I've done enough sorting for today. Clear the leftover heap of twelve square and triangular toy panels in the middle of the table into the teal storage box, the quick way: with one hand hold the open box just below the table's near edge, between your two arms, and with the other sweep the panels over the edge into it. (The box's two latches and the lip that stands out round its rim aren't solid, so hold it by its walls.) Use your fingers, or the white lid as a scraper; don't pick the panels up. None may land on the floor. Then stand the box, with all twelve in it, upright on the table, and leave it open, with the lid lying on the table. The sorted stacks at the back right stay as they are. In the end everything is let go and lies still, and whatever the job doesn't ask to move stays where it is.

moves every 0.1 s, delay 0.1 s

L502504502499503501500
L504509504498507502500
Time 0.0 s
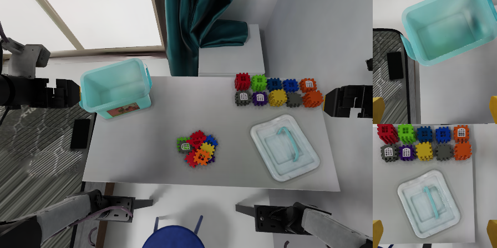C569 R594602301504589546600499494094 L418601311503588548600500494094

L507517508495513505495
L510523512494519507495
L512526515494524508493
L511527515494525509495
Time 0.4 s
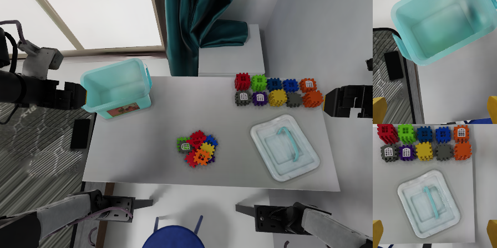C569 R594602301504589546600499494094 L420606312505590542599502485090

L512526515494526509494
L512526515494527509500
L512526515494527509494
L511527515494527509495
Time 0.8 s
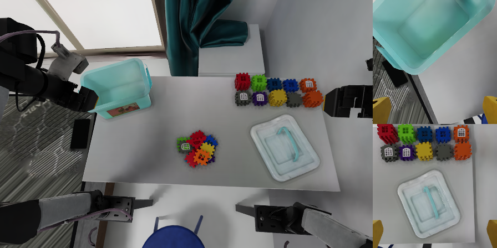C569 R594602301504589546600499494094 L424616317508595531590507457081

L511527515494527509494
L511527515494527509500
L512527515494528509494
L511527515494528509495
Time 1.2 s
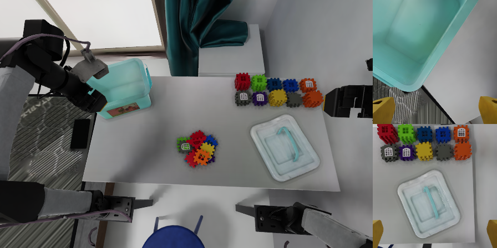C569 R594602301504589546600499494094 L428625321507598520575508435074

L511526516494527509493
L510522516495525508495
L507513515498520506500
L506507516501517504500
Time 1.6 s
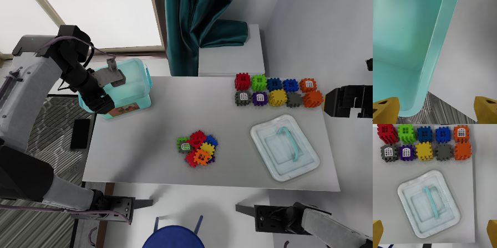C569 R594602301504589546600499494094 L431636323503600507556504417066

L505503516502515504500
L506504515501514503500
L506504514501512503500
L505502513502510502500
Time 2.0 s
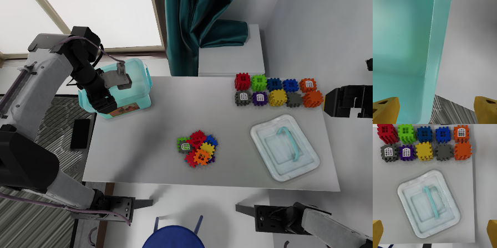C569 R594602301504589546600499494094 L432640325500600503544503410066

L505501513502509502494
L505500513502509502494
L505501513502509502500
L505501512502508501500
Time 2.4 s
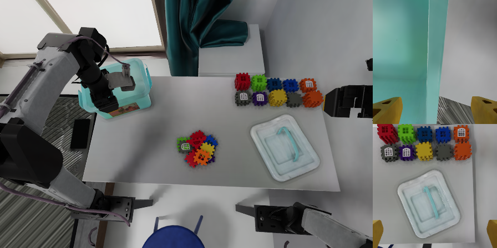C569 R594602301504589546600499494094 L433642326498600501537502407061

L504498511503506501500
L503496511503504500500
L503495511504503500500
L503495510504502499500
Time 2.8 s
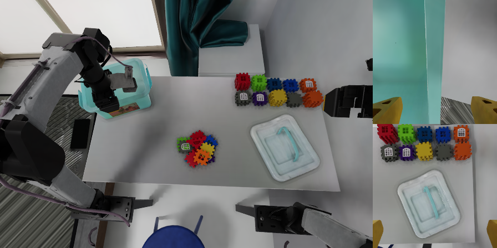C569 R594602301504589546600499494094 L434643327497600500533501406061

L503495509503502499500
L502495509503502499500
L502496507503502499500
L502498504
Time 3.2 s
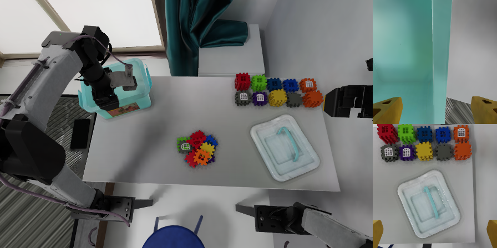C569 R594602301504589546600499494094 L434642328497600502532503405061

L502499502
hold
hold
hold
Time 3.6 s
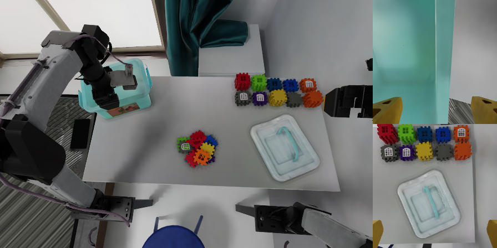C569 R594602301504589546600499494094 L434642329497600503531504405061

hold
L501508500
L500515500
L500528496498501500495
L499540490495501500495
L499538489495501500500
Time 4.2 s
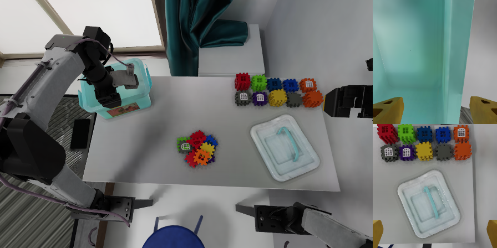C569 R594602301504589546600499494094 L434646332498600508530508405058

L499534488494501500500
L499528489495501500500
L499525489495500500500
L499519489495500500460
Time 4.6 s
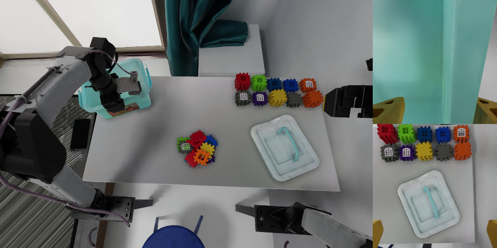C569 R594602301504589546600499494094 L434654332498600507529508405057

L499514489495500500460
L499510490496500500465
L499509490496500500483
L499509490496500500500
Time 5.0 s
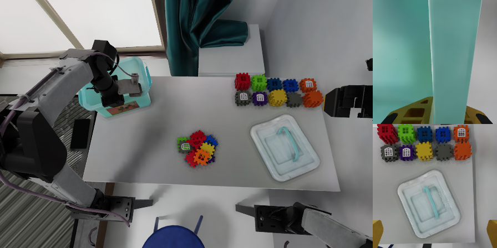C569 R594602301504589546600499494094 L434656331498600506529507405003

L499509490496500500500
L499509490496500500500
L499509491496500500500
L499502491496500500498
L499495491496500500498
L499483492497500500498
L499471494
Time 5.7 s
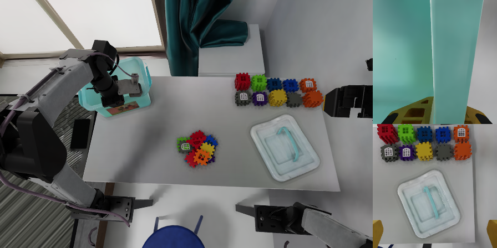C569 R594602301504589546600499494094 L434656330498600505529505404003

L499466500
L500465507504500500498
L500473509506500500498
L500481507505499500498
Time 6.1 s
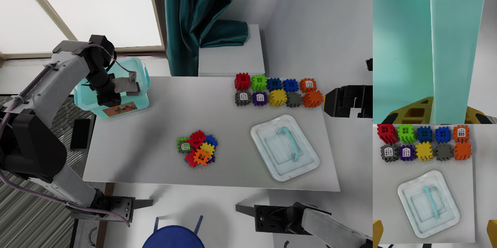C569 R594602301504589546600499494094 L434650328497600500529501404003

L499487504504499500498
L499487504504499500498
L499487504504499500498
L499487504503499500498
L499487504503499500498
L499490504503500500498
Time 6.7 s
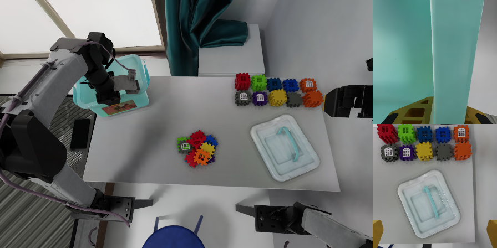C569 R594602301504589546600499494094 L434648329498600501529502404003

L499494502
L499495500
L500496500
L500496500
L499496500
L499496500
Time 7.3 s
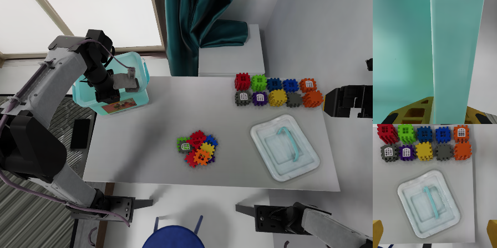C569 R594602301504589546600499494094 L434647330498600502529503404003

L500497500
hold
hold
hold
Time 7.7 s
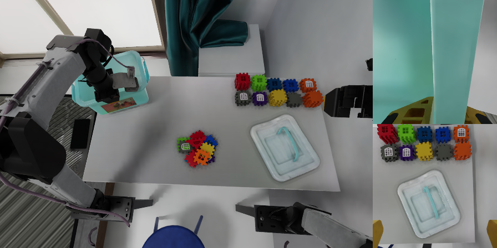C569 R594602301504589546600499494094 L434646330498600503529504404003

hold
L505499491
L511496481
L518495468
L522498460
L522501457497498500498
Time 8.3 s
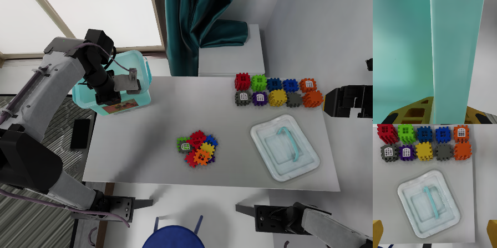C569 R594602301504589546600499494094 L438642326498600506527507404003

L514505468496497501498
L513506469496496501498
L515507466496496501498
L519506459495497501498
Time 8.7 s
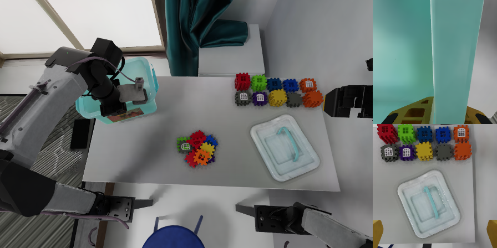C569 R594602301504589546600499494094 L445639314499600507526507404003

L515506467496497501498
L515508468497497501498
L516511464496499502498
L519511459496500502498
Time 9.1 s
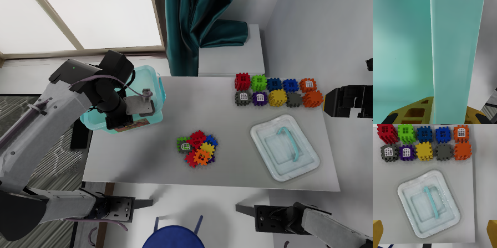C569 R594602301504589546600499494094 L452637304499600507525507403003

L513510468496499502498
L512510468496499502498
L514512465496499503498
L518513459496500503498
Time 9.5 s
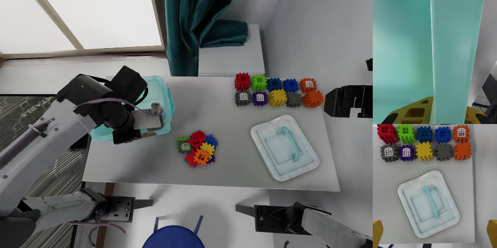C569 R594602301504589546600499494094 L459637294500600507521507403003

L512512468496499503498
R495504501 L511512469496498504498
R490508502499500500500 L513512466496498504498
R485511502 L516513460496499504498
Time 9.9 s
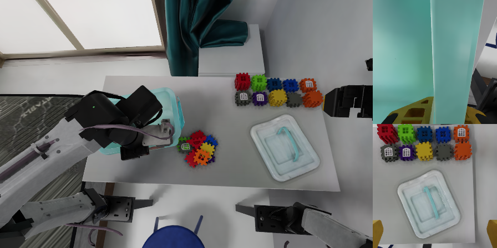C569 R594603301503589546600499494094 L465637283501600507517507402003

R487507501499501500500 L510512469497498504498
R483510500499503500489 L510512469497497504498
R477514501499503499489 L512512467497498505498
R471519502498503499495 L515512462497499505498
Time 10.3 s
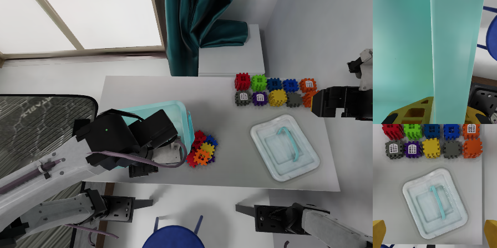C569 R589606302502590544600500496089 L471637274501600507514506401003

R479513500498505499500 L510512471498497505498
R479513500499506499492 L511512472498497505498
R476516502499506499492 L513512469499498505498
R471521503498505499500 L517512465499499505498
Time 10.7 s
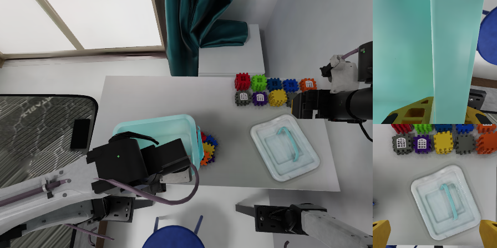C569 R579613304501592540600500496078 L478637261502600506510506401003

R479516502498505499500 L514512475499497506498
R479518503497506499492 L517510476500497505498
R476521505497506499492 L520509472500498504498
R471525506496505499500 L523508466500500504498
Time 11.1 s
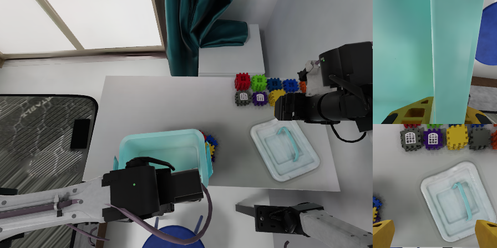C569 R571618304501592538600501495072 L482638252501600505507505400003

R479521504497505499500 L517509475501498504498
R479520504497505499492 L518510475501498504498
R476521504498505499492 L520510472501498504498
R470525505497504499500 L523510467501500505498
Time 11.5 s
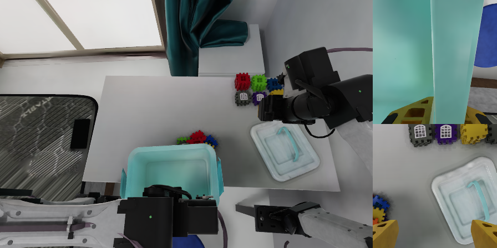C569 R560626306501594534600501493063 L489637241501600505503505400003

R478521503497504498500 L518510475501499505498
R478520503497505498492 L517511475501499504498
R475521505498504499492 L519511471501499504498
R469524506497504499500 L522512465502501505498
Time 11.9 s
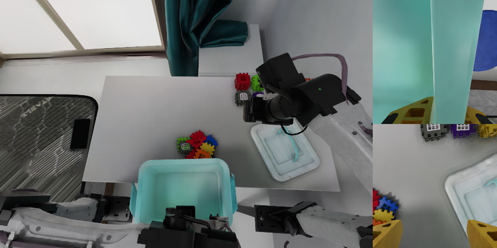C569 R551633308502595530600501492056 L497637231502600505500505400003

R477520503498504499500 L517513473502500505498
R476519504498504499491 L515521476502500505498
R473519506499504499491 L516526476502500504498
R467525507497503499495 L518531473502501505498
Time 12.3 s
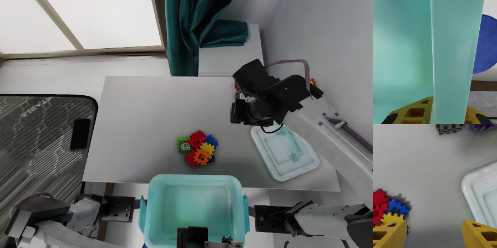C569 R543639309502596526600501490050 L502637222502600505497505400003

R475516507499503499500 L514528479502500504498
R478511509501504500492 L510535487502499504498
R477511510502503501492 L507543492502498503498
R474517511501503501500 L505555492502498505498
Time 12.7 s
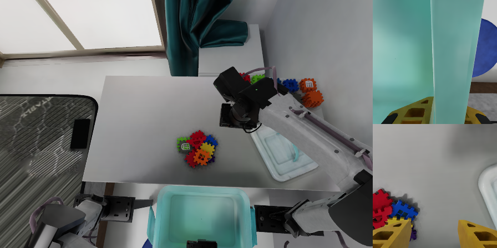C569 R536648309504598520599498489041 L507643214502600505495505400003

R480513507 L494553497504499509498
R483513507 L490555500504499510498
R483513508503501502500 L491556502503499507498
R483519506 L491563503503499507498
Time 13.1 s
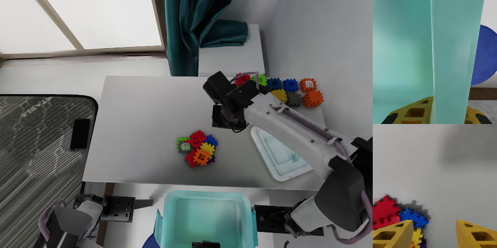C569 R530655310504598518599498487038 L510653212504600504496504400003

R488518501 L487556504504499509498
R492523497 L485556505504499510498
R494527497 L487557504503499508498
R495532496 L487563504503499508498
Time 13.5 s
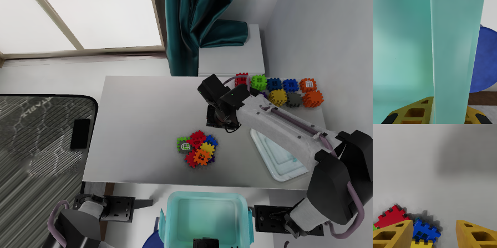C569 R526660313502598521599501487038 L511665212504600504496504400003

R497526495 L483556506504499509498
R498523495 L482556506504499509498
R498521497 L484557505503499507498
R499524496 L484563505503500508498
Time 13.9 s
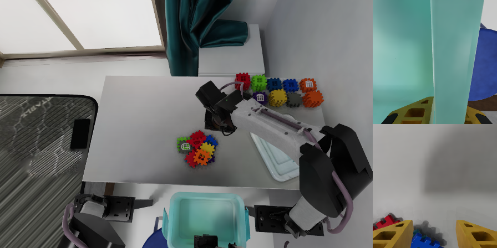C569 R525668313502598521599501486038 L512679211505600504496504400003

R500521494 L479555507504500509498
R500517494 L478555510504500509498
R499512496 L481554511503500508498
R498510496 L481549511503500508498
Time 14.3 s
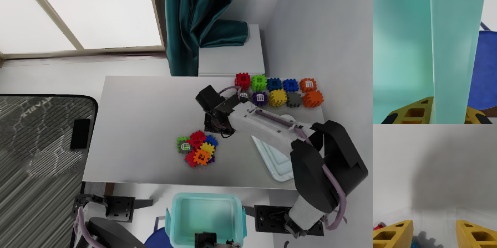C569 R525673313502598521599501486038 L512691211505600504496504400003

R499510496 L477538521504500509498
R499510496 L479527528503500508498
R499509496 L483522531503500507498
R499508496 L483520527503500507498
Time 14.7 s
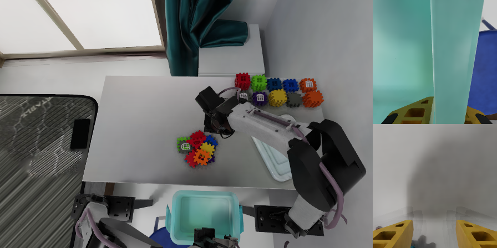C569 R525675313502598521599501486038 L511697215503600504497505400003

R499508496 L483518522503501506498
R499508496 L483517519502502506498
R499508496 L483516519502501506498
R499508496 L484515518502501506498
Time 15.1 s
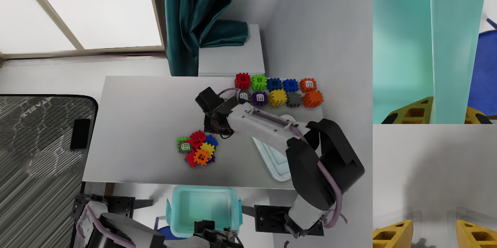C569 R525676313502598521599501486038 L511698220502600505497505400003

R499508496 L485514517502501505498
R499508496 L485513516502501505498
R500508496 L484513515502501505498
R500506496 L484512513502501505498
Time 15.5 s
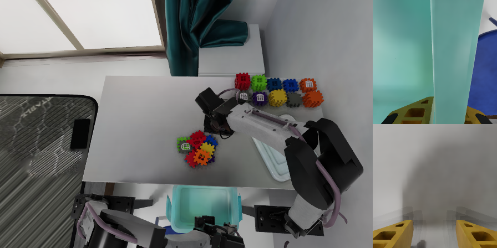C569 R525677313502598521599501486038 L511698223502600505497505400003

R500506495 L485512510502500505498
R499505496 L485511508502500504498
R499505496 L485511508502500504498
R499504497 L485511508502500504498
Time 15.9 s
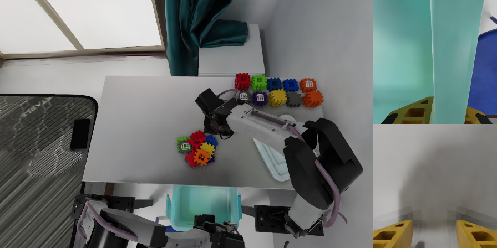C569 R525677312502598520599501486038 L511699224501600505496505400003

R500503498 L486511508502500504498
R501501500 L489509507501500504498
L493507505
L495506503
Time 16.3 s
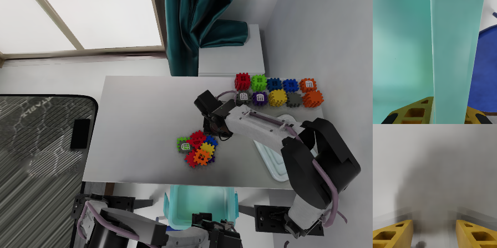C569 R524678312503598520599500487038 L509700225499600506496505400003

L496505501
L497504501
L498504501
L498504500
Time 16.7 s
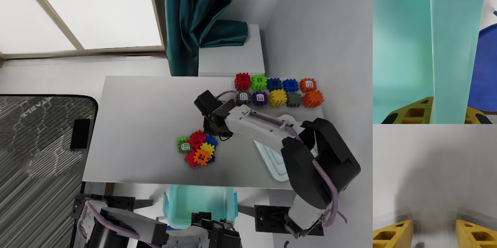C569 R525678312503598520599499486038 L508700225498600506496506400003

L498503500
hold
hold
hold
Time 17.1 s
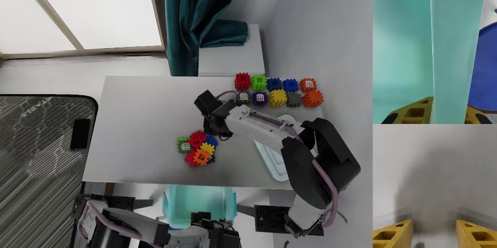C569 R525678312503598520599499486038 L507701225497600506496506400003

R500502500
R500503500
R500505500
R500507499
R500507499
R501506498
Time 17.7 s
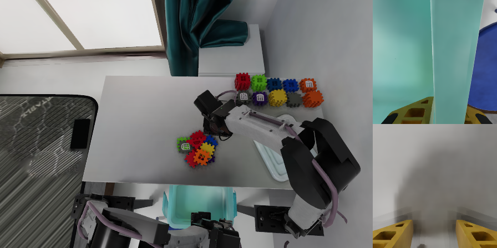C569 R524678312503598521599500486038 L507701225497600506496506400003

R501507497
R501507497
R501506497
R501506497
R501506497
R501506497
R501506497
R501506497
R501506497
R501506497
R501506497
R501499497
R501492497
R501492497
R500492499
R499492500
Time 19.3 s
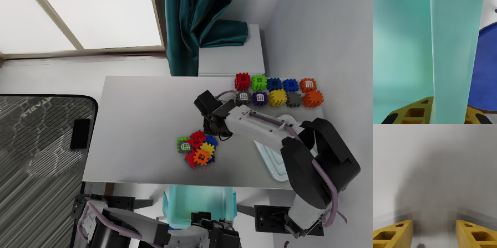C569 R525678312504598521599499486037 L507701226497600506496506400003

R499492500
R499492500
R499492500
R498492501
R497493502
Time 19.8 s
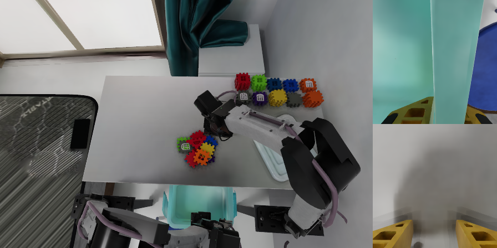C569 R525678312505598520599498486037 L507701226497600506496506400003

R496493504
R496493504
R496493504
R497493505
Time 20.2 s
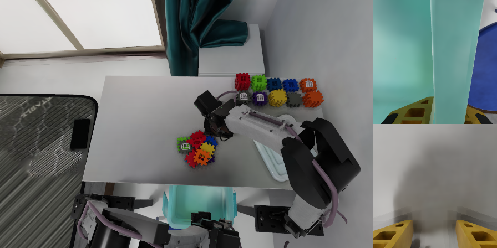C569 R525678311505598518599498487037 L507701226497600506496506400003

R497493505
R498494504
R499495503
R500496502
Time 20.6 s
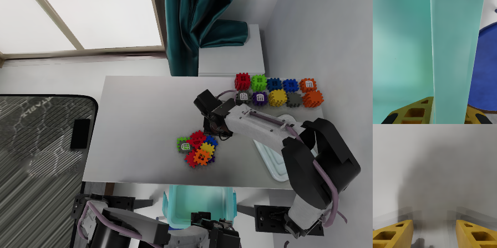C569 R525677311504598519599499487037 L507701226497600506496506400003

R500497502
hold
hold
hold
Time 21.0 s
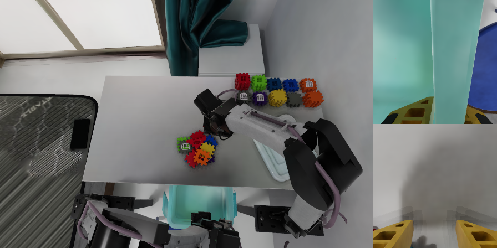C569 R524677312503598520599499487037 L507701226497600506496506400003

hold
R501504500 L503500500
R501508500 L506500500
R501511500 L506500500
R503514496 L506500500
R504514491498500498500 L507498499
R505515486497500497500 L507497499
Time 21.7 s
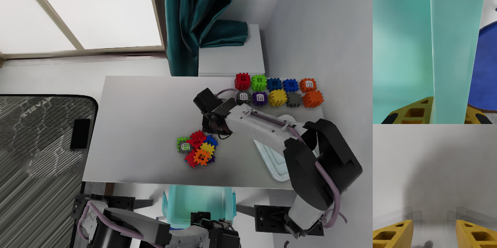C569 R523676314501597523599502487037 L507702226496600506496506400003

R505515479496500497500 L507497499
R503513474497500497500 L507498500
R501510469497500497500 L507498500
R499507468 L504499500
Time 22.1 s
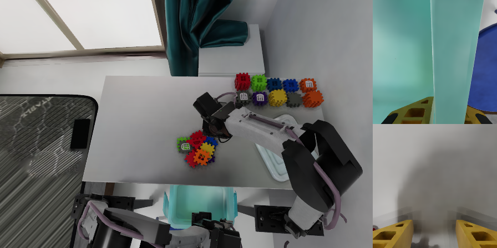C569 R523678311502598521599501487037 L508701225497600506496506400003

R500507468 L502499500
R501509468
R502509468
R502510467499502497500
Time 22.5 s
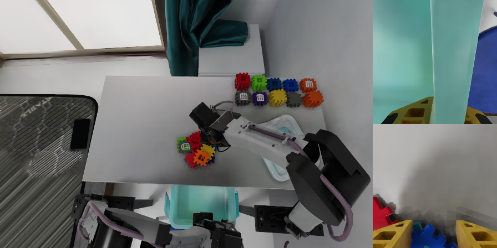C569 R521677303501598521599501488037 L509701225498600506496506400003

R503511466498501497500
R503511467498501497500
R504511467498502497500
R504511466498502497500
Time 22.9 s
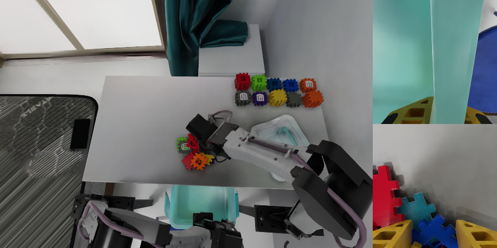C569 R519677295501598522599502488037 L509701225498600506496506400003

R504511466498502497500
R505511467498502497500
R505511468498502497500
R505511468498502496500
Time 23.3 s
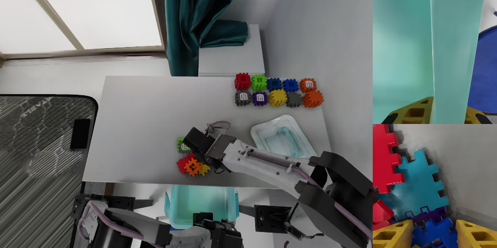C569 R518677285500598522599502488037 L509701225498600506496506400003

R505511468499501496500
R507511467499501496500
R508511467498502496500
R508511468498502496500
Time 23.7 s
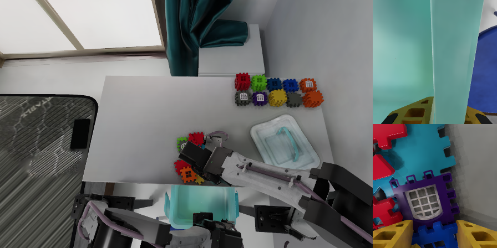C569 R515677277500598522599503488037 L509701225498600506496506400003

R508511469498502496500
R509511468498502495500
R510511468498502495500
R510511469499502495500
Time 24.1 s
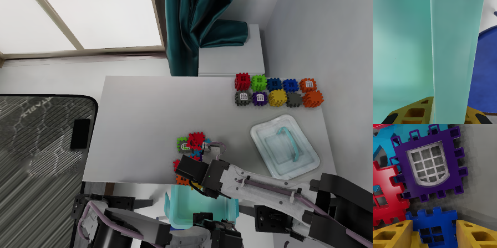C569 R513677269499598522599504488037 L509701225498600506496506400003

R511511469499502495500
R511511470499503495500
R512510474499503495500
R513509478499503495500
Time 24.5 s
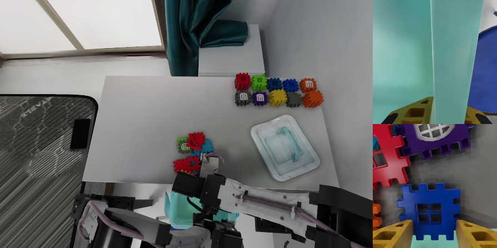C569 R512677261498598521599504488037 L509701225498600506496506400003

R514506485499502495500
R514502490499502495500
R513498494500501495500
R510496496500500496500
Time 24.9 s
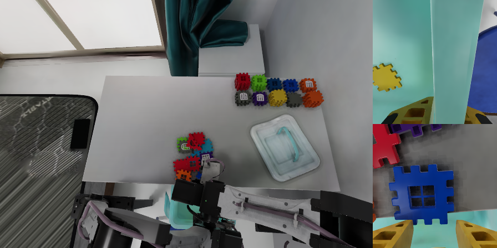C569 R513676257501598521599502486037 L509701225498600506496506400003

R506486501
R504475505
R499477520498499500500
R496484533496498501500
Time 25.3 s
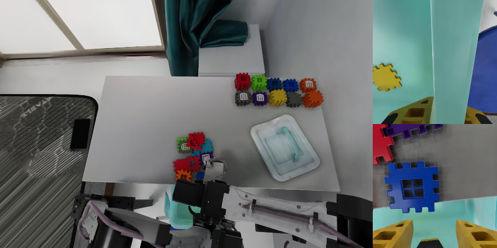C569 R515672256504598520599499486037 L509701225498600506496506400003

R500496528496497499500
R502503527494494497500
R502508529492493496500
R501509537490493496500
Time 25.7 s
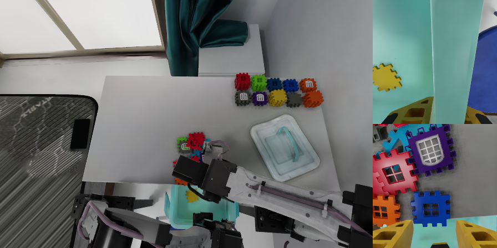C569 R513665269499598518599503485037 L509701225498600506496506400003

R501511526492493496500
R500511525491492497500
R500511528490493497500
R499510537489494498500
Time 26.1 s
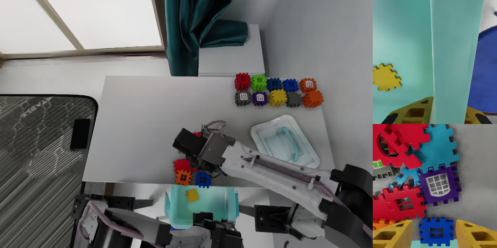C569 R512664280499599513599502488037 L509701225498600506496506400003

R500512526491494498500
R499508524492493498500
R499505526491494498500
R498502536492495499500
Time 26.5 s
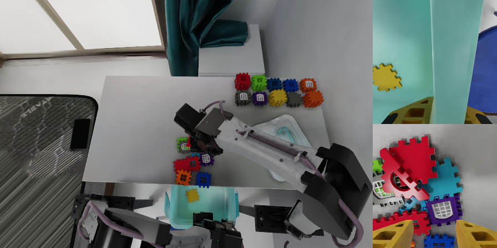C569 R512662292500600507600501491037 L509701225498600506496506400003

R499506527493496499500
R499504522494496498500
R499501519494496498500
R498500522496497499500
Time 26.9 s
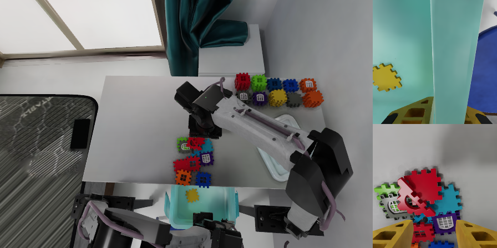C569 R511658302499600504600501493037 L509701225498600506496506400003

R500502520496498499500
R500506515496498498500
R501512508495498497500
R501513506495499497500
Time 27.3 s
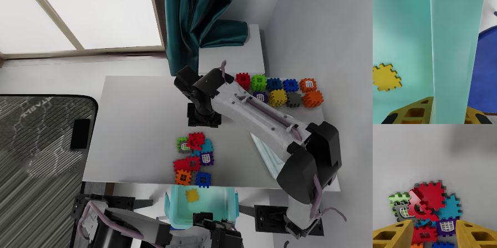C569 R510653309498600504600502494037 L509701225498600506496506400003

R502513506495499497500
R501512508496499498500
R502512507496499498500
R502512506495499497500
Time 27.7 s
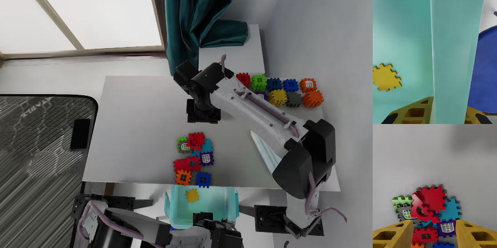C569 R510651312498600505600502495037 L509701225498600506496506400003

R502513506495500497500
R501514506495500498500
R502515503495500498500
R502517501495499497500
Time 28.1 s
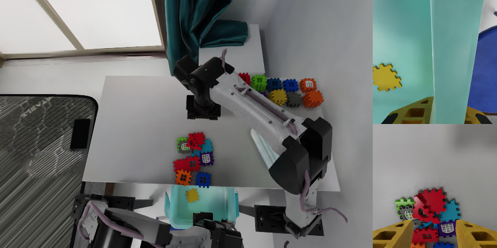C569 R509650314498600504600502495037 L509701225498600506496506400003

R502518500495499497500
R501518499495499497500
R502518499495500497500
R502518499495500498500
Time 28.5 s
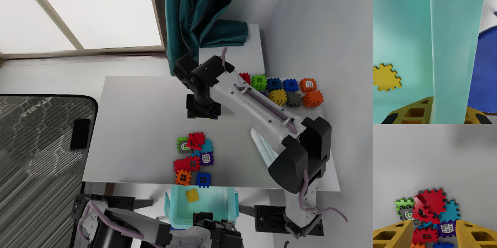C569 R510649314498600504600502495037 L509701225498600506496506400003

R502515499496500498500
R502509499497500499500
R501505498
R500503498
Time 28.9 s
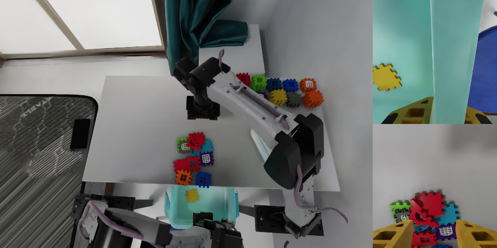C569 R510653314500600501600500495037 L509701225498600506496506400003

R501502499
R501502499
R501502499
R501502499
R501502499
R501502499
R501502499
R501502499
R501501499
hold
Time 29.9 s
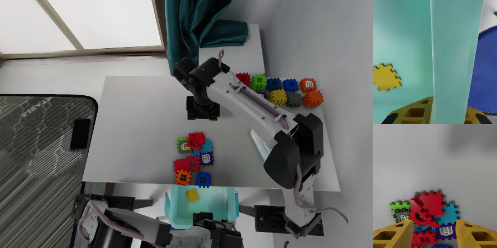C569 R510654314500600500600500495037 L509701225498600506496506400003

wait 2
R490506499502497500500 L494500501
R480511498505494500500 L489500501
R470517497507491500500 L484501501
R462520493509487499500 L482499501
R459520492510486499500 L486496500
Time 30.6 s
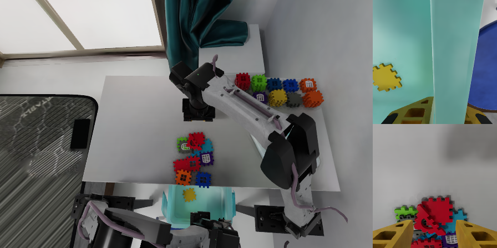C569 R506657315499600503600502498037 L506702226496600506496506400003

R473514495508490498500 L492493499
R474514496510490498500 L497492498500500497498
R471516499512488498500 L499492497500500497498
R472515497511488498500 L499492497500500497498
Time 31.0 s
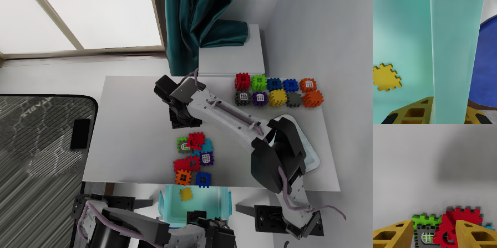C569 R495663313496599510600503510037 L503703226494600507496506400003

R478522493507491497500 L499493497500500497498
R484527495505495497500 L499493498500500497498
R490527496504497498500 L500494499
R495524495503498498500 L500497498
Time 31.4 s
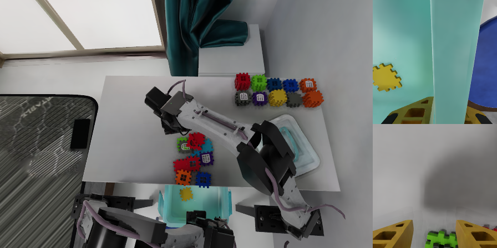C569 R487672312495598518598502519037 L503702227496600507496506400003

R497516494503498498500 L499499498
R496510495503499499500
R496505491503499499500
R496502489503499499500
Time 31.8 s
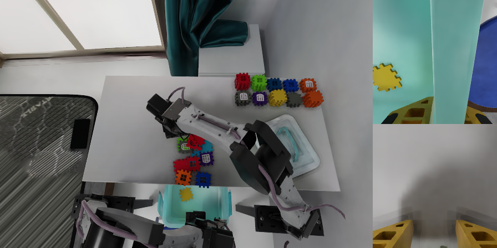C569 R488678311496598518598500520037 L503701226497600507496507400003

R497500484
R499500478
R500500471
R500500467
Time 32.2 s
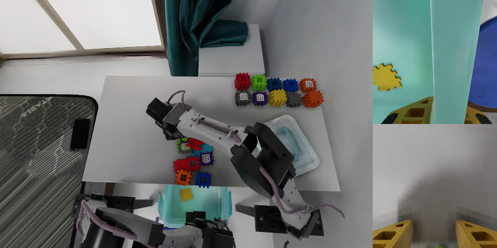C569 R488678309496598522598499520037 L503701226497600507496507400003

R500500466
R501501465
R501500465
R502501464
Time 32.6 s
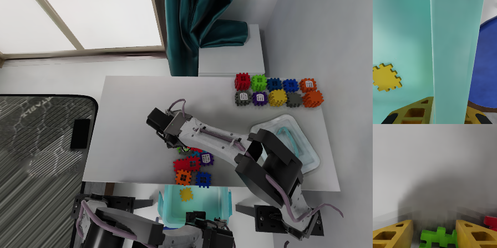C569 R489678302496598522598499520037 L503701226497600507496507400003

R502501464
R502501464
R502501464
R503501464
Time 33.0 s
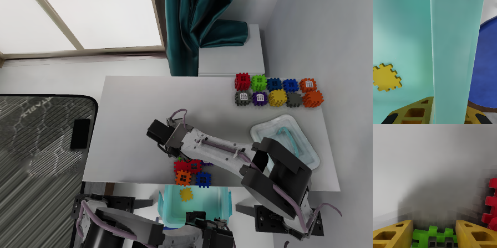C569 R491678294496598522598499520037 L503701226497600507496507400003

R503501464
R503501464
R503501464
R503501464
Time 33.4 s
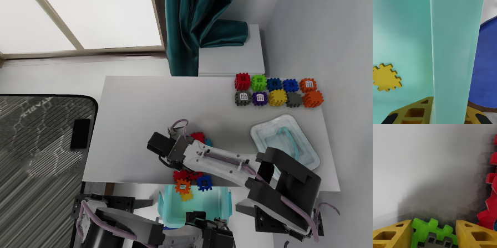C569 R492678285497597523598498520037 L503701226497600507496507400003

R504501463
R504501463
R504501463
R504501464
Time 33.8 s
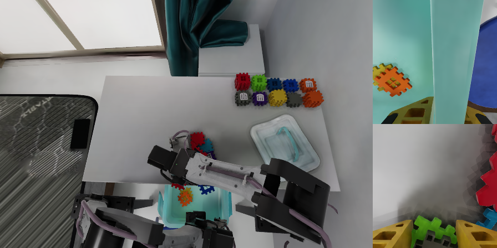C569 R494678277497597523598498520037 L503701226497600507496507400003

R504502464
R504502464
R504502463
R505502463
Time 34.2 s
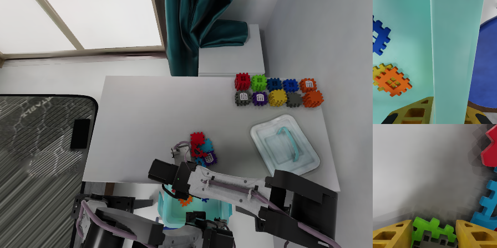C569 R495678269497597523598498520037 L503701226497600507496507400003

R505501468497500500500
R504500472497500500500
R502498480497500501500
R501496483497499501500
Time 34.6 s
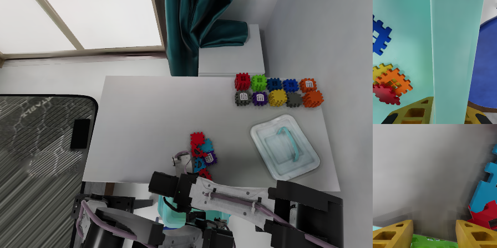C569 R496678263497597524598498520037 L503701226497600507496507400003

R501493487497499501500
R501491488497499501500
R499478491
R497465495
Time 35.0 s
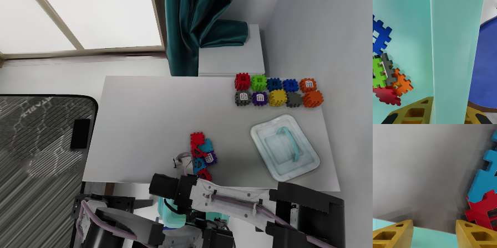C569 R498678261499598520598496520037 L503701226497600507496507400003

R492460509499501505500
R484457523500503510500
R488465536498506510500
R496474542497507508500
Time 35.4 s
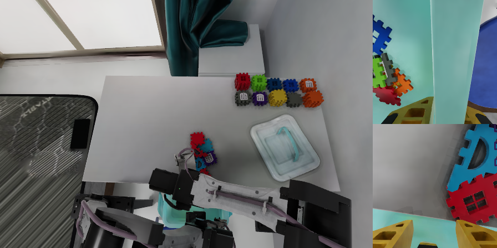C569 R500673261504599517598493519037 L503701226497600507496507400003

R498479544496507507500
R494483530497503506500
R494487530497503505500
R497491533496504503500
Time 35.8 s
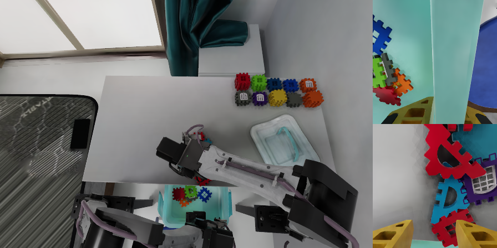C569 R503669276502599511600497507037 L503701226497600507496507400003

R500491541495506503500
R498490535497505504500
R497486534498503504500
R498483535497503504500
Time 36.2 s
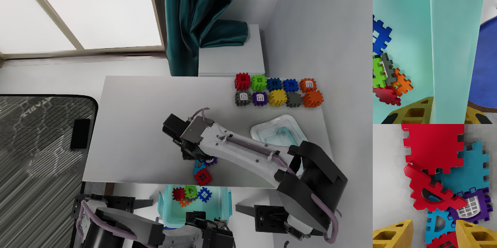C569 R506669287504600504600496499037 L503701226497600507496507400003

R498481542497504504500
R498484535499503504500
R496480532501500505500
R497477528502498504500
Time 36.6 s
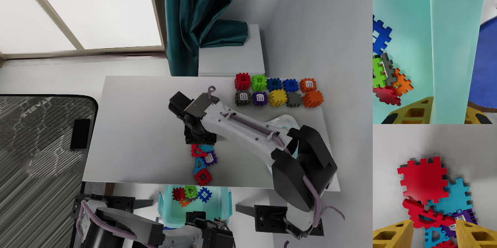C569 R509666297504600498600496493037 L503701226497600507496507400003

R496475529503497504500
R497477528503498504500
R497481524503498503500
R496483520503498503500
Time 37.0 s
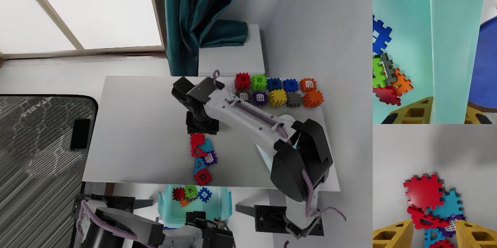C569 R510661304503600497600497494037 L503701226497600507496507400003

R496485516503498503500
R495485514503499503500
R495486514503499503500
R495486514503499503500
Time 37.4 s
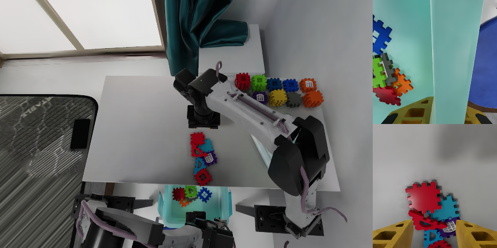C569 R511658308503600497600497495037 L503701226497600507496507400003

R496487513503499502500
R496487512503499502500
R495489510503499502500
R495490509503499503500
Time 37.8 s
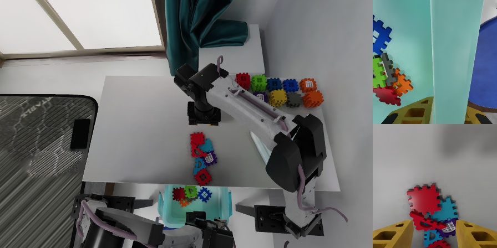C569 R511656311502600497600497495037 L503701226497600507496507400003

R495491507503499502500
R495492507503500502500
R495491506503500502500
R495492506503500502500
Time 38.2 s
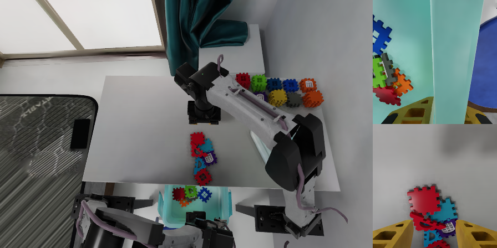C569 R511656311502600497600498495037 L503701226497600507496507400003

R496493505503500502500
R498495503
R499497501
R499497501
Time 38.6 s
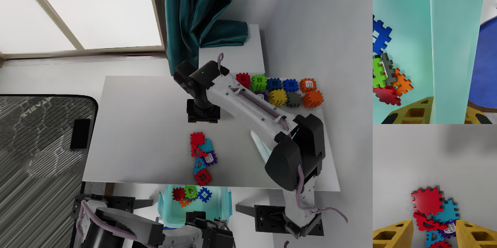C569 R510655312501600499600499495037 L503701226497600507496507400003

R500497501
R500497501
R500497501
R500497500
R500497500
R500497500
R500497500
R500497500
R500497500
R500498500
R500498500
R500498500
R496504503503497500500 L511502500
R492512505506495500500 L522503499
R488525506510491499500 L533502498
R486536502511487497500 L533505499
R491532495507488496500 L519508502
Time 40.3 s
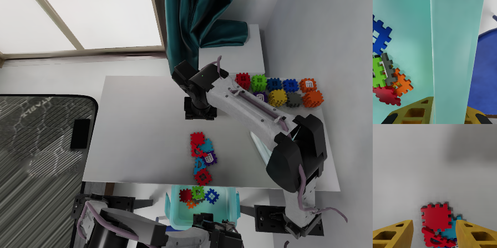C569 R506658317496599511600504499037 L511699224501600506496506400003

R495531493505489495500 L508510504
R497531496506491496500 L501510505500500503498
R498536494504493496500 L499510505500500503498
R501540489500495495500 L499510505500500503498
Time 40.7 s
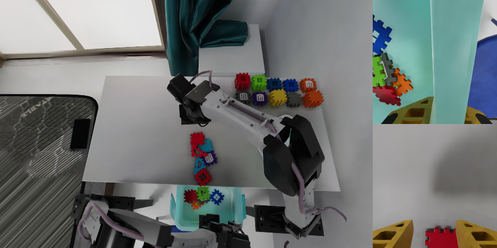C569 R502667319495598521600504508037 L515699224501600506496506400003

R502536488498496495500 L499508503
R504533487497497495500 L500504501
R505530484496497495500
R505528481496498494500
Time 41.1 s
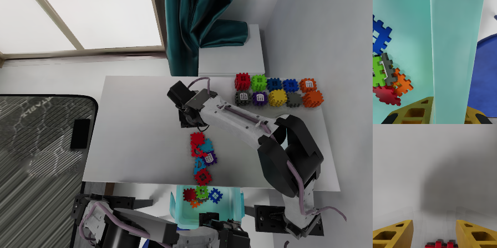C569 R502672319494597524599504510037 L514701225498600506496506400003

R505524477496498495500
R505520474496498496500
R506516470496499496500
R504508470498500498500
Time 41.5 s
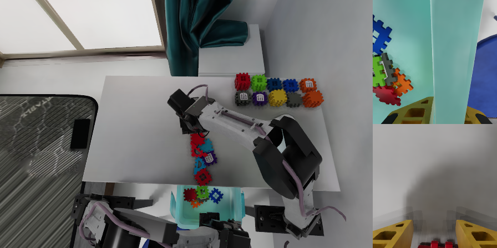C569 R503677313497598521599500512037 L515701225499600506496506400003

R502503470
R503503469
R505506468
R506508468498501498500
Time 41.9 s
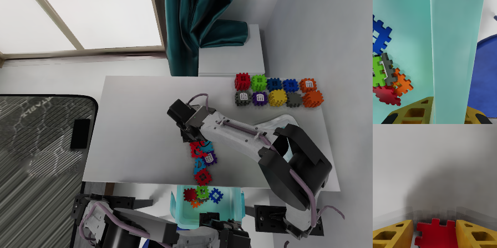C569 R503677306496598522599501513037 L515701225499600506496506400003

R506508468498501497500
R506509467498501497500
R506510467498500498500
R507511466497501498500
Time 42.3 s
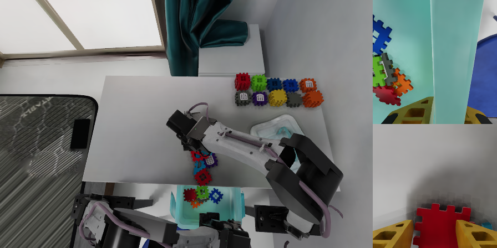C569 R504676298496597523599501513037 L515701225498600506496506400003

R508511465497501497500
R508512465496501497500
R508512465496501497500
R509512465497501497500
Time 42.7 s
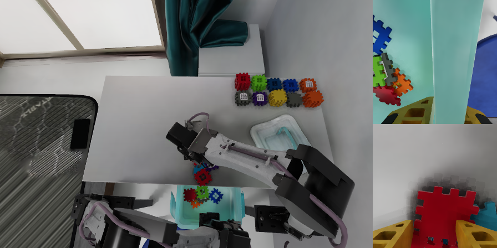C569 R504675290496597523599501513037 L515701225498600506496506400003

R509513465497501497500
R509513465497501497500
R510512466497501497500
R510513466496501497500
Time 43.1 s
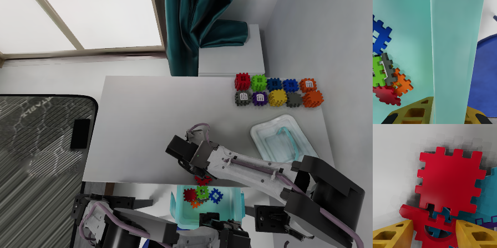C569 R505675282495597523599501514037 L515701225498600506496506400003

R510513466496501497500
R510513466497502497500
R510511466497502497500
R509509468498502498500
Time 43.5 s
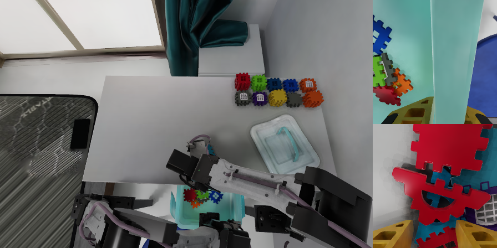C569 R506677273496597522599501514037 L515701225498600506496506400003

R509508470498502498500
R510508470498502497500
R510508471499502497500
R511508472499502497500
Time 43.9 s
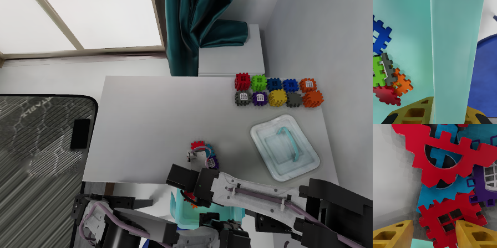C569 R506677264495598521599502514037 L515701225498600506496506400003

R512507480499502496500
R512505488499502496500
R511503493499502496500
R510502494500501496500
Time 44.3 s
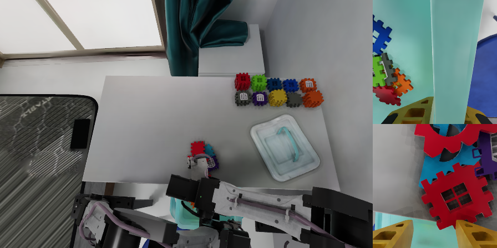C569 R507676260495598521599503513037 L515701225498600506496506400003

R509497495500500496500
R507492496500500497500
R504480503
R500471509
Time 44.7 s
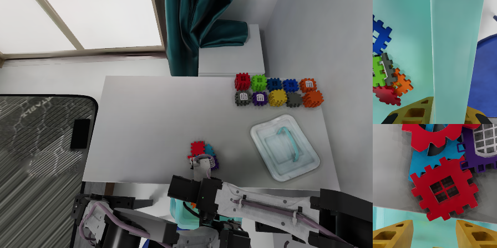C569 R509674259498598520599500512037 L515701225498600506496506400003

R499476524497502500500
R501487536494505500500
R504498531492504499500
R505505528490503498500
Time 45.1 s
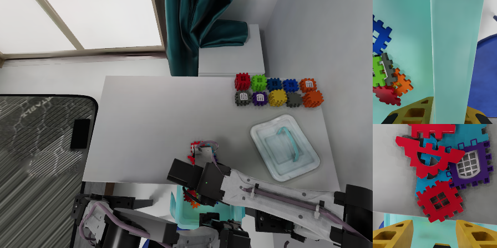C569 R509664268497598520600502506037 L515701225498600506496506400003

R506510528487503496500
R507511535486504496500
R504511524489502498500
R503507523490500499500
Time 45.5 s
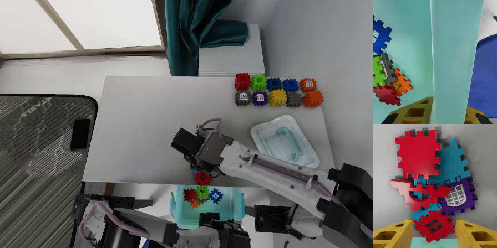C569 R512664280499599512600501498037 L515701225498600506496506400003

R503503526489500498500
R503500535489502499500
R502504526491501499500
R502501521493499499500
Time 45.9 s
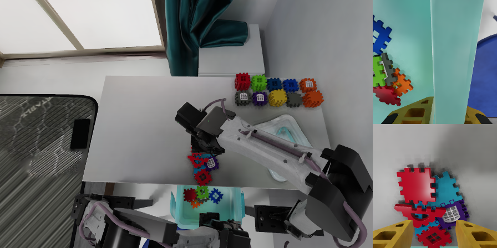C569 R513661291499600506600501494037 L515701225498600506496506400003

R502498518494497499500
R501497520495497499500
R502499519495498499500
R501503515495498499500
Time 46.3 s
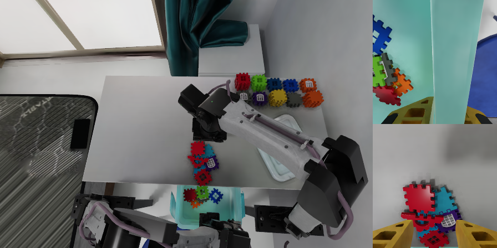C569 R514656299499600505600501494037 L515701225498600506496506400003

R500508508495498499500
R500509505495498499500
R500509504494498498500
R501508506494499498500
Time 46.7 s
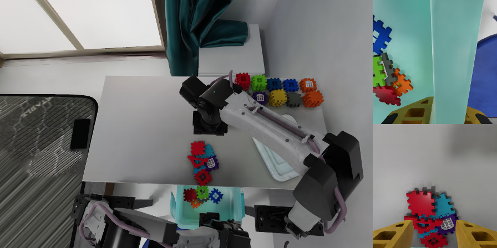C569 R514653302499600505600502495037 L515701225498600506496506400003

R500509506495499498500
R500509505495499499500
R500509505495499499500
R501510505495500498500
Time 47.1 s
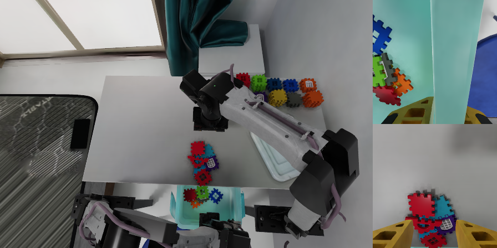C569 R514651305499600505600501495037 L515701225498600506496506400003

R500512503495500498500
R500514501495499498500
R500514499494499498500
R500514499494499498500
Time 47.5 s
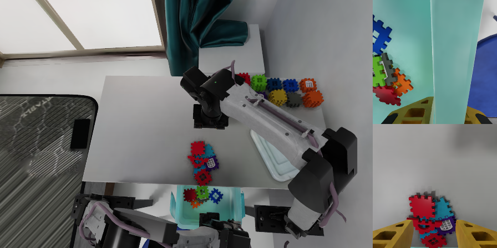C569 R515650306499600505600502495037 L515701225498600506496506400003

R500514499495500498500
R500515499495500499500
R500512498496500499500
R501508498497500499500
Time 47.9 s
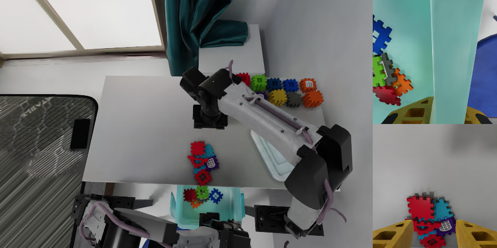C569 R515652307500600502600500495037 L515701225498600506496506400003

R500504498
R500502499
hold
hold
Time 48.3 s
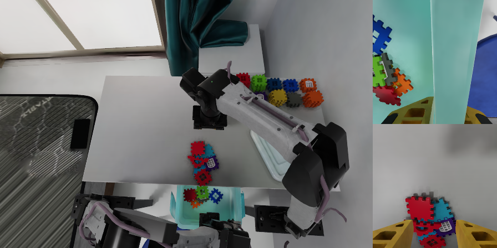C569 R515654306500600501600500495037 L515701225498600506496506400003

hold
R498510501504500500500 L495500500
R496520502507500500500 L490500500
R497533500512500498500 L485500501
R499537498516501496500 L484498501
R499525495514501495500 L491494499
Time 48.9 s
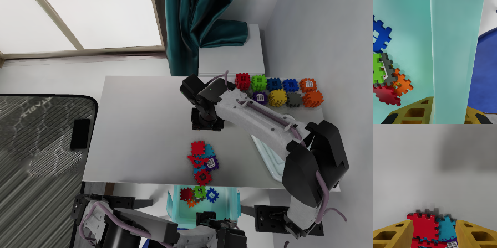C569 R513663309498600508600502495037 L510703226495600507495506400003

R501519495511501496500 L498490498500500496498
R500520500509502498500 L504488497499500495498
R502522497506501498500 L506487496499500495498
R503523493504501497500 L505487496499500495498
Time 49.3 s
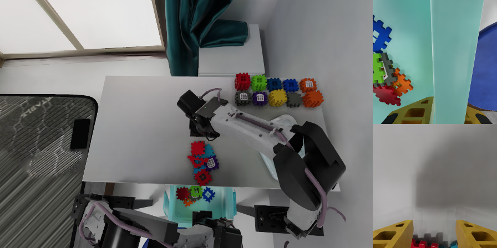C569 R512673309499598518600502496037 L508704226493600507495507400003

R503520490502501497500 L505488496500500496498
R503517488501501496500 L505490497500500496498
R503511485501501497500 L503495499
R501507483
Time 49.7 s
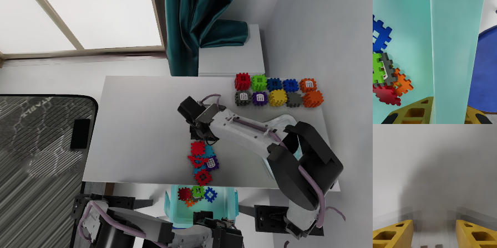C569 R512678307500598519600501495037 L509702226497600506496506400003

R501505477
R501505470
R501505463
R500505462
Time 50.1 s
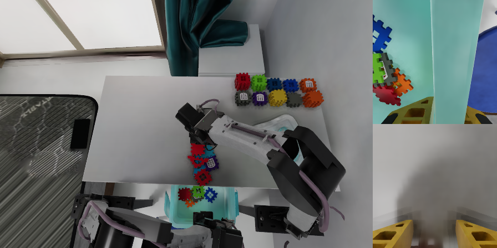C569 R512678304502597523600499495037 L509701226497600506496506400003

R500505462
R500505462
R500505461
R501505461
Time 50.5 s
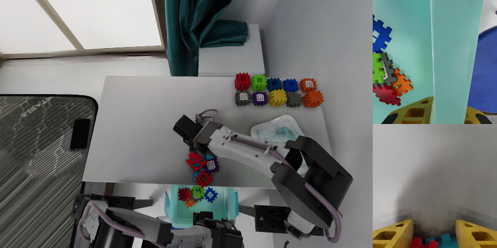C569 R511678297502597523600499495037 L509701226497600506496506400003

R501505461
R501505462
R501505462
R502505462
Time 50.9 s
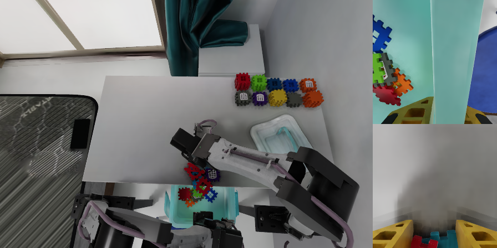C569 R510678288502597523600499495037 L509701226497600507496507400003

R503505462
R503506462
R503506462
R503506462497501500500
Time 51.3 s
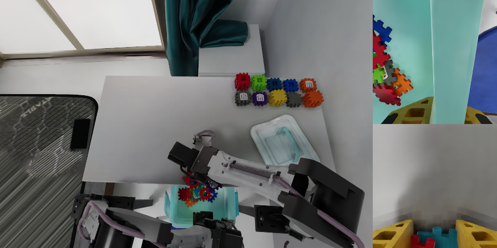C569 R509678279502597524600499496037 L509701226497600507496507400003

R504506461497501500500
R504506461497501500500
R504506461496502499500
R505506462496502499500
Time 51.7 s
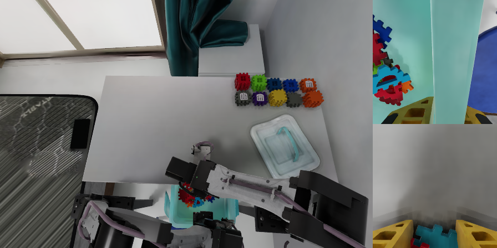C569 R508678270501597525600499497037 L509701226497600507496507400003

R505506463496502500500
R506507463496502500500
R508505470496502500500
R509503478496502499500
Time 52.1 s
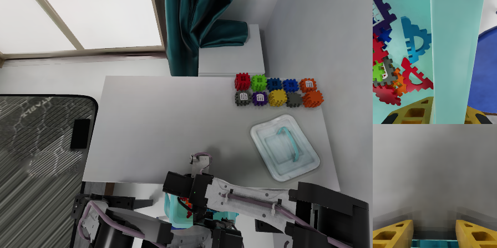C569 R507678263501597525600500497037 L509701226497600507496507400003

R509501484496502499500
R508499486496501499500
R507491489
R505483492
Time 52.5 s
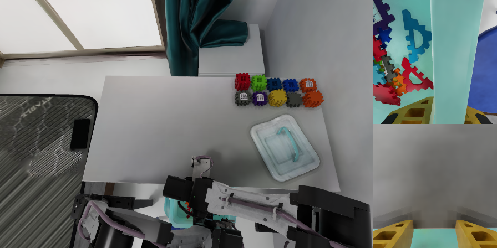C569 R508678260503597522600498495037 L509701226497600507496507400003

R502472501
R495461511500500505500
R492464525496500507500
R495474537493500508500
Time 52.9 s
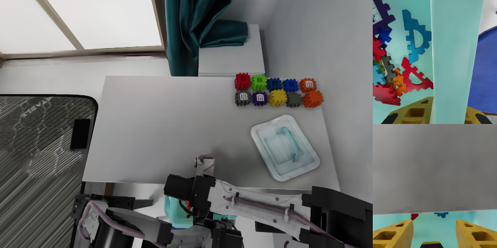C569 R511672260507598517600494495037 L509701226497600507496507400003

R499484538491499506500
R501485535490496504500
R500485535490495503500
R501486537490495503500
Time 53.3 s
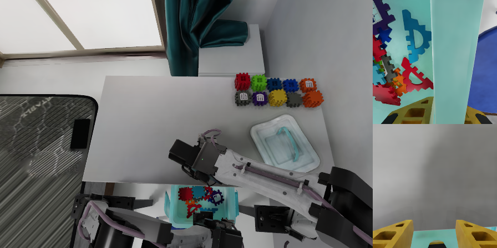C569 R512667272503600509600498491037 L509701226497600507496507400003

R499490528493495503500
R498486526497495504500
R499483524499495503500
R499481525500496502500
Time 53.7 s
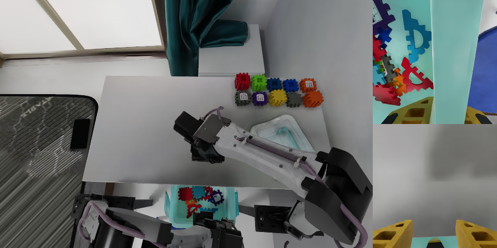C569 R513663284502600500600498493037 L509701226497600507496507400003

R500483524501497502500
R499487519
R499489515
R499490512
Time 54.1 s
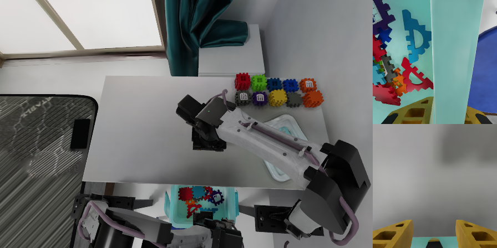C569 R514658291501600499600499494037 L509701226497600507496507400003

R499492510
R499492510
R499493510
R500493510
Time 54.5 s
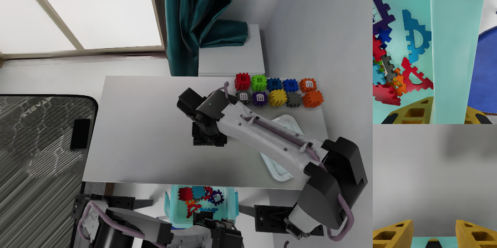C569 R514656293501600499600499495037 L509701226497600507496507400003

R500493509
R499494506
R498496504
R498498502
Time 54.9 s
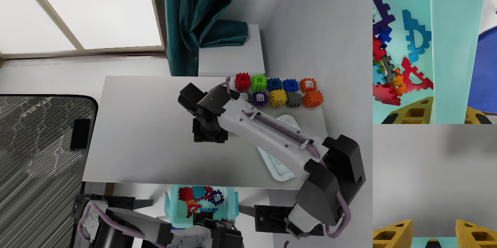C569 R515654296501600499600499495037 L509701226497600507496507400003

R498498502
R499498502
R499498502
hold
hold
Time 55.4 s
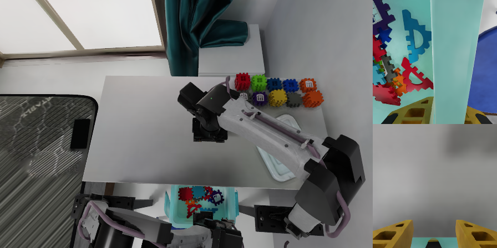C569 R514654296500600500600500496037 L509701226497600507496507400003

hold
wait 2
R509500499 L499500489
R518500499 L499501479
R533500496 L499500470
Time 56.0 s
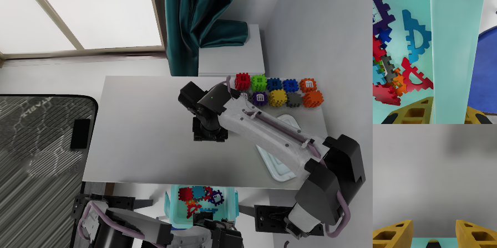C569 R515654297500600500600500495037 L509701225498600507495507400003

R542498494 L500500468
R539494494 L502500473
R539494494 L501493482499497501498
R540496493 L500485490500497502498
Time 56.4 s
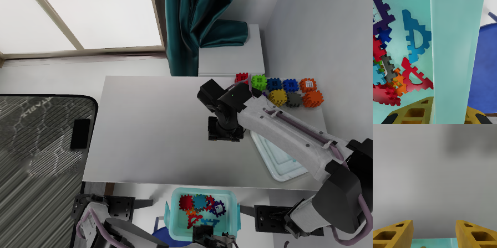C569 R527654297501600499600499493037 L509700215500600507493507400003

R539498492 L501482494499497501498
R530498493501497501500 L505469494499497499498
R523499494501497501500 L508458493498498497498
R519499494 L509452493498499496498
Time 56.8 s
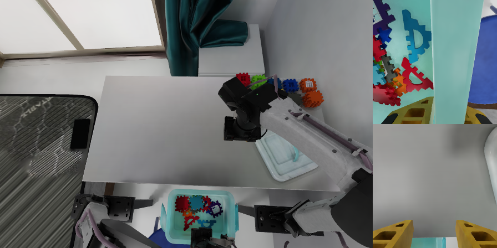C569 R539654296501600499600499493037 L507694215495599509495508400003

R513499494 L510466494498499496498
R507499494 L508467495498499497498
R503500493 L505465496
R503500494 L504457497
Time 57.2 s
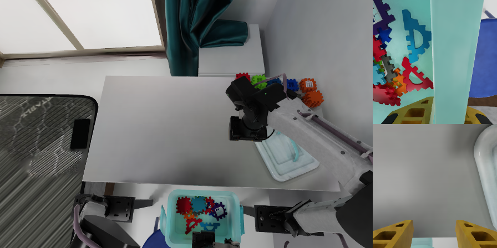C569 R542654296501600499600499495037 L508682214496600508495508400003

R503499494 L509465495498499497498
R503499494 L510464494498499496498
R502499496 L506463496
R501500498 L504457497
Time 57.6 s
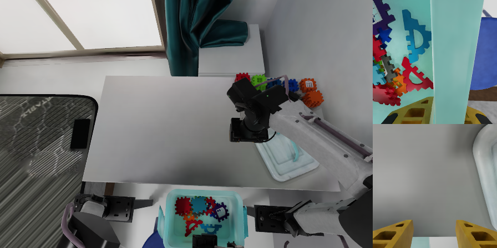C569 R543654295500600499600500495037 L509672214497600508496508400003

L508466495498500497498
L509464496498500496498
L505462498
L503455499
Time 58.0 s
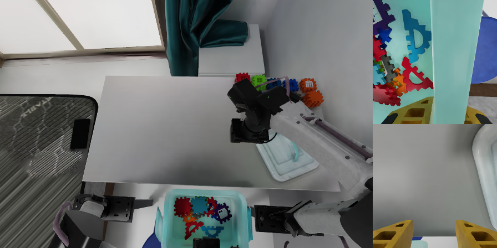C569 R543654295500600499600500496037 L508660214496600508496508400003

L507465497498500496498
L504469506498500496498
L497471517
L495476516
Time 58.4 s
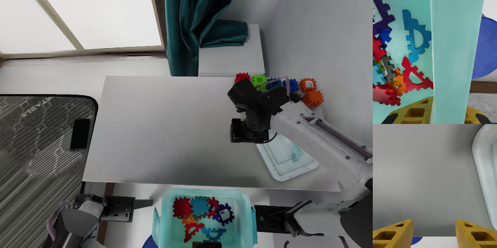C569 R543654295500600500600500496037 L508649214497600508496508400003

L497482524498500497498
L494489531498501497498
L487496539
L483502542
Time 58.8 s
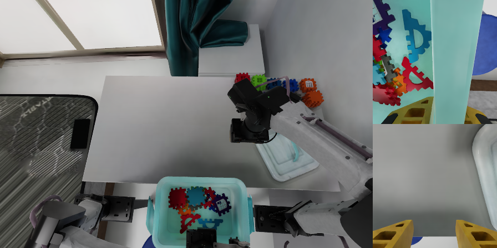C569 R543654295500600500600500496037 L505643223499600507497507400003

L483505541
L483505541500503502498
L488504527500503501498
L489505527500503501498
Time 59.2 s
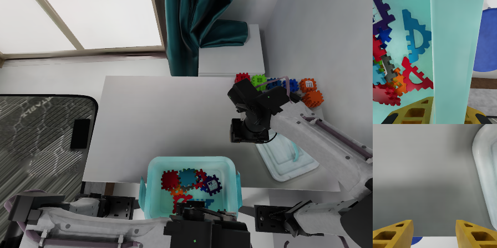C569 R543654295500600500600500496037 L499642236498600507499507400003

L487505531499503501498
L484506540
L488505528499503501498
L489505527499504501498
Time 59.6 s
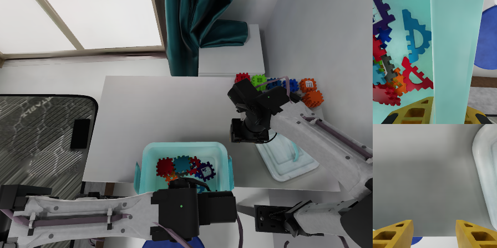C569 R543654295500600500600500496037 L496643246498600506500506400003

L487505530499504501498
L484506538499503501498
L489505526499504501498
L491509524499504501498
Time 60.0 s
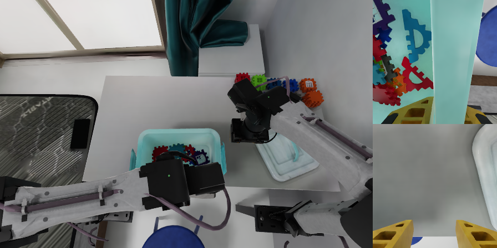C569 R543654295500600500600500496037 L491643258498600506500506400003

L491513525498504501498
L491513522498503501498
L493516516498503501498
L497518512498504500498
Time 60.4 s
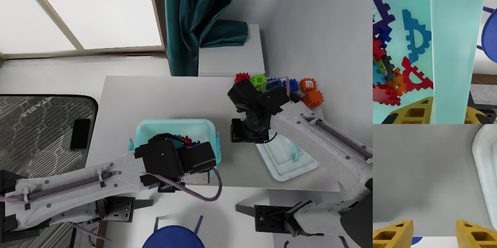C569 R543654295500600500600500496037 L488646266498600506499506400003

L496520512498503500498
L496516508498502501498
L497515504498502501498
L500515503
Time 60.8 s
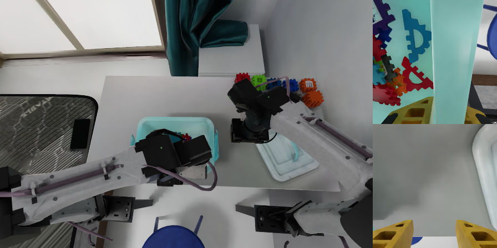C569 R543654295500600500600500496037 L487650269498600507497507400003

L499515503
L499515503497500502498
L499514502497500502498
L499515501497500502498
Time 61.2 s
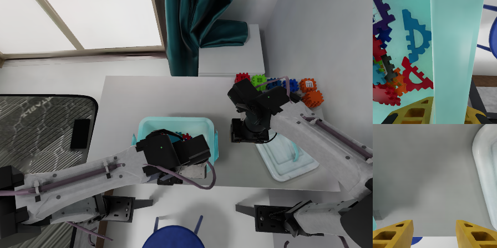C569 R543654295500600500600500496037 L487652270499600507496507400003

L499518500497500502498
L498518500497500502498
L499515500497500503498
L499512499497500503498
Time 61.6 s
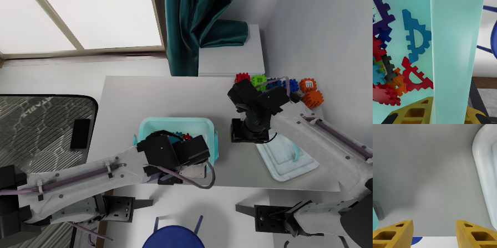C569 R543654295500600500600500496037 L487654270500600508496508400003

L499511500497500503498
L499511500497500503498
L499511500497500503498
L500509499497500502498
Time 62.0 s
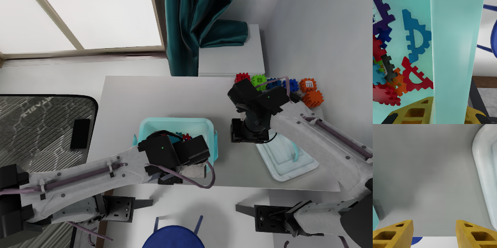C569 R543654295500600500600500496037 L487654270500600507496507400003

L500506499
L500503498
L500502498
L499502498
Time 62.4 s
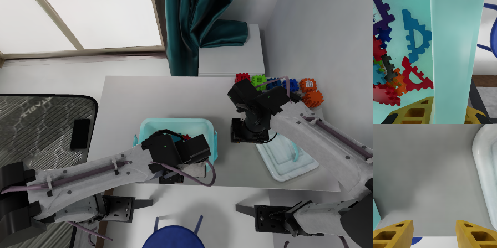C569 R543654295500600500600500496037 L487656271498600506496506400003

L499502499
L499502499
L499502499
L499502499
L499502499
L499502499
L499502499
L499502499
L499502499500500501520
L499502499500500501520
L500500500500500500514
L502496500
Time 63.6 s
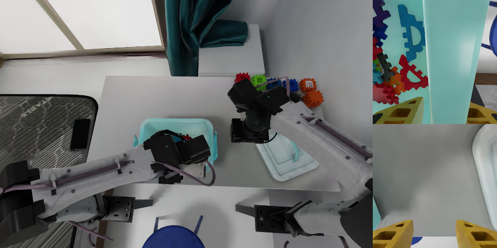C569 R543654295500600500600500496037 L486658270496600505496505400022

L502496500
L502496501
L502487500501500498513
L502477500501500498513
L502460501501500498529
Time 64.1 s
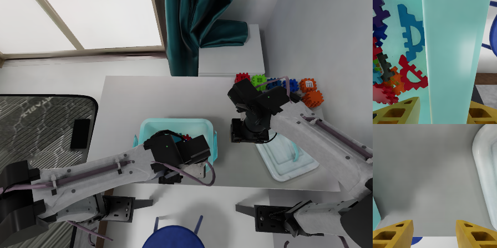C569 R543654295500600500600500496037 L485657270495600505496504400031

L505446503502500496523
L495445506502500490518
L483449508502500485507
L468453509501500483508
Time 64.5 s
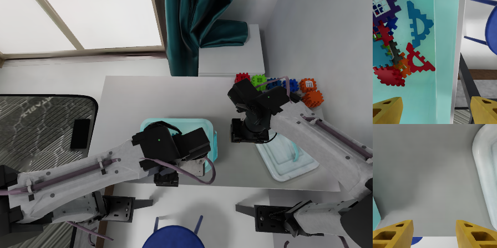C569 R543654295500600500600500496037 L484644271497600505497505400062

L462456506500502482505
L466467502498503485505
L473478498497505489500
L487490495497505494500
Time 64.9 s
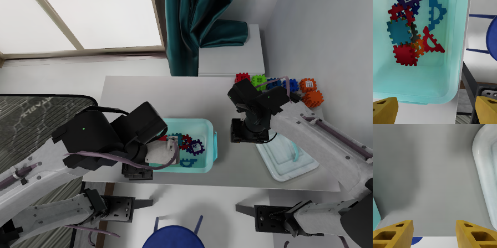C569 R543654295500600500600500496037 L471630275514599507501507400070

L495497493497505497500
L498499493497504498500
L498500494497502499500
L498499495
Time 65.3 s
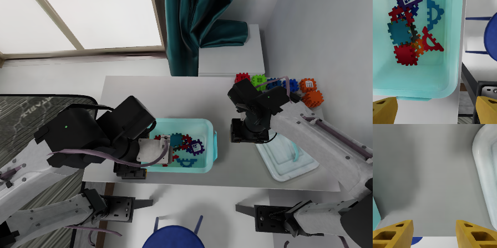C569 R543654295500600500600500496037 L470629275518598506498506400070

L498499495
L498499496
L499499498
hold
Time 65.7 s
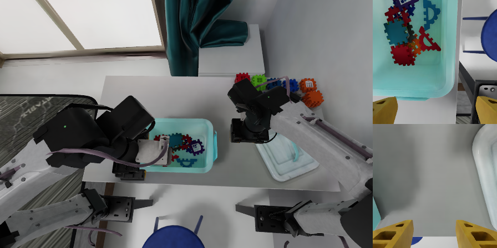C569 R543654295500600500600500495037 L469629274519598504497504400070

hold
hold
hold
hold
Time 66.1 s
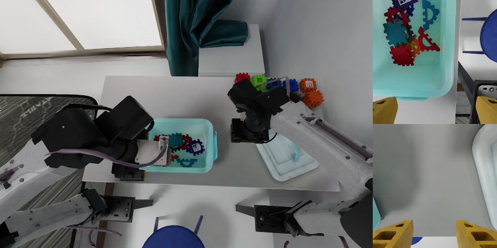C569 R543654295500600500600500495037 L469629274519598503497504400070

hold
hold
hold
hold
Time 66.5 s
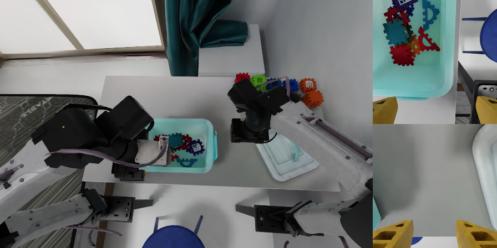C569 R543654295500600500600500495037 L469629274519598503497504400070

hold
hold
hold
hold
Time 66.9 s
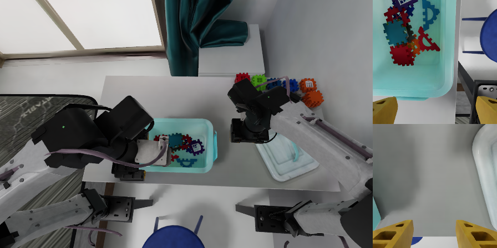C569 R543654295500600500600500495037 L469629274519598503497504400070

hold
hold
hold
hold
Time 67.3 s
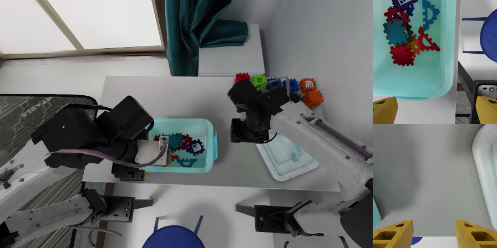C569 R543654295500600500600500495037 L469629274519598503497504400070

done
